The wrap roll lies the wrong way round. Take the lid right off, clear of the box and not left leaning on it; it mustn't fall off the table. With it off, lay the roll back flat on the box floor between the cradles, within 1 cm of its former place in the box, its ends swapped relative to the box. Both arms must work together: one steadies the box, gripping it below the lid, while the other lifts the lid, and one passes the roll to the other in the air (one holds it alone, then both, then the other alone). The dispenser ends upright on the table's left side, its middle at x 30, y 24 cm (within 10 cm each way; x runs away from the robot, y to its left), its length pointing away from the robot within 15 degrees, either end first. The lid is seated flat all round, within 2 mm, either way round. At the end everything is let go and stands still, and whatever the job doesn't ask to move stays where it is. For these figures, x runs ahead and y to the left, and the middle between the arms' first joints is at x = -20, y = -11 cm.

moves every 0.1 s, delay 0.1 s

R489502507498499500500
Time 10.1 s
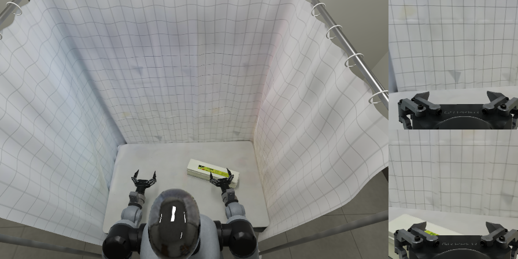C556 R535812386481530594598501519102e565787229 L426808384509526596600498491102e405783221

R478503514497497499500
R470501519497496499500
R469503520496497499500e506519535
R469501520496497500500e507518537
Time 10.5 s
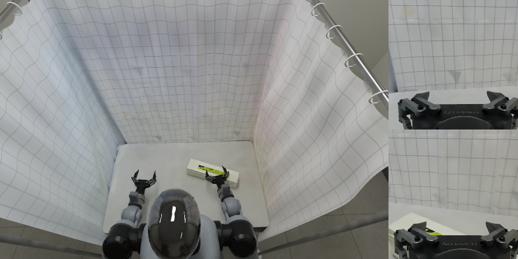C556 R526814392479535591597501523102e565792236 L426808384509526596600498491102e405783221

R468502520496495499500
R468502520496496499500
R468502521496497500500
R478501514498498500500e505508529
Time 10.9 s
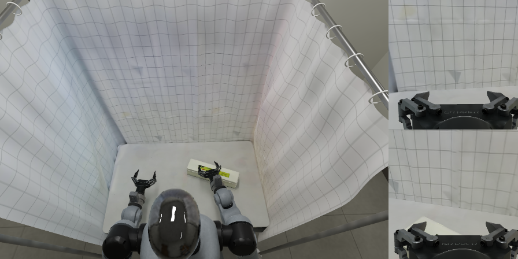C556 R514816400474542587596501528102e565799250 L426808384509526596600498491102e405783221

R480501514498498500500e509506531
R474504516496496498500
R468502520496496499500
R479500514498497500500
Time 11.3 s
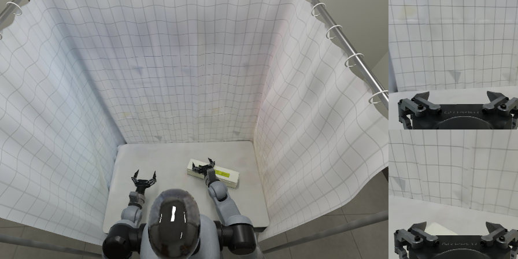C556 R505818406472547584595503531102e566802264 L426808384509526596600498491102e405783221

R480502513498497498500
R475505517496497498500
R469503521497495497500
R482502514498497498500
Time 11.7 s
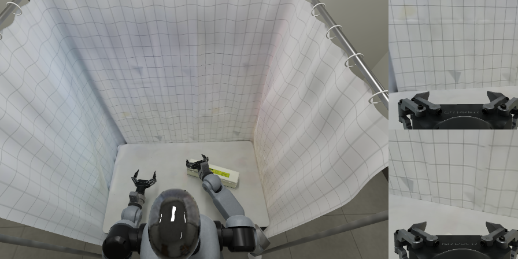C556 R493819414468552579594504535102e574800285 L426808384509526596600498491102e405783221

R481503513498497498500e507490540
R475505516496497498500e505487549
R470503522496496498500
R482501515498497498500
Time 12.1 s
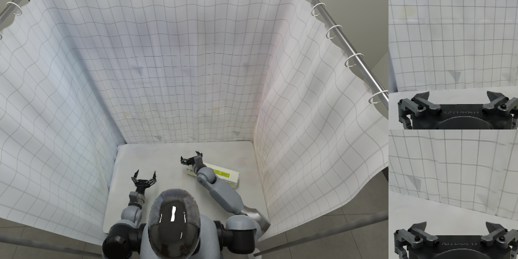C556 R485820419466556576592505538102e577796301 L426808384509526596600498491102e405783221

R481503514497497498500e500483540
R474506516494495497500e501473554
R472502523494494495500
R476502520492492493500
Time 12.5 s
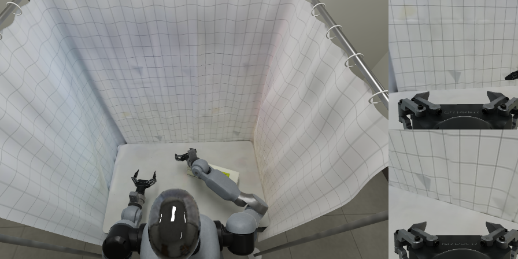C556 R475822425462562569590506544102e576788320 L426808384509526596600498491102e405783221

R478502516490490491500e500433574
R496499513491489488500e507419569
R508497509492489487500
R518498500492490487500
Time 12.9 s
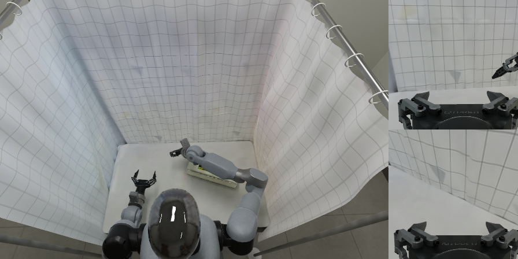C556 R467823428460577551583506556102e576763346 L426808384509526596600498491102e405783221

R523496494492490487500e500409534
R531495489492489486500e498405525
R536493490494489486500
R523496494497493491500
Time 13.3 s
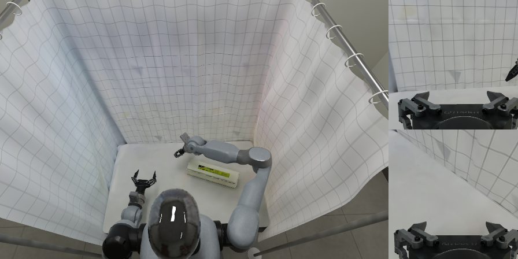C556 R475822422467589533573502568102e577729358 L426808384509526596600498491102e405783221

R523497491496494492500e488449503
R527498481493492490500e479436502
R525494492497493491500
R524495490496493491500
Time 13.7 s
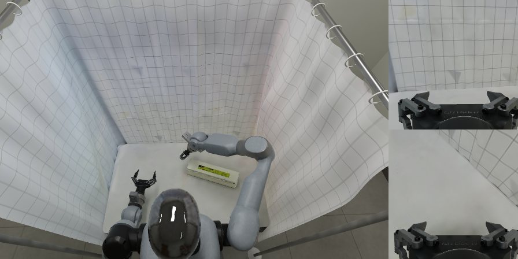C556 R485820416476595522565499576102e570704360 L426808384509526596600498491102e405783221

R528498481493491490500e470449496
R523495490496493492500e472458495
R526496491497494492500
R530498483495492492500
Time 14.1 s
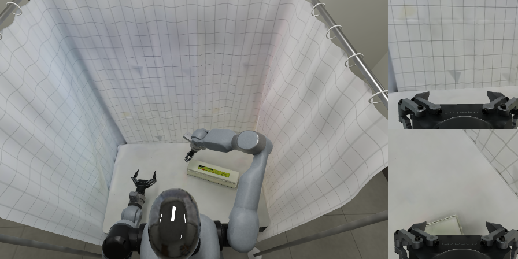C556 R495820409485598511556499583102e562689358 L426808384509526596600498491102e405783221

R527497483495492493500e484474493
R528497484497492495500e490475491
R531498484498491497500
R535499480498491499500
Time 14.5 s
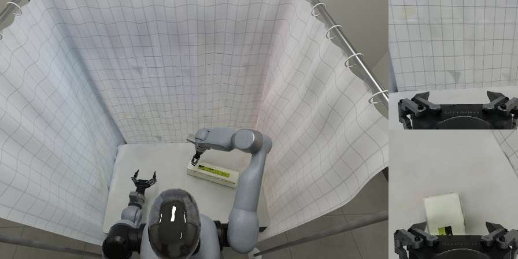C556 R504819403490599505546500589102e559682356 L426808384509526596600498491102e405783221

R522499487499495500500e500484491
R519500487500496502500e501483490
R522500487502494503500
R525501485501495503500
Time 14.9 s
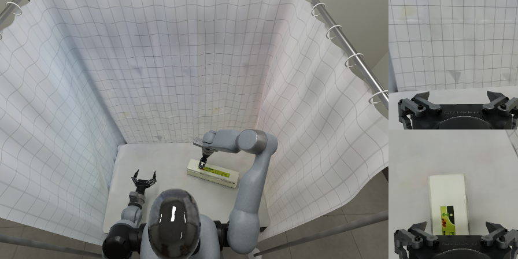C556 R513819398488599504538501593102e562676352 L426808384509526596600498491102e405783221

R519500487500496503500
R513499491500497502500
R511500493501498502500e506494494
R509500494501498503500e505494494
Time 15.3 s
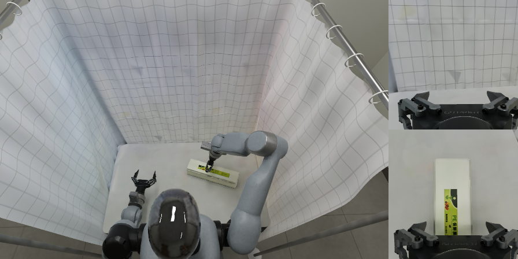C556 R520819393484599505532501595102e569674348 L426808384509526596600498491102e405783221

R510501495501498502500
R509500495500498502500
R507500495500498502500
R507500496501499502500
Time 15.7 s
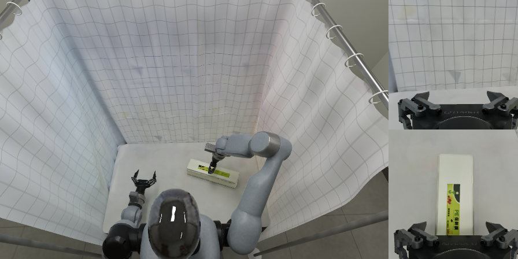C556 R523819392481598506529500596102e572673346 L426808384509526596600498491102e405783221

R506500496
R505500498
hold
hold
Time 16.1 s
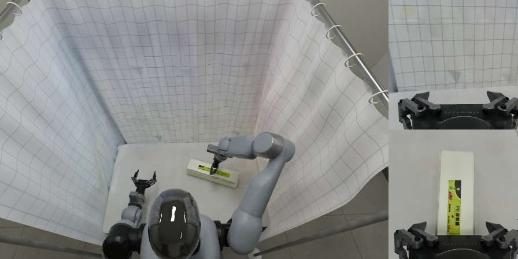C556 R525819391479598506528500596102e574673345 L426808384509526596600498491102e405783221

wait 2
R500512500500501501500
R499524500501502502500
R500533498500503502500
R500534498 Le487496502
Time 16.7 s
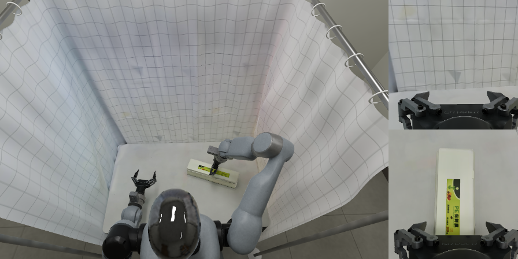C556 R525825391478597508530499595102e575677347 L426808384509526596600498491102e404783221

R500532499 Le485496502
R499530499e504527512
R498517500500500500475e505518506
R498506500499501500475
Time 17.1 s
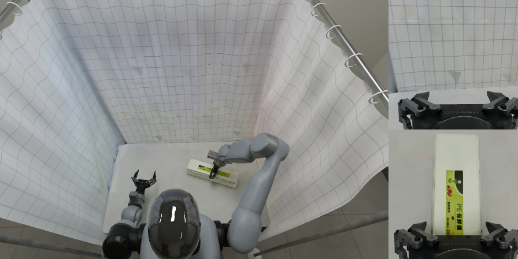C556 R525837390478597508531500595099e575686352 L426808384509526596600498491102e402782222

R498500502500500500482
R499501500500500500489
R499501500500500500489
R499500499500500500489
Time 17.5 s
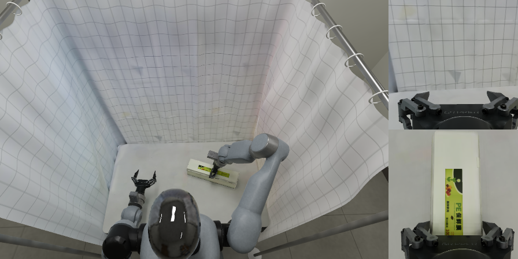C556 R525837391478597508531500595090e576687352 L426808384509526596600498491102e401782222

R499500499
hold
R498501500500499500490
R498501500
R497501500500497500490
R496501500500496500490 Le493498501
R494501501500495500490 Le492498501
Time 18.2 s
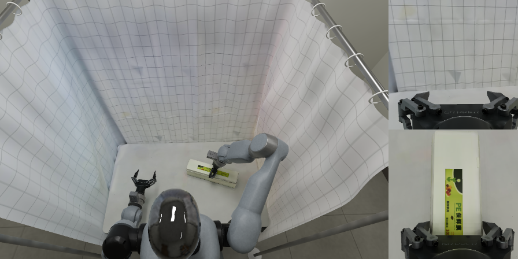C556 R524837391478597507529500596090e575688353 L426808384509526596600498491102e401782222

R494501501499494500490
R492501501499493500490
R492501502500493500490
R489501502500491501490
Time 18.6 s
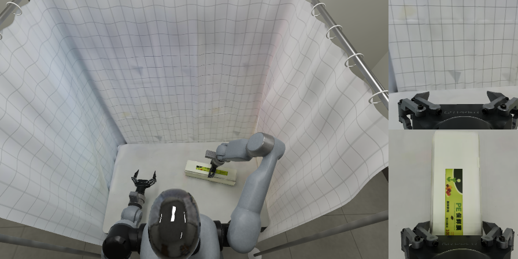C556 R521837392477597505521500598090e572688354 L426808384509526596600498491102e399782222

R489501502500490500490
R488501503500489500490
R486501503500488500490e493507505
R485501504500487500490e495509505
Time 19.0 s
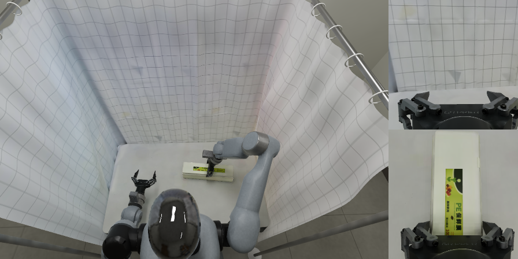C556 R517837393476597501506500600090e568689356 L426808384509526596600498491102e399782222

R484501503500487500490
R484501504500487500490
R484501504500486500490
R484501504500486500490e494511506
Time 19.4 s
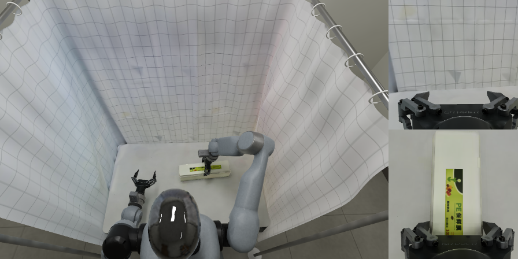C556 R510837395477597496484500599090e563692359 L426808384509526596600498491102e399782222

R484501504500486500490e497514505
R483501504499487501490
R483501504499487500490
R483501504500486500490
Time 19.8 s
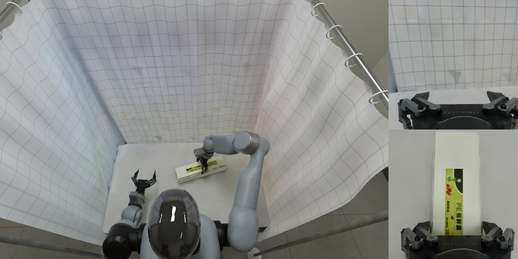C556 R504837396477597492467500594090e560695361 L426808384509526596600498491102e399782222

R484501503500486500490e497515505
R485501504500487500490e501518505
R483500504500488501490
R483500504500487500490 Le495499501
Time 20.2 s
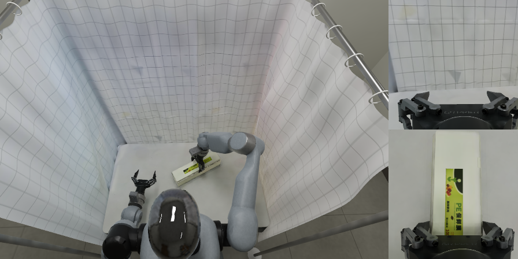C556 R498837398480597488449500586090e557700363 L426808384509526596600498491102e399781222

R483501504500486500490e492516505 Le495499501
R485501505500487500490e497519504
R485500503499489501490
R486500503500489500490 L507502493499503501500
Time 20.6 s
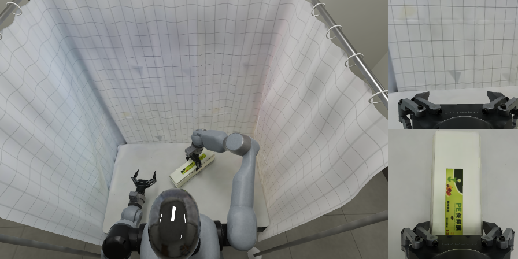C556 R492837400482597484433500574090e553705365 L426808384509526596600498491102e398781222

R487501503500489500490 L515504486497507501500
R490500503500491500490e500518502 L522507481496510502500
R493500503500493500490e506520502 L524509480496511502500
R494501501499497501490 L519507485497509501500
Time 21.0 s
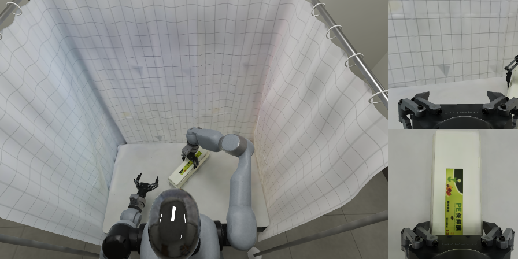C556 R487837401486597482423500563090e549710366 L432811378519531593598499480102e394776220

R494501501500497500490 L519510487497509502500
R495500501500496500490 L524515485496510502500
R495500500500496500490e504513501 L523516485496509502500
R497501501500497500490e507515500 L522520487496509502500
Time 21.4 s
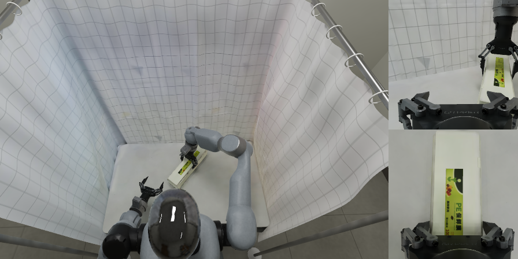C556 R485837402487597481419500558090e549713366 L442816371532536588594501466102e387772221

R497501501500498501490 L523524489495510502500
R498500501 L521524492496509502500
R498501500500498500490 L518521495497507501500
Re504512500 L516520496498506501500
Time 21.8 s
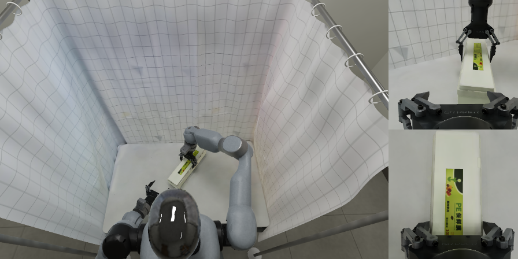C556 R484837402486597481418500557090e551716366 L450824367541542581589500455102e384772224

R499501500e507514500 L512518498498505502500
L510515498498504501500
L506509500499503501500
L505508500500502501500
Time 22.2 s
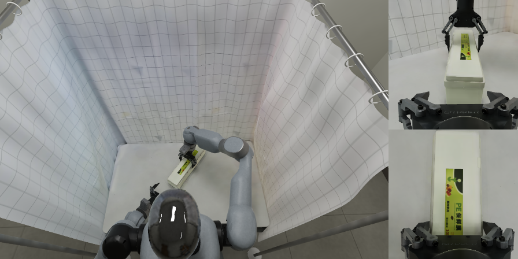C556 R483837402486597481417500556090e552719366 L456831365546545577586500449102e383775227

L505507500500502501500
Re506511499 L505507500499502500500
Re507513499 L503505501
L503506500499502501500
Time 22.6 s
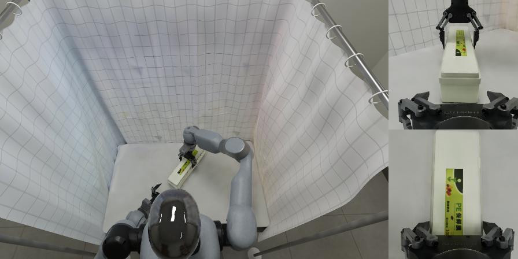C556 R483837402487597481417500556090e553721366 L458834365547545575585500447102e383776228

L504506500
L503505501500502501500
L501503501
Re503508499
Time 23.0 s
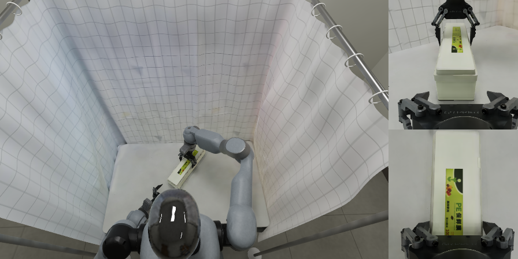C556 R483837402486597480417500556090e554722366 L459836364549547574583500445102e382777230

Re503508499
hold
hold
hold
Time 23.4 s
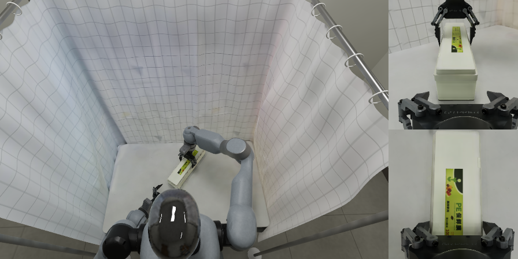C556 R483837402486597480417500556090e554723366 L459836364549547574583500444102e382777230

hold
hold
L503511507
L507522515
L511525521500501500500
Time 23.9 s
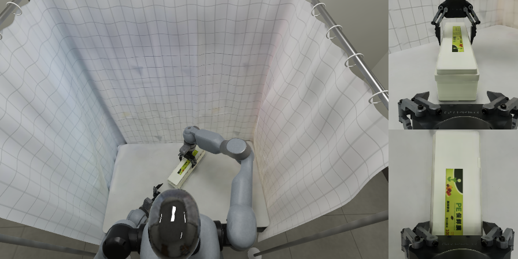C556 R483837402486597480417500556090e554723366 L460838367549546574583501444102e383779232

L514523524
L509514515
Re504510499 L510509514
Re504511499 L514507519
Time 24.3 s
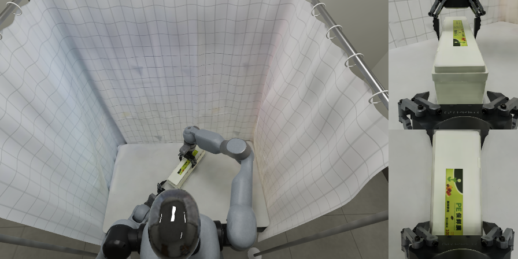C556 R483837402486597480417500556090e554723366 L465845374550546573583501444102e387787240

L510502515500500499468
L503502503499500499468
L501502499499500500476
L499501500500500500486
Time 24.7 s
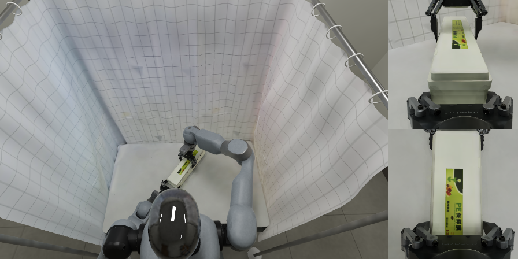C556 R483837402486597480417500556090e555725365 L468846379550546573582500443085e390790244

L499501500500500500486
L499501500500500500485
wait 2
R502488500
R503477500
R516475501
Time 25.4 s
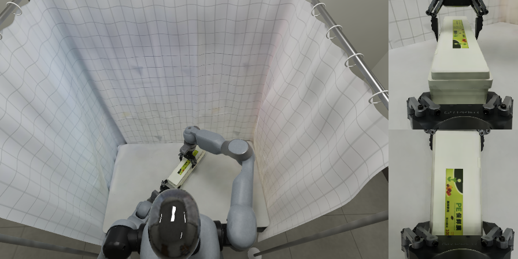C556 R484836401487597480417500556090e557725365 L468846379551546573582500443085e390790244

R526480504
R523488503
R524493502
R529496501
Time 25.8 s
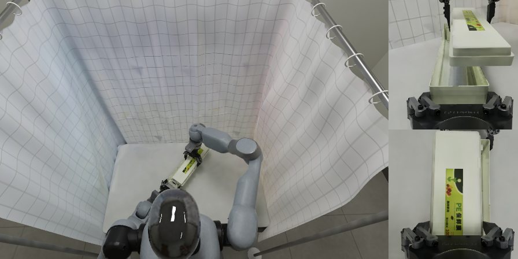C556 R494831400487597479417500555090e566720363 L468846379551546573582500443085e390790244

R537496504
R535496503
R534496503
R535496503
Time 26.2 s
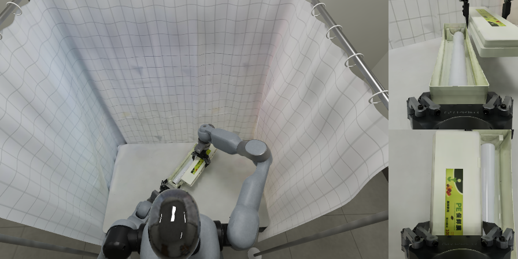C556 R507831400487597479417500556090e574719360 L468846379551546573582500443085e390790244

R529508503
R523519504
R518522501
R510521502
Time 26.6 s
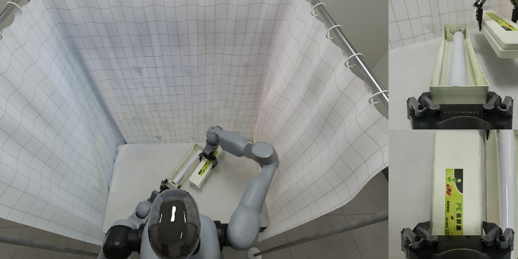C556 R519838399487597480417500555090e581721357 L468846379551546573582500443085e390790244

R502519504
R499517503e496516501
R499513503e497514500
R498506503
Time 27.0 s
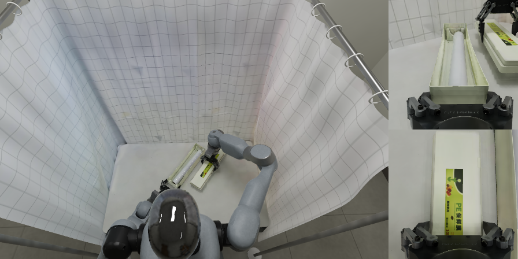C556 R520845399487597480417501556090e580726357 L468846379551546573582500443085e390790244

R498504505
R497504505
R497505504
R498504504
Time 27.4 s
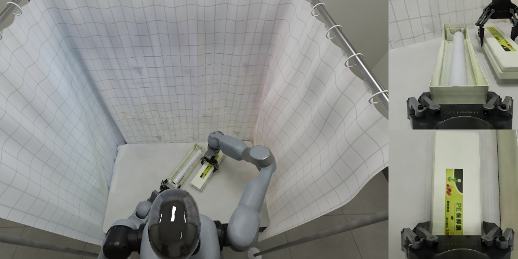C556 R520849399487597480417500556090e580728357 L468846379551546573582500443085e390790244

R499504504
R499505504
R498503504
R498499504501499500514
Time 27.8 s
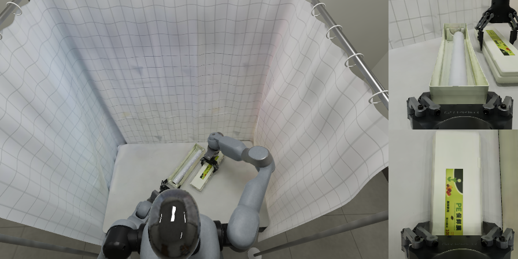C556 R520852399487597480417500556090e579730357 L468846379551546573582500443085e390790244

R499497504501499500512
R499497504501500500510
R499497504
R499497504
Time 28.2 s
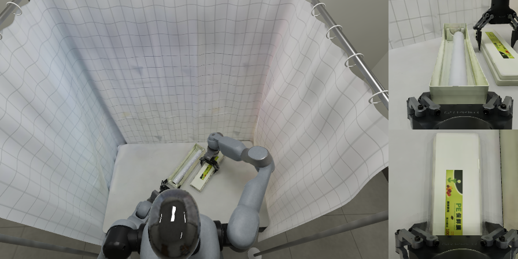C556 R520852399487597480417500556101e578730357 L468846379551546573582500443085e390790244

R499497504
R498497503
R499498502
hold
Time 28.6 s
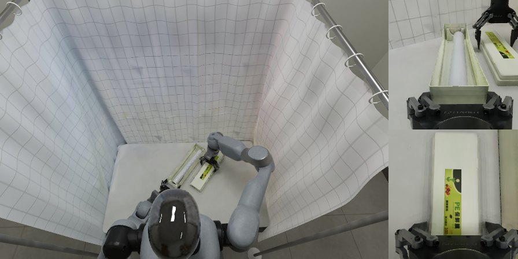C556 R520851400487597480417500556101e579729357 L468846379551546573582500443085e390790244

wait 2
R500489500
R500477500
R498467501500500500460 L501499499501500503490
R497464500500500500460 L501498499503500506490
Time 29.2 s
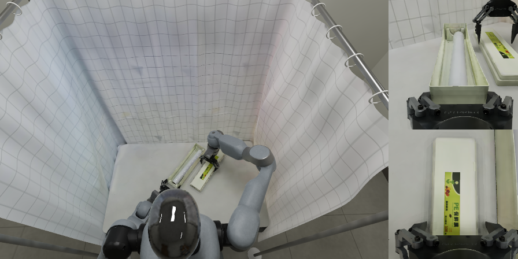C556 R520845400487597480417500556096e580727357 L468846379550546573582501443085e390790244

R496470500501500500460 L502498499504500506490
R492472499502500499467 L502498498504500506490
R486470496502499499480 L502498498504500508490
R483469497502499499490 L502498498504500507490
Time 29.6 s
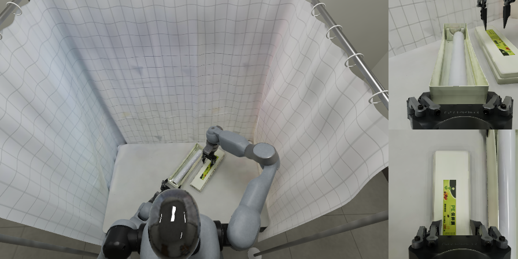C556 R518833400488598482417500556046e581720356 L468845379546545576582512444085e390790243

R476480497502500499500 L502498497504500507490
R467489496502499499500 L503498497505500508490
R467493494502499499500 L503498497504500507490
R470497495502499499500 L503499497503500506490
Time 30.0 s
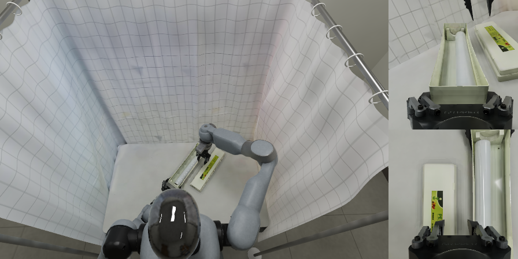C556 R507825400490598485417500556041e577716358 L469844378541544580580525445085e390790243

R473501496502499499500 L503500497503500505490
R475502496 L503500498502500504490
R481503497501500499500 L503501498501500503490
R488503498 L502501498
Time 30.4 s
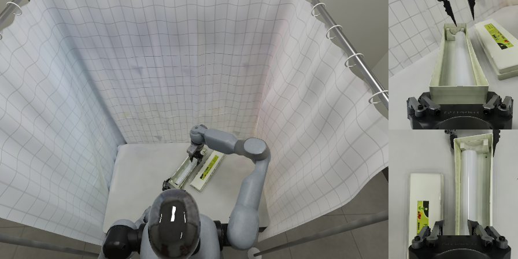C556 R497825399492599488417500556041e571715361 L469843378537543582578533447085e390790242

R489503498 L502501498
R491503498 L502501498
R491502498 L502501498
R492502498 L502501498
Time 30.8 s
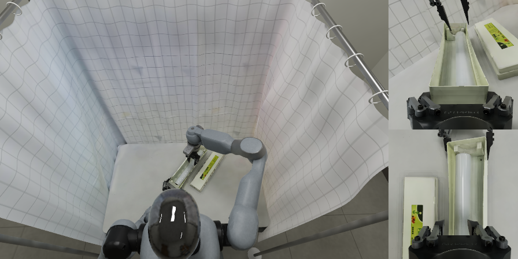C556 R492825399493599489417500556041e567716363 L469843378537543582578534447085e390790242

R492502498 L502501498
R492502498500500500500 L502501498
R492502498 L502501498
R495502499 L502501498
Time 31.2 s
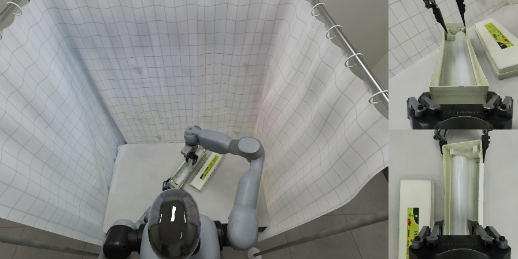C556 R490825399493599489417500556041e565716363 L469843378537543582578534447085e390790242

R498502499 L502501498
R500502499 L502501498
R499502499 L502501498
R499502499 L502501498
R499502498 L502501498
L502501498
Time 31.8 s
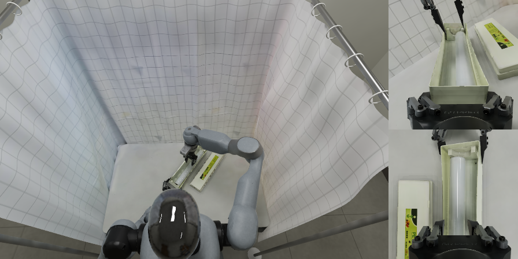C556 R489826399493599489417500556041e564717363 L469843378537543582578534447085e390790242

L502501498
L502501498
L502501498
L502501498
L502501498
L502501498
R501510504501501499500 L502501498
R501520507 L502501498
R502529504 L502501498
R502532502 L502501498
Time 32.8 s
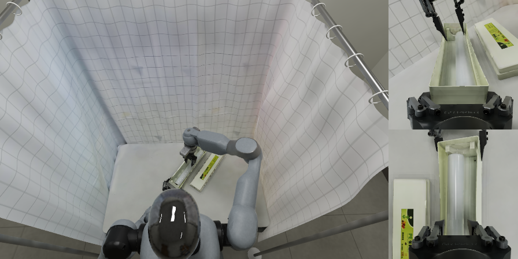C556 R488831400493599490417500556041e563719364 L469843378537543582578534447085e390790242

R502526500 L502501498
R502520500e500519499 L502501498
R502515502e501517499 L502501498
R500513500 L502501498
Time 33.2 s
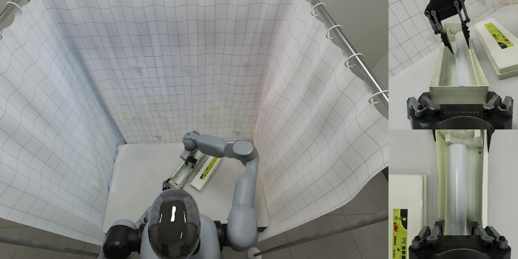C556 R489841400493599490417500556040e561726364 L469843378537543582578534448085e390790242

R502507501500500500482 L502501498
R502505500500500500483 L502501498
R502504500499500500486 L502501498
R502504500499500500486 L502501498
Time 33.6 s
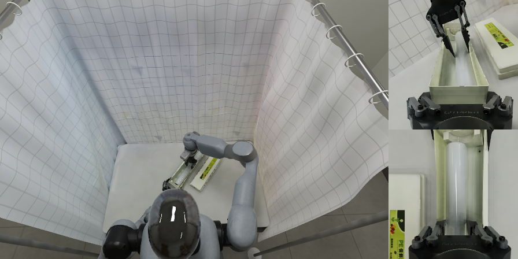C556 R488842400493599490417500556037e561728364 L469843378537543582578534448085e390790242

R502503500500500500486 L502501498
R502503500 L502501498
R502504500 L502501498
R502494500 L502501498
R502484500 L502501498
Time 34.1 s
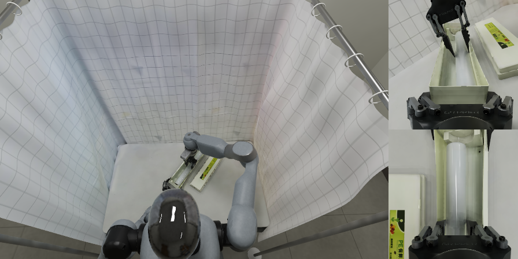C556 R489842400492599489417500556037e561727364 L469843378537543582578534447085e390790242

R502468500 L502501499
R501458503 L502501499
R500458504e509482498 L501501499
R500463503
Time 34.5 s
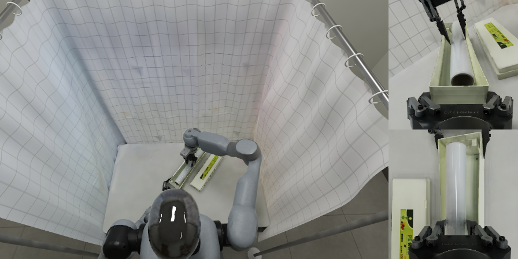C556 R489830399493599489417500556037e564722364 L469843378537543582578534447085e390790242

R500479502 L502501499
R500491502 L502501499
R502498501
R502498502
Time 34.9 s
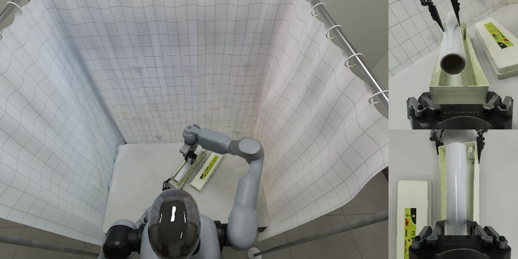C556 R489823400492599489417500556037e566719363 L469843378537543582578534447085e391790242

R502498502
R502498502
R501498502
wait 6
R495496500498504501490 L500503500497500495490
R490492500496508503490 L499504501494500490490
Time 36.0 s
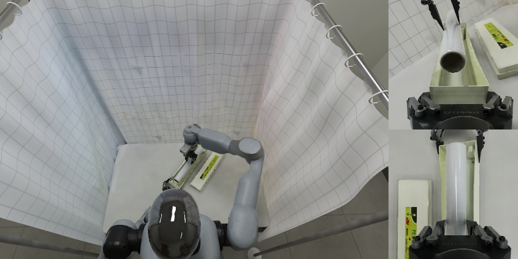C556 R489823400492599489418500557037e566719363 L469843378537544582578532447085e390790242

R484487501494511505490 L496505502492500487490
R481486499492514505490 L495506503491500486490
R479485501492515506490 L494505505492500487490
R478484500492515506490e497498501 L494505505493500488490
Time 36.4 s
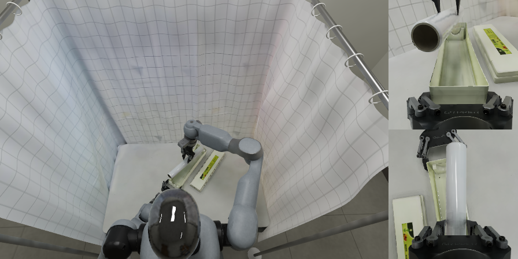C556 R482817400483597482429501571037e565719363 L469845377547546575582509444085e390790243

R480484501492516506490e498497500 L495503505497499494517
R480484503493516506490 L495500505500499500517
R480485504492516506490 L496485503501499500514
R480486504492516507490 L497467502502500500505
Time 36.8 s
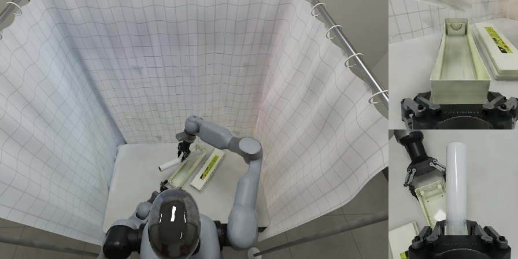C556 R473809400468592476447504585037e564720363 L468848377550548572582499443099e390790243

R483490505493514506490 L496456503503499498500
R486493505494512505490 L496452505504497497500
R488495505494510504490 L496455504504497497500
R486494507493512505490e499504500 L495459510505493492500
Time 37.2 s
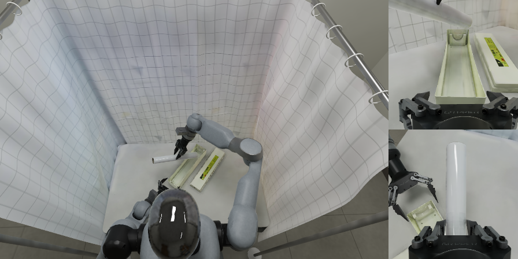C556 R466804403455585474465510593037e565723363 L466834375550547573583497445101e389788239

R483493509492515506490e500506500 L493463516505489488500
R484496511492515505490 L493469517504487487500
R483496511491516506490 L492472519504486487500
R483497514491516506490 L492475519504486486500
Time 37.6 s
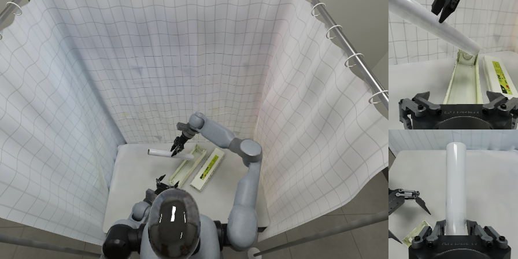C556 R460801407443579476483518597037e565726363 L464825379545538581589485457101e395788234

R484498514491515507490 L491475519505487486500
R483499516492516507490 L489477518504487487500
R483500515491516506490 L488478518503486487500e515505500
R485500514491515506490e500509499 L487477518504486487463e509505503
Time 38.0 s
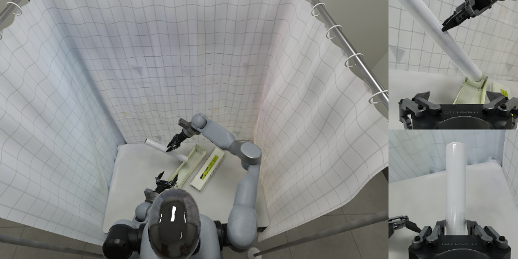C556 R453799413431570481503529596037e565732362 L462818385536528589591467474101e407791231

R484499514492515506490e500506499 L488476518504487487463
R489503511494512503490 L487477518504487487472
R491502507494509503490 L485476519504486487491e507507509
R494501502497505502490 L483478519504486487500e500508513
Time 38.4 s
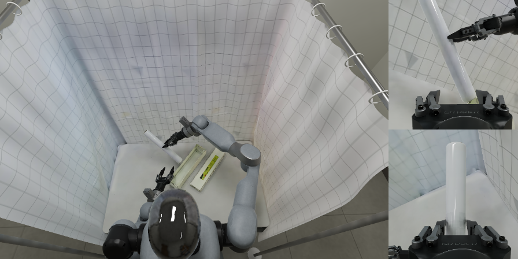C556 R447797419422562489519539590037e565735362 L458812391524520595586450489065e414793231

R498502500e499490502 L487478517504488488500
R499502498e499485503 L490484512503492492500
R503504500 L491485510503493494500e489505512
R500503499 L489486510502492494500e482505515
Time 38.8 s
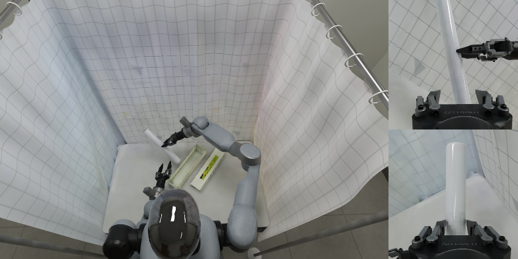C556 R446797420421561491521541589037e565734362 L454807395513516598579438500065e416795234

R499502499 L492485510503494494500
R499501498e496487503 L493485509503495494500
Re496484503 L493488507502495496500e486503513
R502502501 L492488507502495497500e479503516
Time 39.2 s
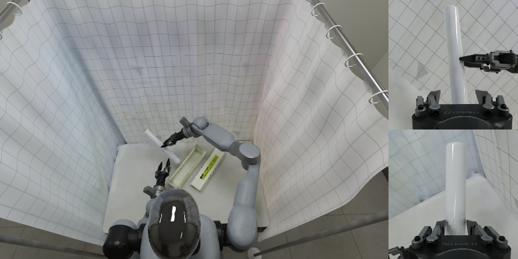C556 R446798420421560490521541589037e565732362 L452805398507514599574432505065e413796237

L494487508503496497500
L493487508502495495500
Re496486502 L493490507502495496500e491503512
Re496486502 L494490505502497498500e487501511
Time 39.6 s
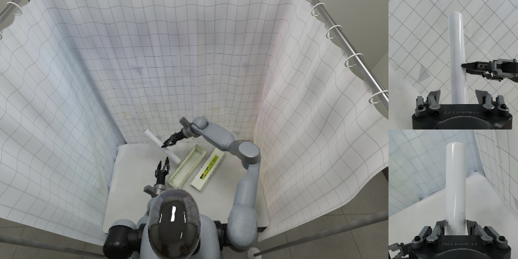C556 R446798419421561490521541589037e565730363 L450803400502513599570429508065e410797241

R502502502 L497492503
L497492503
L496492503
L496492503
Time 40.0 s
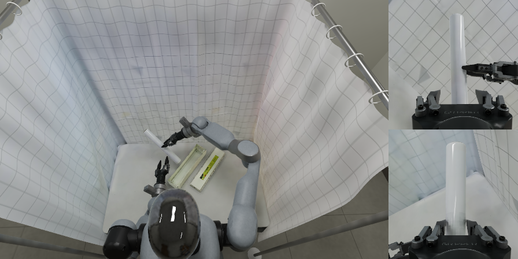C556 R446798420421561491521541589037e564727363 L450802400502513599569429508065e407797243

L497494502
L498496501
L498497501
L499498501
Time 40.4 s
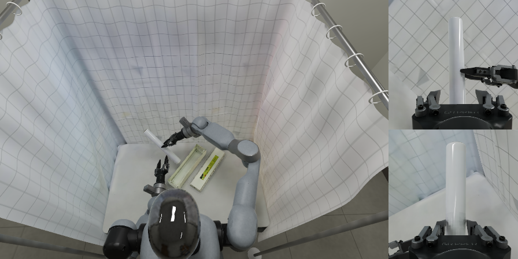C556 R446798420421561491521541589037e564727363 L450801400501512599569428508065e407798243

hold
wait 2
L500502511
L501504522
L500506525500499499500
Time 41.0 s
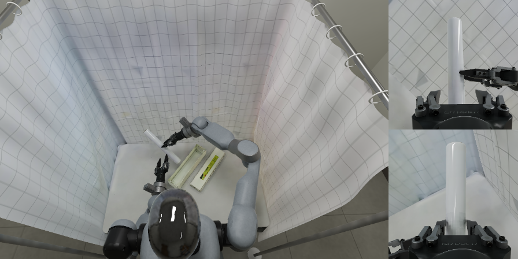C556 R446798420421561491521541589037e564727363 L450800404501512599569428508065e407799246

L500507521e490506527
L500506518e484503525
L501504514
L501504510
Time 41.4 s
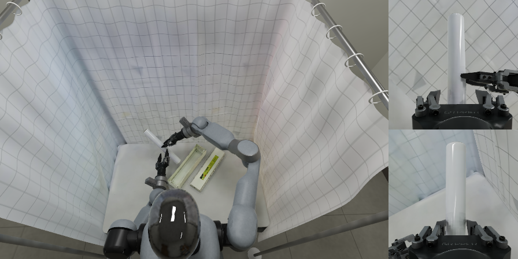C556 R446798420421561491521541589037e564727363 L450802412500511599568427508065e406801256

L501504508
L501503508e491500512
L500503508e489499513
L500503508
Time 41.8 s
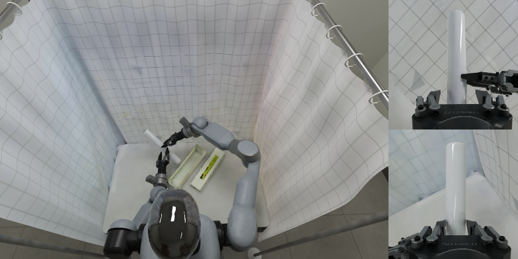C556 R446798420421561491521541589037e564727363 L450802416500512599568427509065e405802260

L501504507
L501503505
L501502502499501500460e495499505
L501502500499501500460e494499503
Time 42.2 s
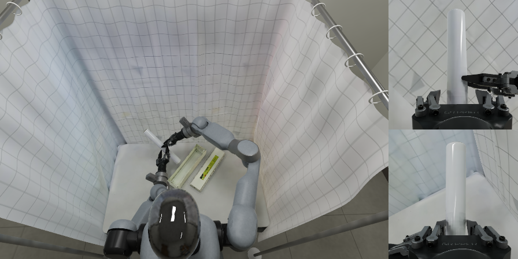C556 R446798420421561491521541589037e564727363 L450803418500512599568427509059e403802263

L500501500500500500468
L501501500500500500484
L501501500500500500484
L501500500500500500484
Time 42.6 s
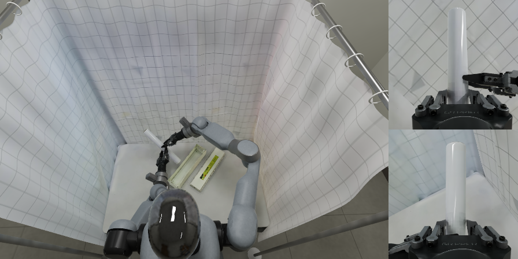C556 R446798420421561491521541589036e564727363 L450803418500512599568427509039e402802264

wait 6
R501500500500500500524
R500500500500500500524
R500500500500500500519
R500500499500500500505 L498500501
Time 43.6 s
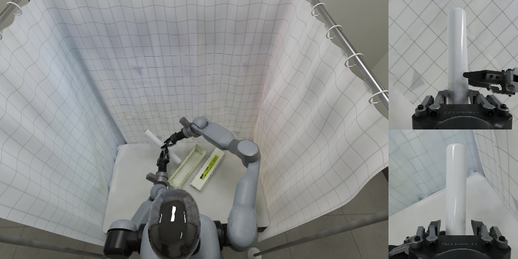C556 R446798420421561491521541589059e564727363 L450803418501512599568427509039e403802264

hold
hold
hold
R511492502
R521484503
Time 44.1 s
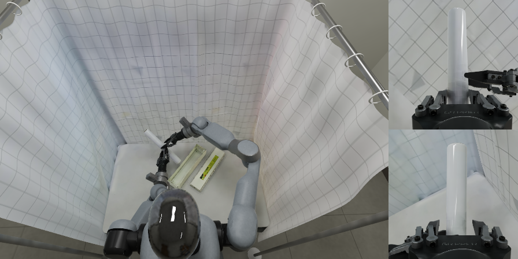C556 R447797419421561490521541589059e565726363 L450803418500512599568427509039e403802264

R532487502501496499540
R535496497503492498540
R534502498504494498532 Le493498503
R532509495504492498513 L504501498498502502490e489497504
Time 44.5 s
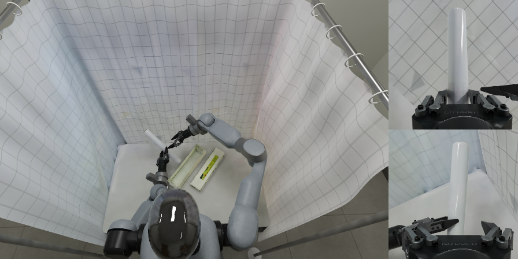C556 R460793419423563487515537592098e570722361 L450803418500512599568427509039e402802264

R531516489505488497500e505491498 L508503496495504504490
R528518491505490496500e503493499 L509500495495504504490
R530517493505490496500 L511499494494506505490
R531518490505488497500 L514502493492507507490
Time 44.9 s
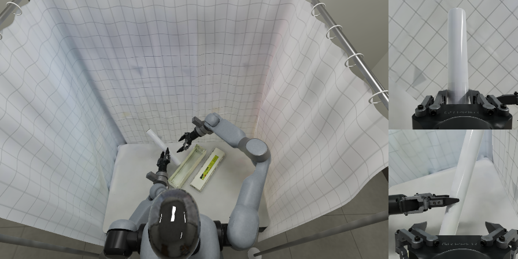C556 R470799415428566480502530595101e573720360 L453805417504519598573432510039e399801266

R528517492505490497500 L513500494494506507490
R528517493505489497500 L516500492493507507490
R530517491506486496500 L517504490490509509490
R523514494505491496500 L513499494493507506490
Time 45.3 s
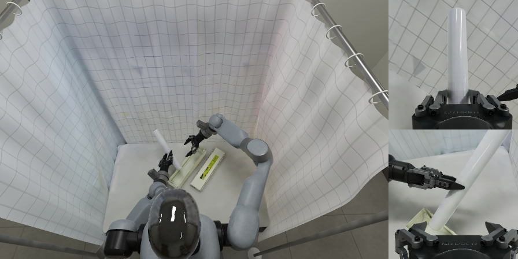C556 R482805411435571474486523596101e575719360 L458807413511532594581442510039e395800270

R523514494505490497500 L514499493493507507490
R529517492507485496500 L519504490489509510490
R520512495504491497500 L513499494494506506490
R517510496504491497500 L513498495494506506490
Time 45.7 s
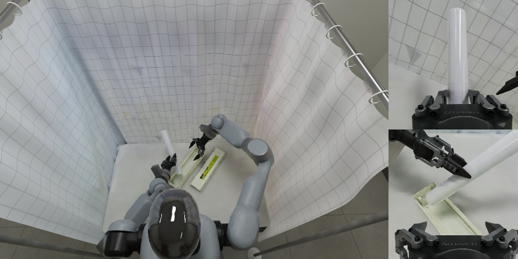C556 R491811408443577470471515594101e575718360 L464809410517545588588454507039e394800277

R524514495507485496500 L518506489489509510490
R527516495508483496500 L522500490489510510490
R525515495507484496500 L521502490489510510490e499494541
R525515495507484495500 L521503490489510511490e497490546
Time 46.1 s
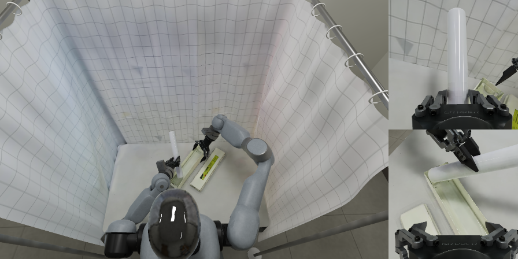C556 R502817406455583467450507586101e575717360 L473811405521562575595468501039e398799290

R524515494508483495500 L518505491489511513490
R523514494508483496500 L520506491488511511490
R524514493507483496500 L518506491488510511490e490473559
R525515494507484495500 L512506494489511512490e484463561
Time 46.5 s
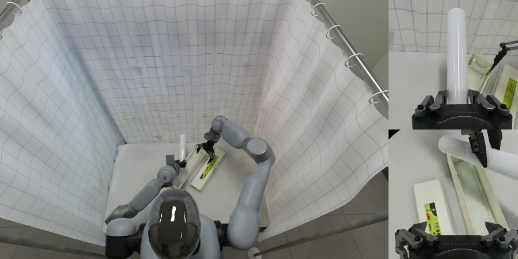C556 R511822404468589468432502574101e575715359 L480813400520576562598482490039e398794307

R523514494507485496500 L510507496489511512490
R514508495504491498500 L502506500494506508490
R511506496503493498500 L497506504495507508490
R512507497504491498500 L503512497490511509490e495465532
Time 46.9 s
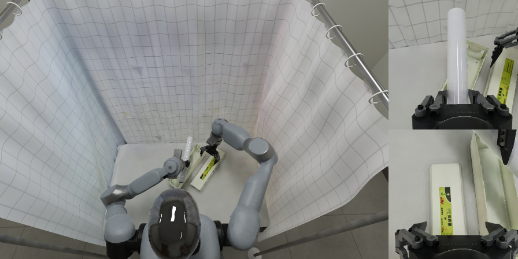C556 R519827403478593471420500559101e577713359 L485816398518587547597493476039e392775331

R508505496502495498500 L500509505490513509490e487439544
R504502497 L495511507491514509490
L487510511493512509490
L488509509494509506490e494416530
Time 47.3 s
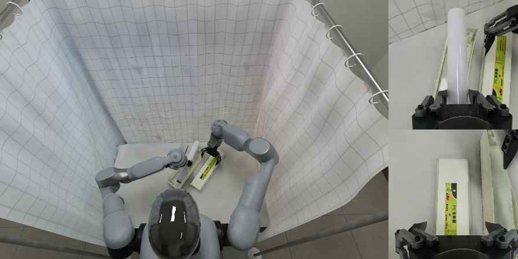C556 R520828402481594472417500556101e577713358 L488818398517593533591498458039e390755345

L486507510496507505490
L487506508497505505490
L491506506497504504490e510452511
L491505507497505503490
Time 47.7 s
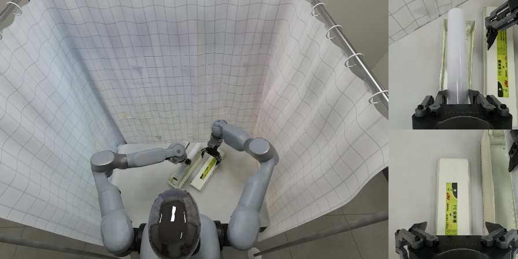C556 R521828402481594472417500556101e577713358 L486821400516596525586499448039e390728353

L489505509498505503490
L490504507499502502490
L493502503e504486501
L496501501e502492500
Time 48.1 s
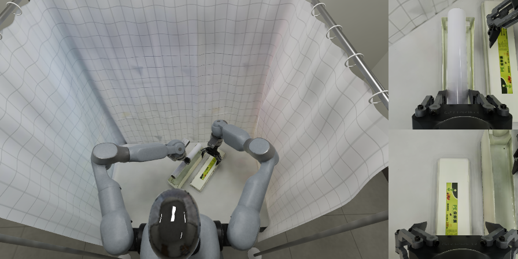C556 R521828402481594472417500556101e577713358 L484822402515597521582499443039e395714356

L497500501
L497501500
L497501500
L497501500
L498501501
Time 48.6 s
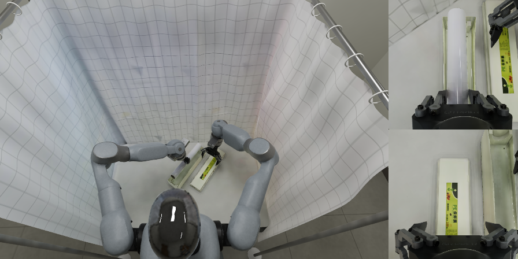C556 R521828402481594472417500556101e577713358 L484822402515597521582500443039e395713356

hold
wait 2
R500512499 L500511496499501499490
R501523497 L499522491498502497490
R502532494 L498532490498501498490
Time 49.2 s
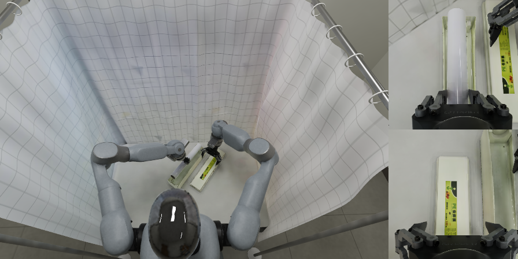C556 R521832402481594473417500556101e577715359 L484826401517596520582498442039e396714356

R501534494 L499533493e510501505
R500532496e499526501 L502531495e516495507
R500529497e499526500 L499527500500501500490
R498525499 L501518505
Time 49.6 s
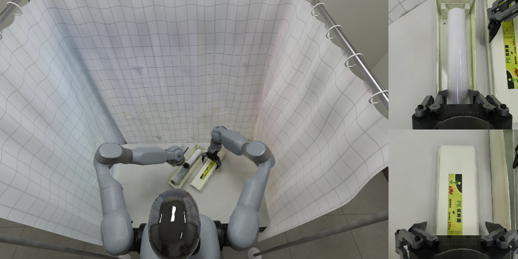C556 R522843401482594472417500556101e576722359 L484837399518596519582496442039e398716357

R498524500 L504512506e517495507
R497515499500501501477 L506506506501500499490e516488506
R498506499499501501477 L502504507504500499490
R500501500499500500483 L500505503504500498490
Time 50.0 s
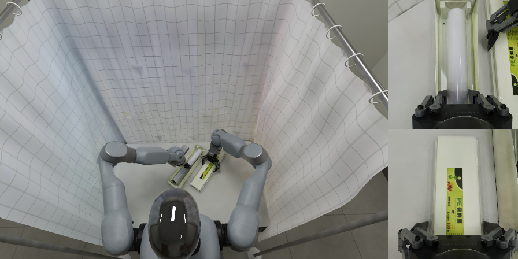C556 R522851400481594472417500556091e574728360 L485841401519596520582496442039e402715359

R500501499500500500491 L502505499503500497490
R498501498500500500491 L501505497e503495501
R498501498500500500491 L501503497e508491502
R498501499e503506498 L501498500500501501514
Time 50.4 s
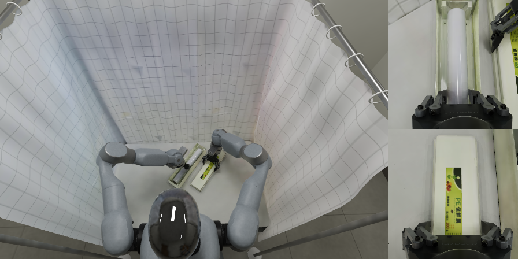C556 R522851401481594473418500557087e574728360 L486843402522595524582495443039e402715359

Re503507498 L501498500
L501497500
L501496499500500500496
L501487500500500500494
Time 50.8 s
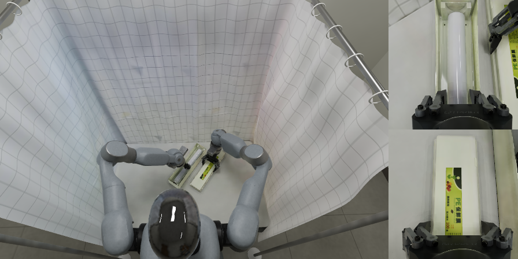C556 R521851401481594472418500557087e575729359 L486842402522595524582496443043e403712359

L500480499500500500495e500481498
L500477500e501477497
L500480498501501502500
L501484496
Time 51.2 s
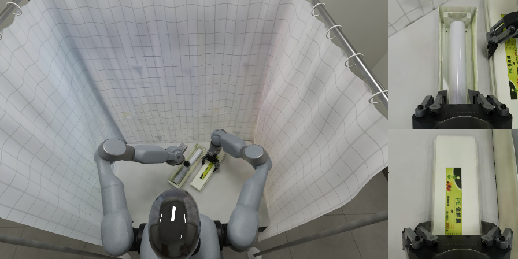C556 R521851401481594472418500557087e575729359 L485834403521595525582497443039e403706358

L502490496
L501492497
L500492498501500501500
Re503505498 L501491498e506487499
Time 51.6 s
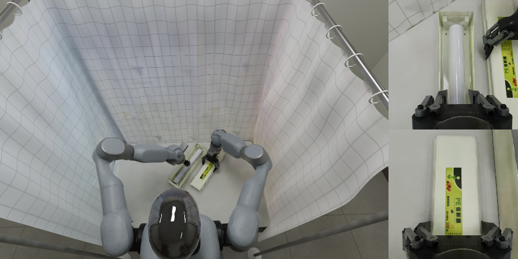C556 R521851401481594472418500557087e575729359 L485830403520595525582498443039e403702357

Re503506498 L502492497e507486499
L500493498500501501500
L500494498
L501495497
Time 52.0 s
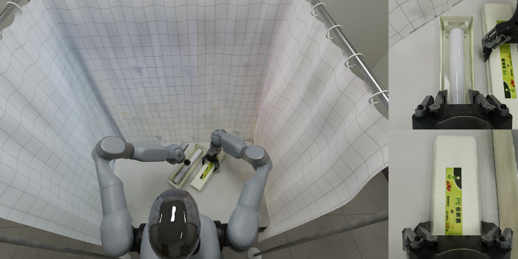C556 R521851401481594473418500557087e576731359 L485826403519595526582499443039e404698357

L501498498
L501500498
L500500498
hold
Le504497501
Le504497501
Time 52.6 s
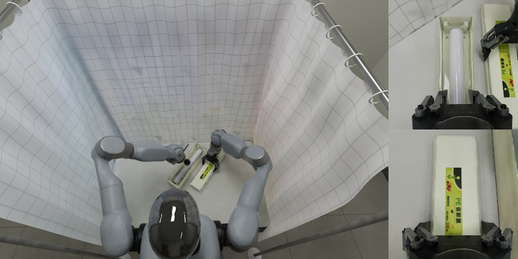C556 R521851401481594473418500557087e576731359 L485825402519595526582499443039e404697356

hold
hold
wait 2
L501500502503497498500
L502499504506495495500
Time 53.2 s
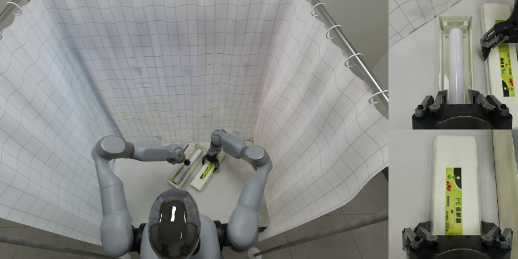C556 R521851401481594473418500557087e576731359 L486825403519594527582500443039e404697356

L500499503508492492500
L500500503509490490500
L501500501510490489500
L502500502510490489500
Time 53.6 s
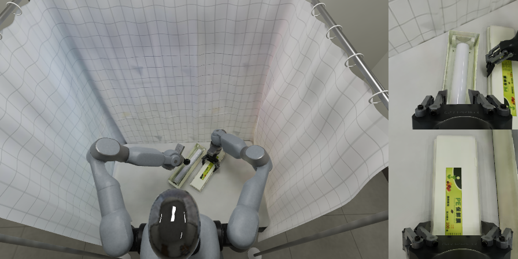C556 R521851401481594473418500557087e576731359 L486823406527586543589495454039e398700355

L502501501509489489500
L501501503510489489500
L501500503510489489500e488529498
L500501502510489490500e491531499
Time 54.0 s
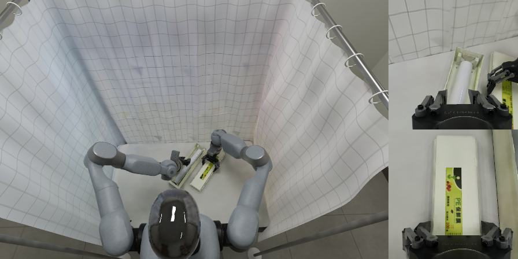C556 R521851401481594473418500557087e576731359 L487822409532573561594486468039e393708354

L501500503510489489500
L502500503510490489500
L501500504510489489500
L501502504510489489500e498545496
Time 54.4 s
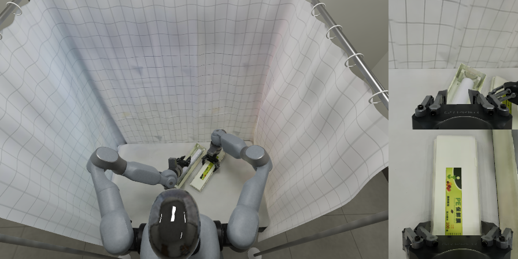C556 R521851401481594473418500557087e576731359 L488820412532556576594474480039e391721354

L501501505510489489500e497550493
L497502507510488489500
L500500508511488489500
L497503507510488489500e490582461
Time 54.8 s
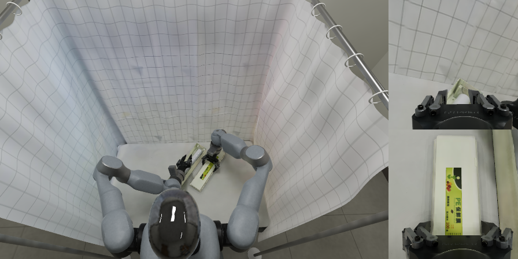C556 R521851401481594473418500557087e576731359 L490818415527534590590458489039e391746348

L494504507509487488500e496580453
L493503508510487489500
L492501505511488490500
L490499502512489491500e517568435
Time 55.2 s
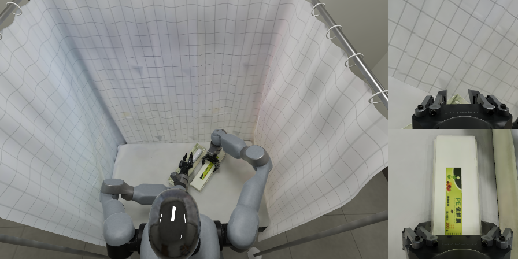C556 R521851401481594473418500557087e576731359 L490817417517518597584446495039e390773332

L483496494514490493540e516562423
L476495487515491496540
L473494482514495500540
L473492478513498503533e504521430
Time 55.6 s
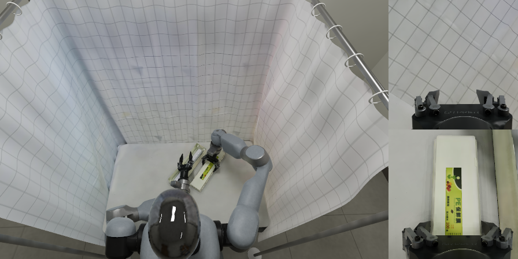C556 R521851401481594473418500557087e576731359 L483811413507491599580441489080e395795301

L475492480510499504522e505514438
L476493480508500506511
L477487478509501507500
L475486476510502507500e498499447
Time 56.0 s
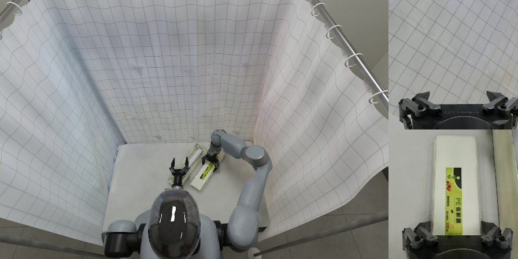C556 R521851401481594473418500557087e576731359 L475806405509477597583448480101e395800282

L485493485505501504500e507502458
L483495485504501505500
L482485479508503508500
L476488475508503510500
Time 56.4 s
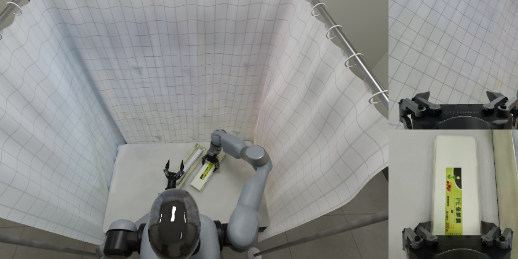C556 R521851401481594473418500557087e576731359 L468801398515468593586458472101e394799266

L485493485504501505500e508496466
L484493485504501505500e504494471
L483488478506504508500
L476491475506504511500
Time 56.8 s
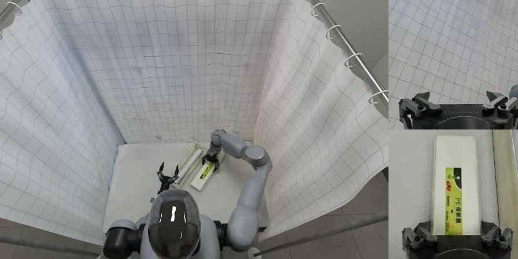C556 R521851401481594473418500557087e576731359 L461797390522461589588470465101e393795252

L477492473505504512500e502484461
L478495471504504513500e498481463
L482497477502504511500
L486505478498505513500
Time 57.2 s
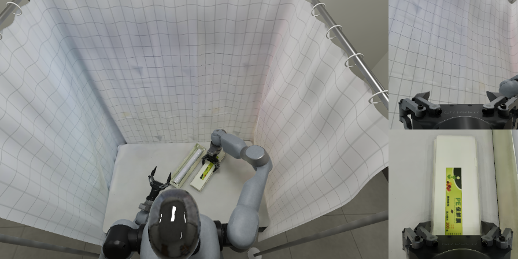C556 R521851401481594473418500557087e576731359 L453794379535460585589488457101e391788238

L489512475495506515500e485473474
L497522478490506515500e494476472
L501526486487504513500
L508528491485504511500
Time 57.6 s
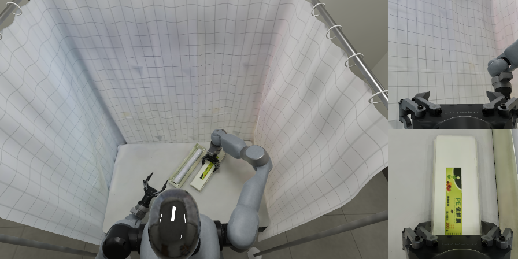C556 R521851401481594473418500557087e576731359 L449801371549477584587501450101e384778230

L510530494484503510500
L513531495484502510500e498493494
L513531496484502510500e499497497
L513530497484502509500
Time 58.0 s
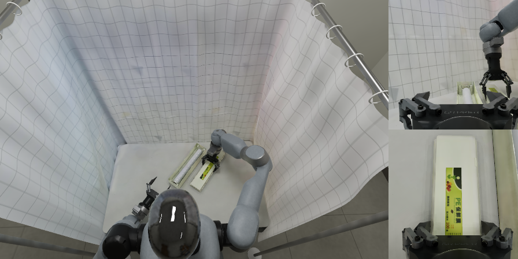C556 R521851401481594473418500557087e576731359 L454817369553510584584503446101e380773228

L512528497485502508500
L509515499491501505500
L507512500493501504500
L507516499492501505500
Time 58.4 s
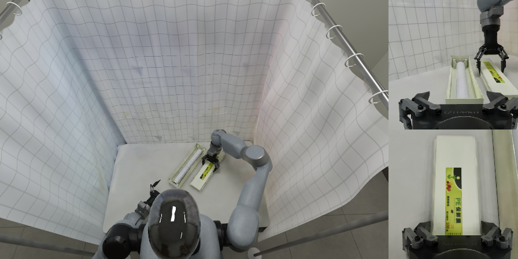C556 R521851401481594473418500557087e576731359 L458827367553529580583501444101e379774230

L506514500493501504500
L506511499494501503500
L503507500496501502500
L503505500497501502500
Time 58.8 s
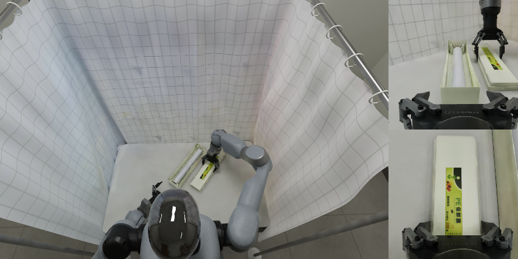C556 R521851401481594473418500557087e576731359 L459832367552538576583500444101e379776232

L503507500497501502500
L503507500497501502500
L502507500497500502500
L502507499497500502500
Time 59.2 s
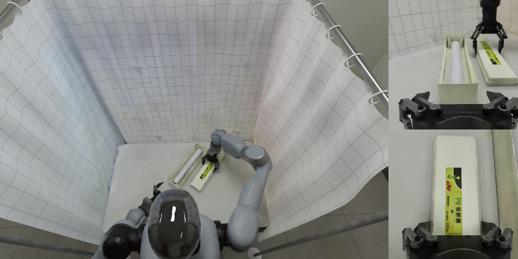C556 R521851401481594473418500557087e576731359 L460835367551544574582500443101e379777234

L503505500498500502500
L501502501
hold
hold
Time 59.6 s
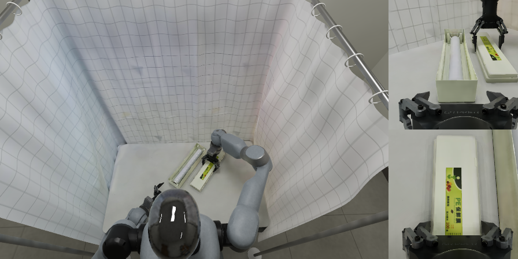C556 R521851401481594473418500557087e576731359 L461836367551546573582500443101e380778235

hold
L503511507
L506522513
R500489500 L510527519
R499478501 L513525523
R498480504 L508514515
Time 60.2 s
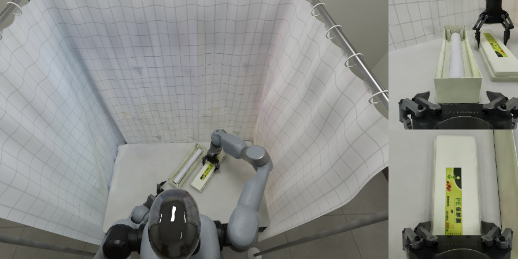C556 R522849399481594472418501557087e577730358 L465843373551546573582500443101e383784240

R494477507 L505508510
R493475505 L507506510
R491472509 L508504512
R492477508e501493500 L506505509
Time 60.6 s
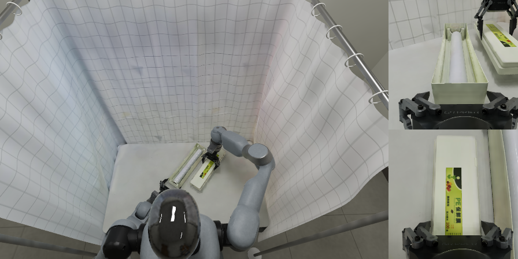C556 R521842400481594472418501557087e578726358 L468846378551546573582500443101e387789245

R495485506e501496500 L503504505
R495487505 L502503501499501500469
R496486504 L500502500499501500469
R496486505 L499502500500500500477
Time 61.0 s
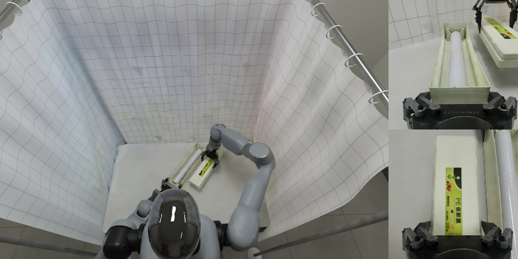C556 R519837401481594472418501557087e578724358 L470847380551546573582500442089e388791247

R495487505 L499502500500500500486
R496488504 L499502500500500500486
R495487505 L499502499499500500486
R496487505 L499502499
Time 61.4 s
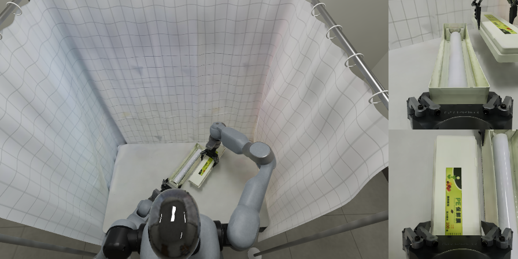C556 R519834402481594472418501557087e578722358 L470846380551546573582500442085e388791247

R496490505
R496493504e496492502
R497495503e496493502
R498495503
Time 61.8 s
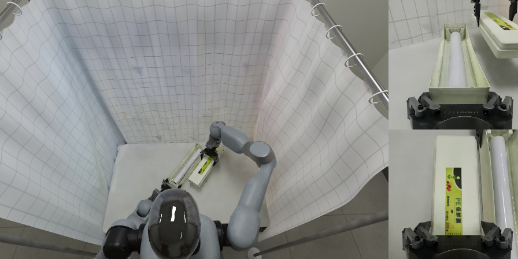C556 R518832402481594472418501557087e578721358 L470846380551546573582500442085e388791247

R497496503
R497496503
R498496503
R498497502
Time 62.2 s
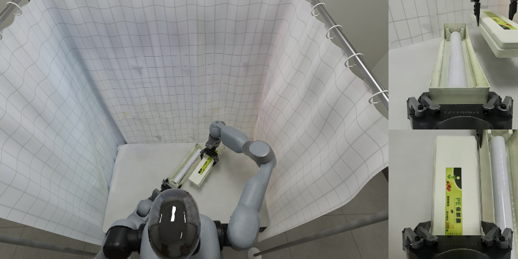C556 R518832403481594472418500557087e578720358 L470846380551546572582500442085e388791247

R499499501
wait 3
R486500501
R472500501
R463501499
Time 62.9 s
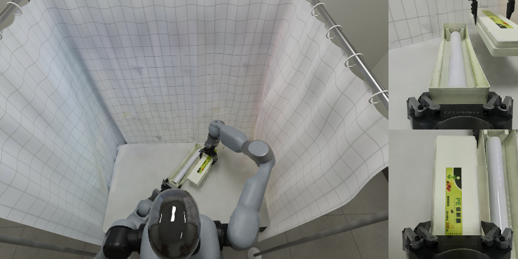C556 R514831404481594473418500557087e575720359 L470846380551546572582500442085e388791247

R464502499499501500490
R470502499
R474502500
R477502500
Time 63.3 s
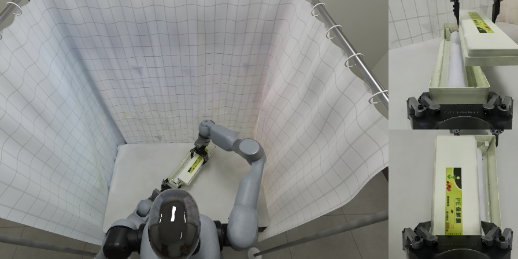C556 R500831404480594472418500558087e567722363 L470846380551546572582500442085e388791247

R478502499
R483502499
R490502499
R493503499
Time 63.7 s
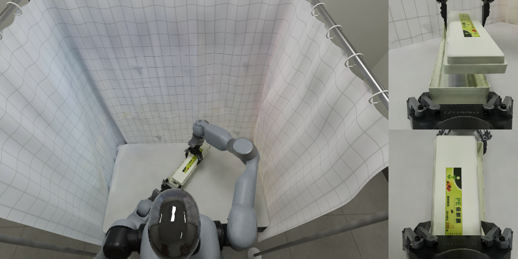C556 R492831405480594472418500557087e560723365 L470846380551546572582500442085e388791247

R493504499
R492503498500501500490
R493503498
R493503498
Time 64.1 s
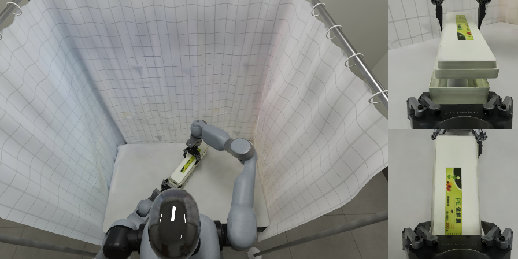C556 R489832405480594473419499558087e558724365 L470846380551546572582500442085e388791247

R492503498
R493503499
R496502499
R499502499
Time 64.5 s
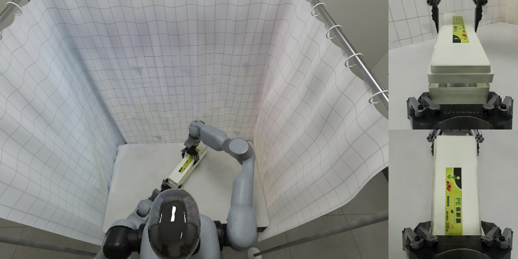C556 R487832405480594473419499558087e556724365 L470846380551546572582500442085e388791247

hold
hold
hold
hold
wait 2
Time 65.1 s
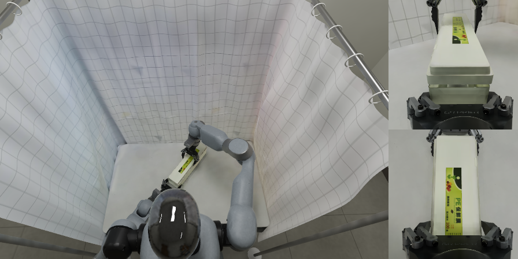C556 R486833405480594473419500558087e556725365 L470846380551546572582500442085e388791247

hold
R499501500
R499503499
R499504499
R500504500
R501504499
R502504498
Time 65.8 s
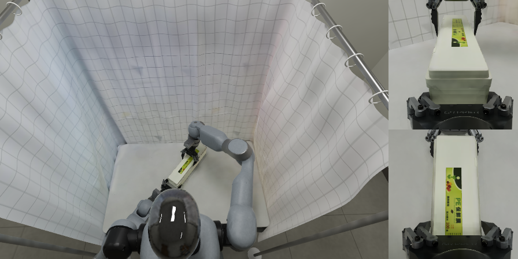C556 R486834405480594473419499558087e556725365 L470846380551546572582500442085e388791247

R501503500
R501503503
R501502501
R501501499
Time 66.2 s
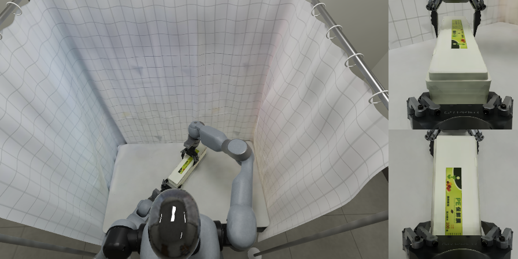C556 R486835405480594473419499558087e555726365 L470846380551546572582500442085e388791247

R501501499500500500515
R502501500500500500515
R502500500500500499512
hold
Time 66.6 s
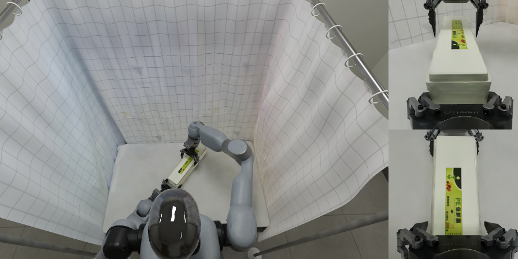C556 R486835405480594473419499558099e555726365 L470846380551546572582500442085e388791247

hold
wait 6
R500490500
R500479500
R500469500 L500499500
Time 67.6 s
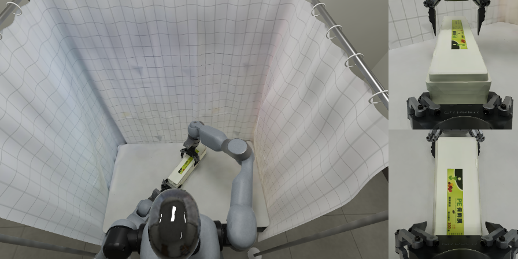C556 R486832404481594472419501558101e556724365 L470846380551546572582500442085e388791247

R500464499 L499497500
R500471499 L499497500
R502472496 L498495500
R505469491 L497494499501499500490
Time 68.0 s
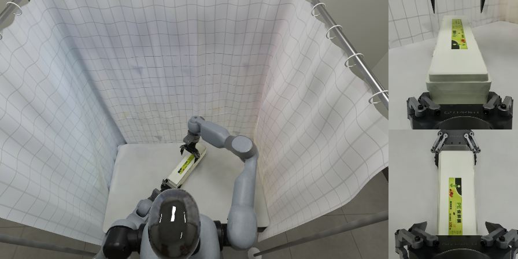C556 R487820404481594473419501558101e559717365 L469847380551547572582499442085e388791247

R503472494 L498493500
R503477494 L497492500502499500490
R504478491 L494491500502498500490
R503485495 L491491500502497499490
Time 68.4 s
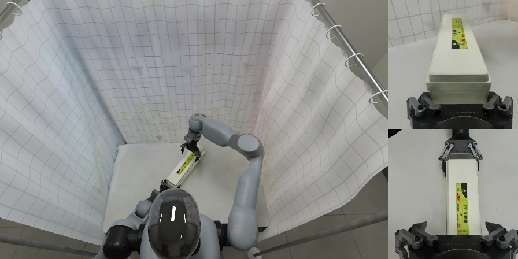C556 R489809400481594472419501558101e564710363 L466847378549548573583500444085e387789245

R500494499e499488498 L489491501502497499490
Re496489500 L485491500502496499490
L484491500502495499490
L482491499502495499490
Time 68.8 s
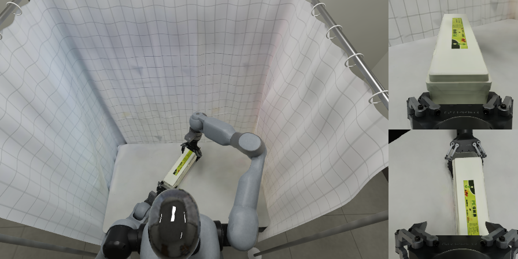C556 R489807400481594472419500558101e564707362 L461847377545548575586500448085e386787242

L480491498502495499490
L477491498502494500490
Re496492500 L476491498503493499490
Re495491500 L476490498503493499490
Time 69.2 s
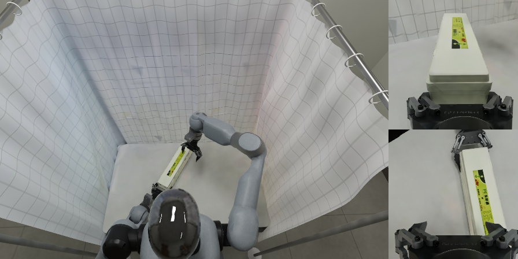C556 R489807400480594472419500558101e564706362 L451847375539548578590500455085e386784236

R502500501 L475491498502493499490
L475491499502493499490
L475491499502493500490
L475491499502493500490
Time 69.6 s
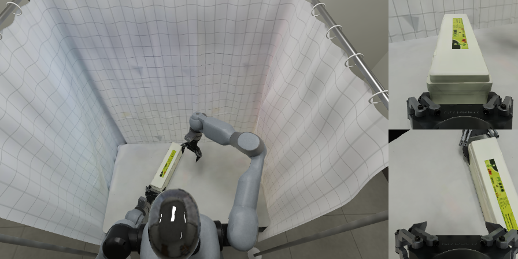C556 R489807400481594473419500558101e563705362 L440847373531548582593500465085e386780231

L475491499503493499490
L475491500503493499490
Re496493500 L475491500503493499490
Re496493500 L474491500502493500490
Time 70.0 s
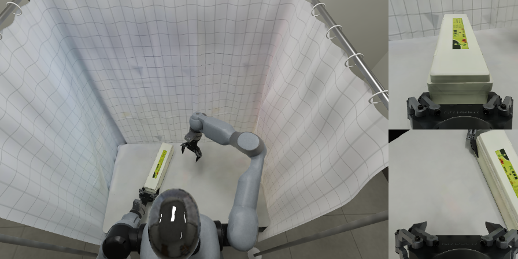C556 R489807400480594473419500558101e563704362 L429847371523548585597500474085e387777226

L474491500502493500490
L474491500503493500490
L475491501503493499490
L475491501502493499490
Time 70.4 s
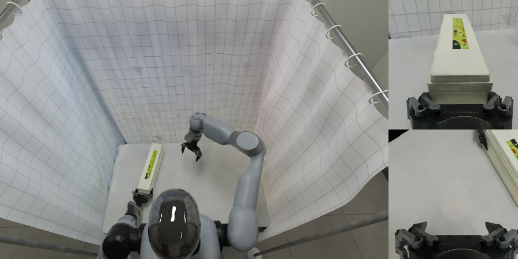C556 R489807400481594473419500558101e562703362 L417847369514548587599500485085e388774222

L474491501502493500490
L477491502503494500490
L479491502503494500490
L480491502503494500490
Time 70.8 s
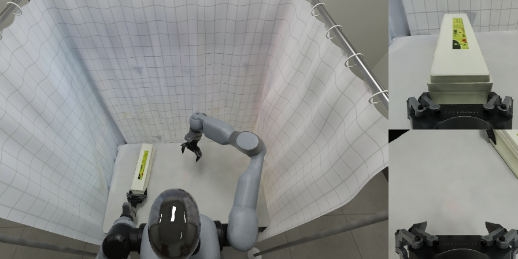C556 R489807400481594473419500558101e562703362 L408847368507548587600500492085e389773220

L481491503503495500490
L484491503503496500490
Re497495500 L486491504502496500490
Re497495500 L489492504502496499490e508503498
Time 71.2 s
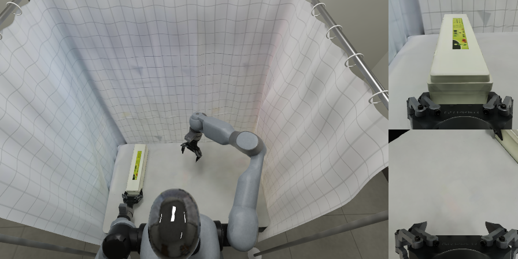C556 R489807400480594473419500558101e562702362 L400847368501548588600501499085e391772218

L491493504503497500490e508503498
L494494505503498500490
L494496505
L495497504
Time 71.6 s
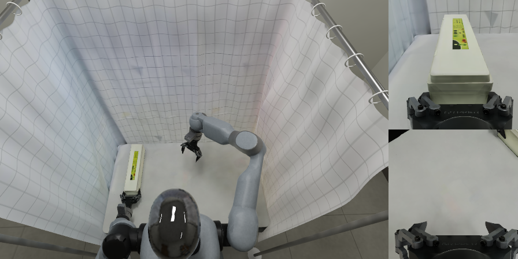C556 R489807400481594473419500558101e561702362 L397847368498548588600500502085e392773218

L497499503
L498500503
L499502502
L499502501501499500517
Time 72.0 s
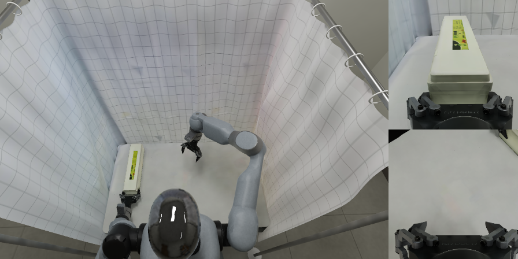C556 R489807400481594473419500558101e561701362 L397846369498547588600500502085e392773218

L500502501500499500517
L501498502501499500514
L502492506503500500505
L503491506
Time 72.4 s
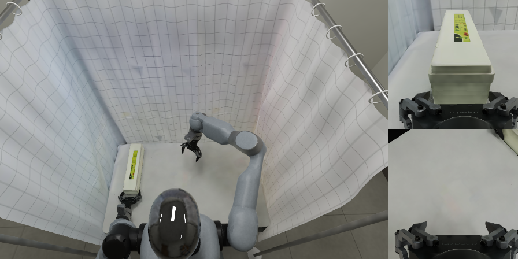C556 R489807400481594473419500558101e561701362 L396849367496548588600500504101e393774218

L502492506
L502494504
L502494491
L502493479
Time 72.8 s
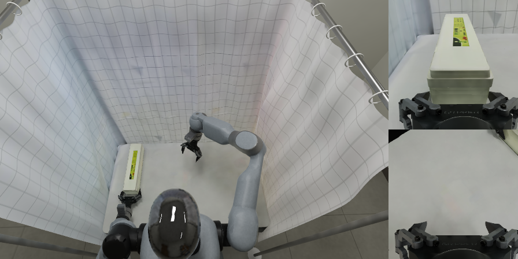C556 R489807400481594473419500558101e561701362 L396847368497546589600500503101e393772217

L502493473
L502490478
L501490482
L500492487
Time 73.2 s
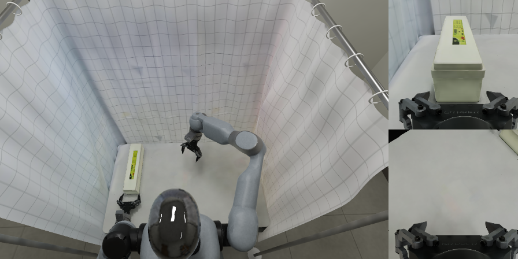C556 R489807400481594473419500558101e561701362 L397844358497546589600500503101e394766211

L500492491
L501492493
L501493493
L500494494
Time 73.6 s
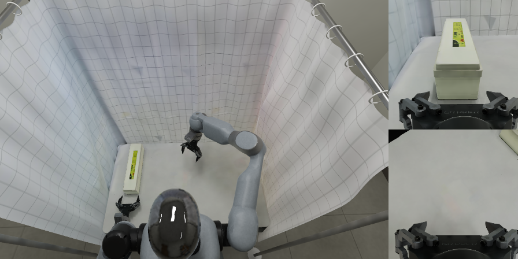C556 R489807400481594473419500558101e561701362 L397841355497546589600500503101e395762208

L500494495
L500494495
L501494494
L500496496
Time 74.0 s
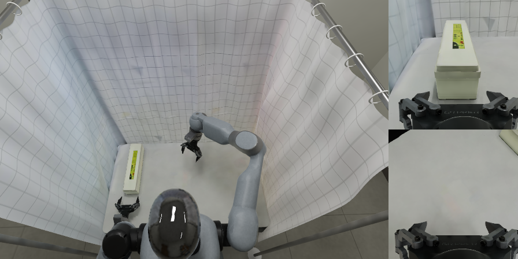C556 R489807400481594473419500558101e561701362 L397839353497546589600500503101e395759206

L500498498
hold
hold
hold
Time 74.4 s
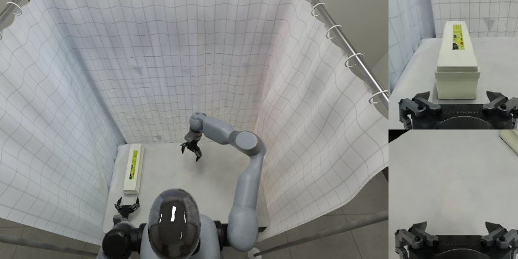C556 R489807400481594473419500558101e561701362 L397839353497546589600500503101e395758206

hold
hold
hold
hold
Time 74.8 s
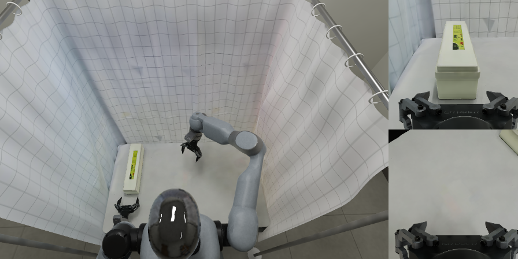C556 R489807400481594473419500558101e561701362 L397839352497546589600500503101e395758206

hold
hold
hold
hold
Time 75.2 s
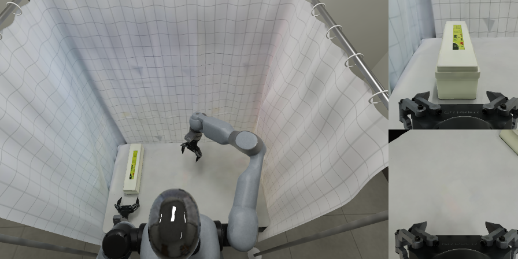C556 R489807400481594473419500558101e561701362 L397839352497546589600500503101e395758206

hold
hold
hold
hold
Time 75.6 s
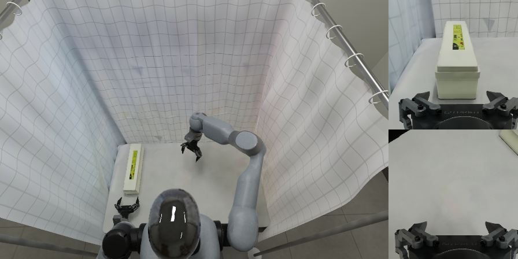C556 R489807400481594473419500558101e561701362 L397839352497546589600500503101e395758206

done
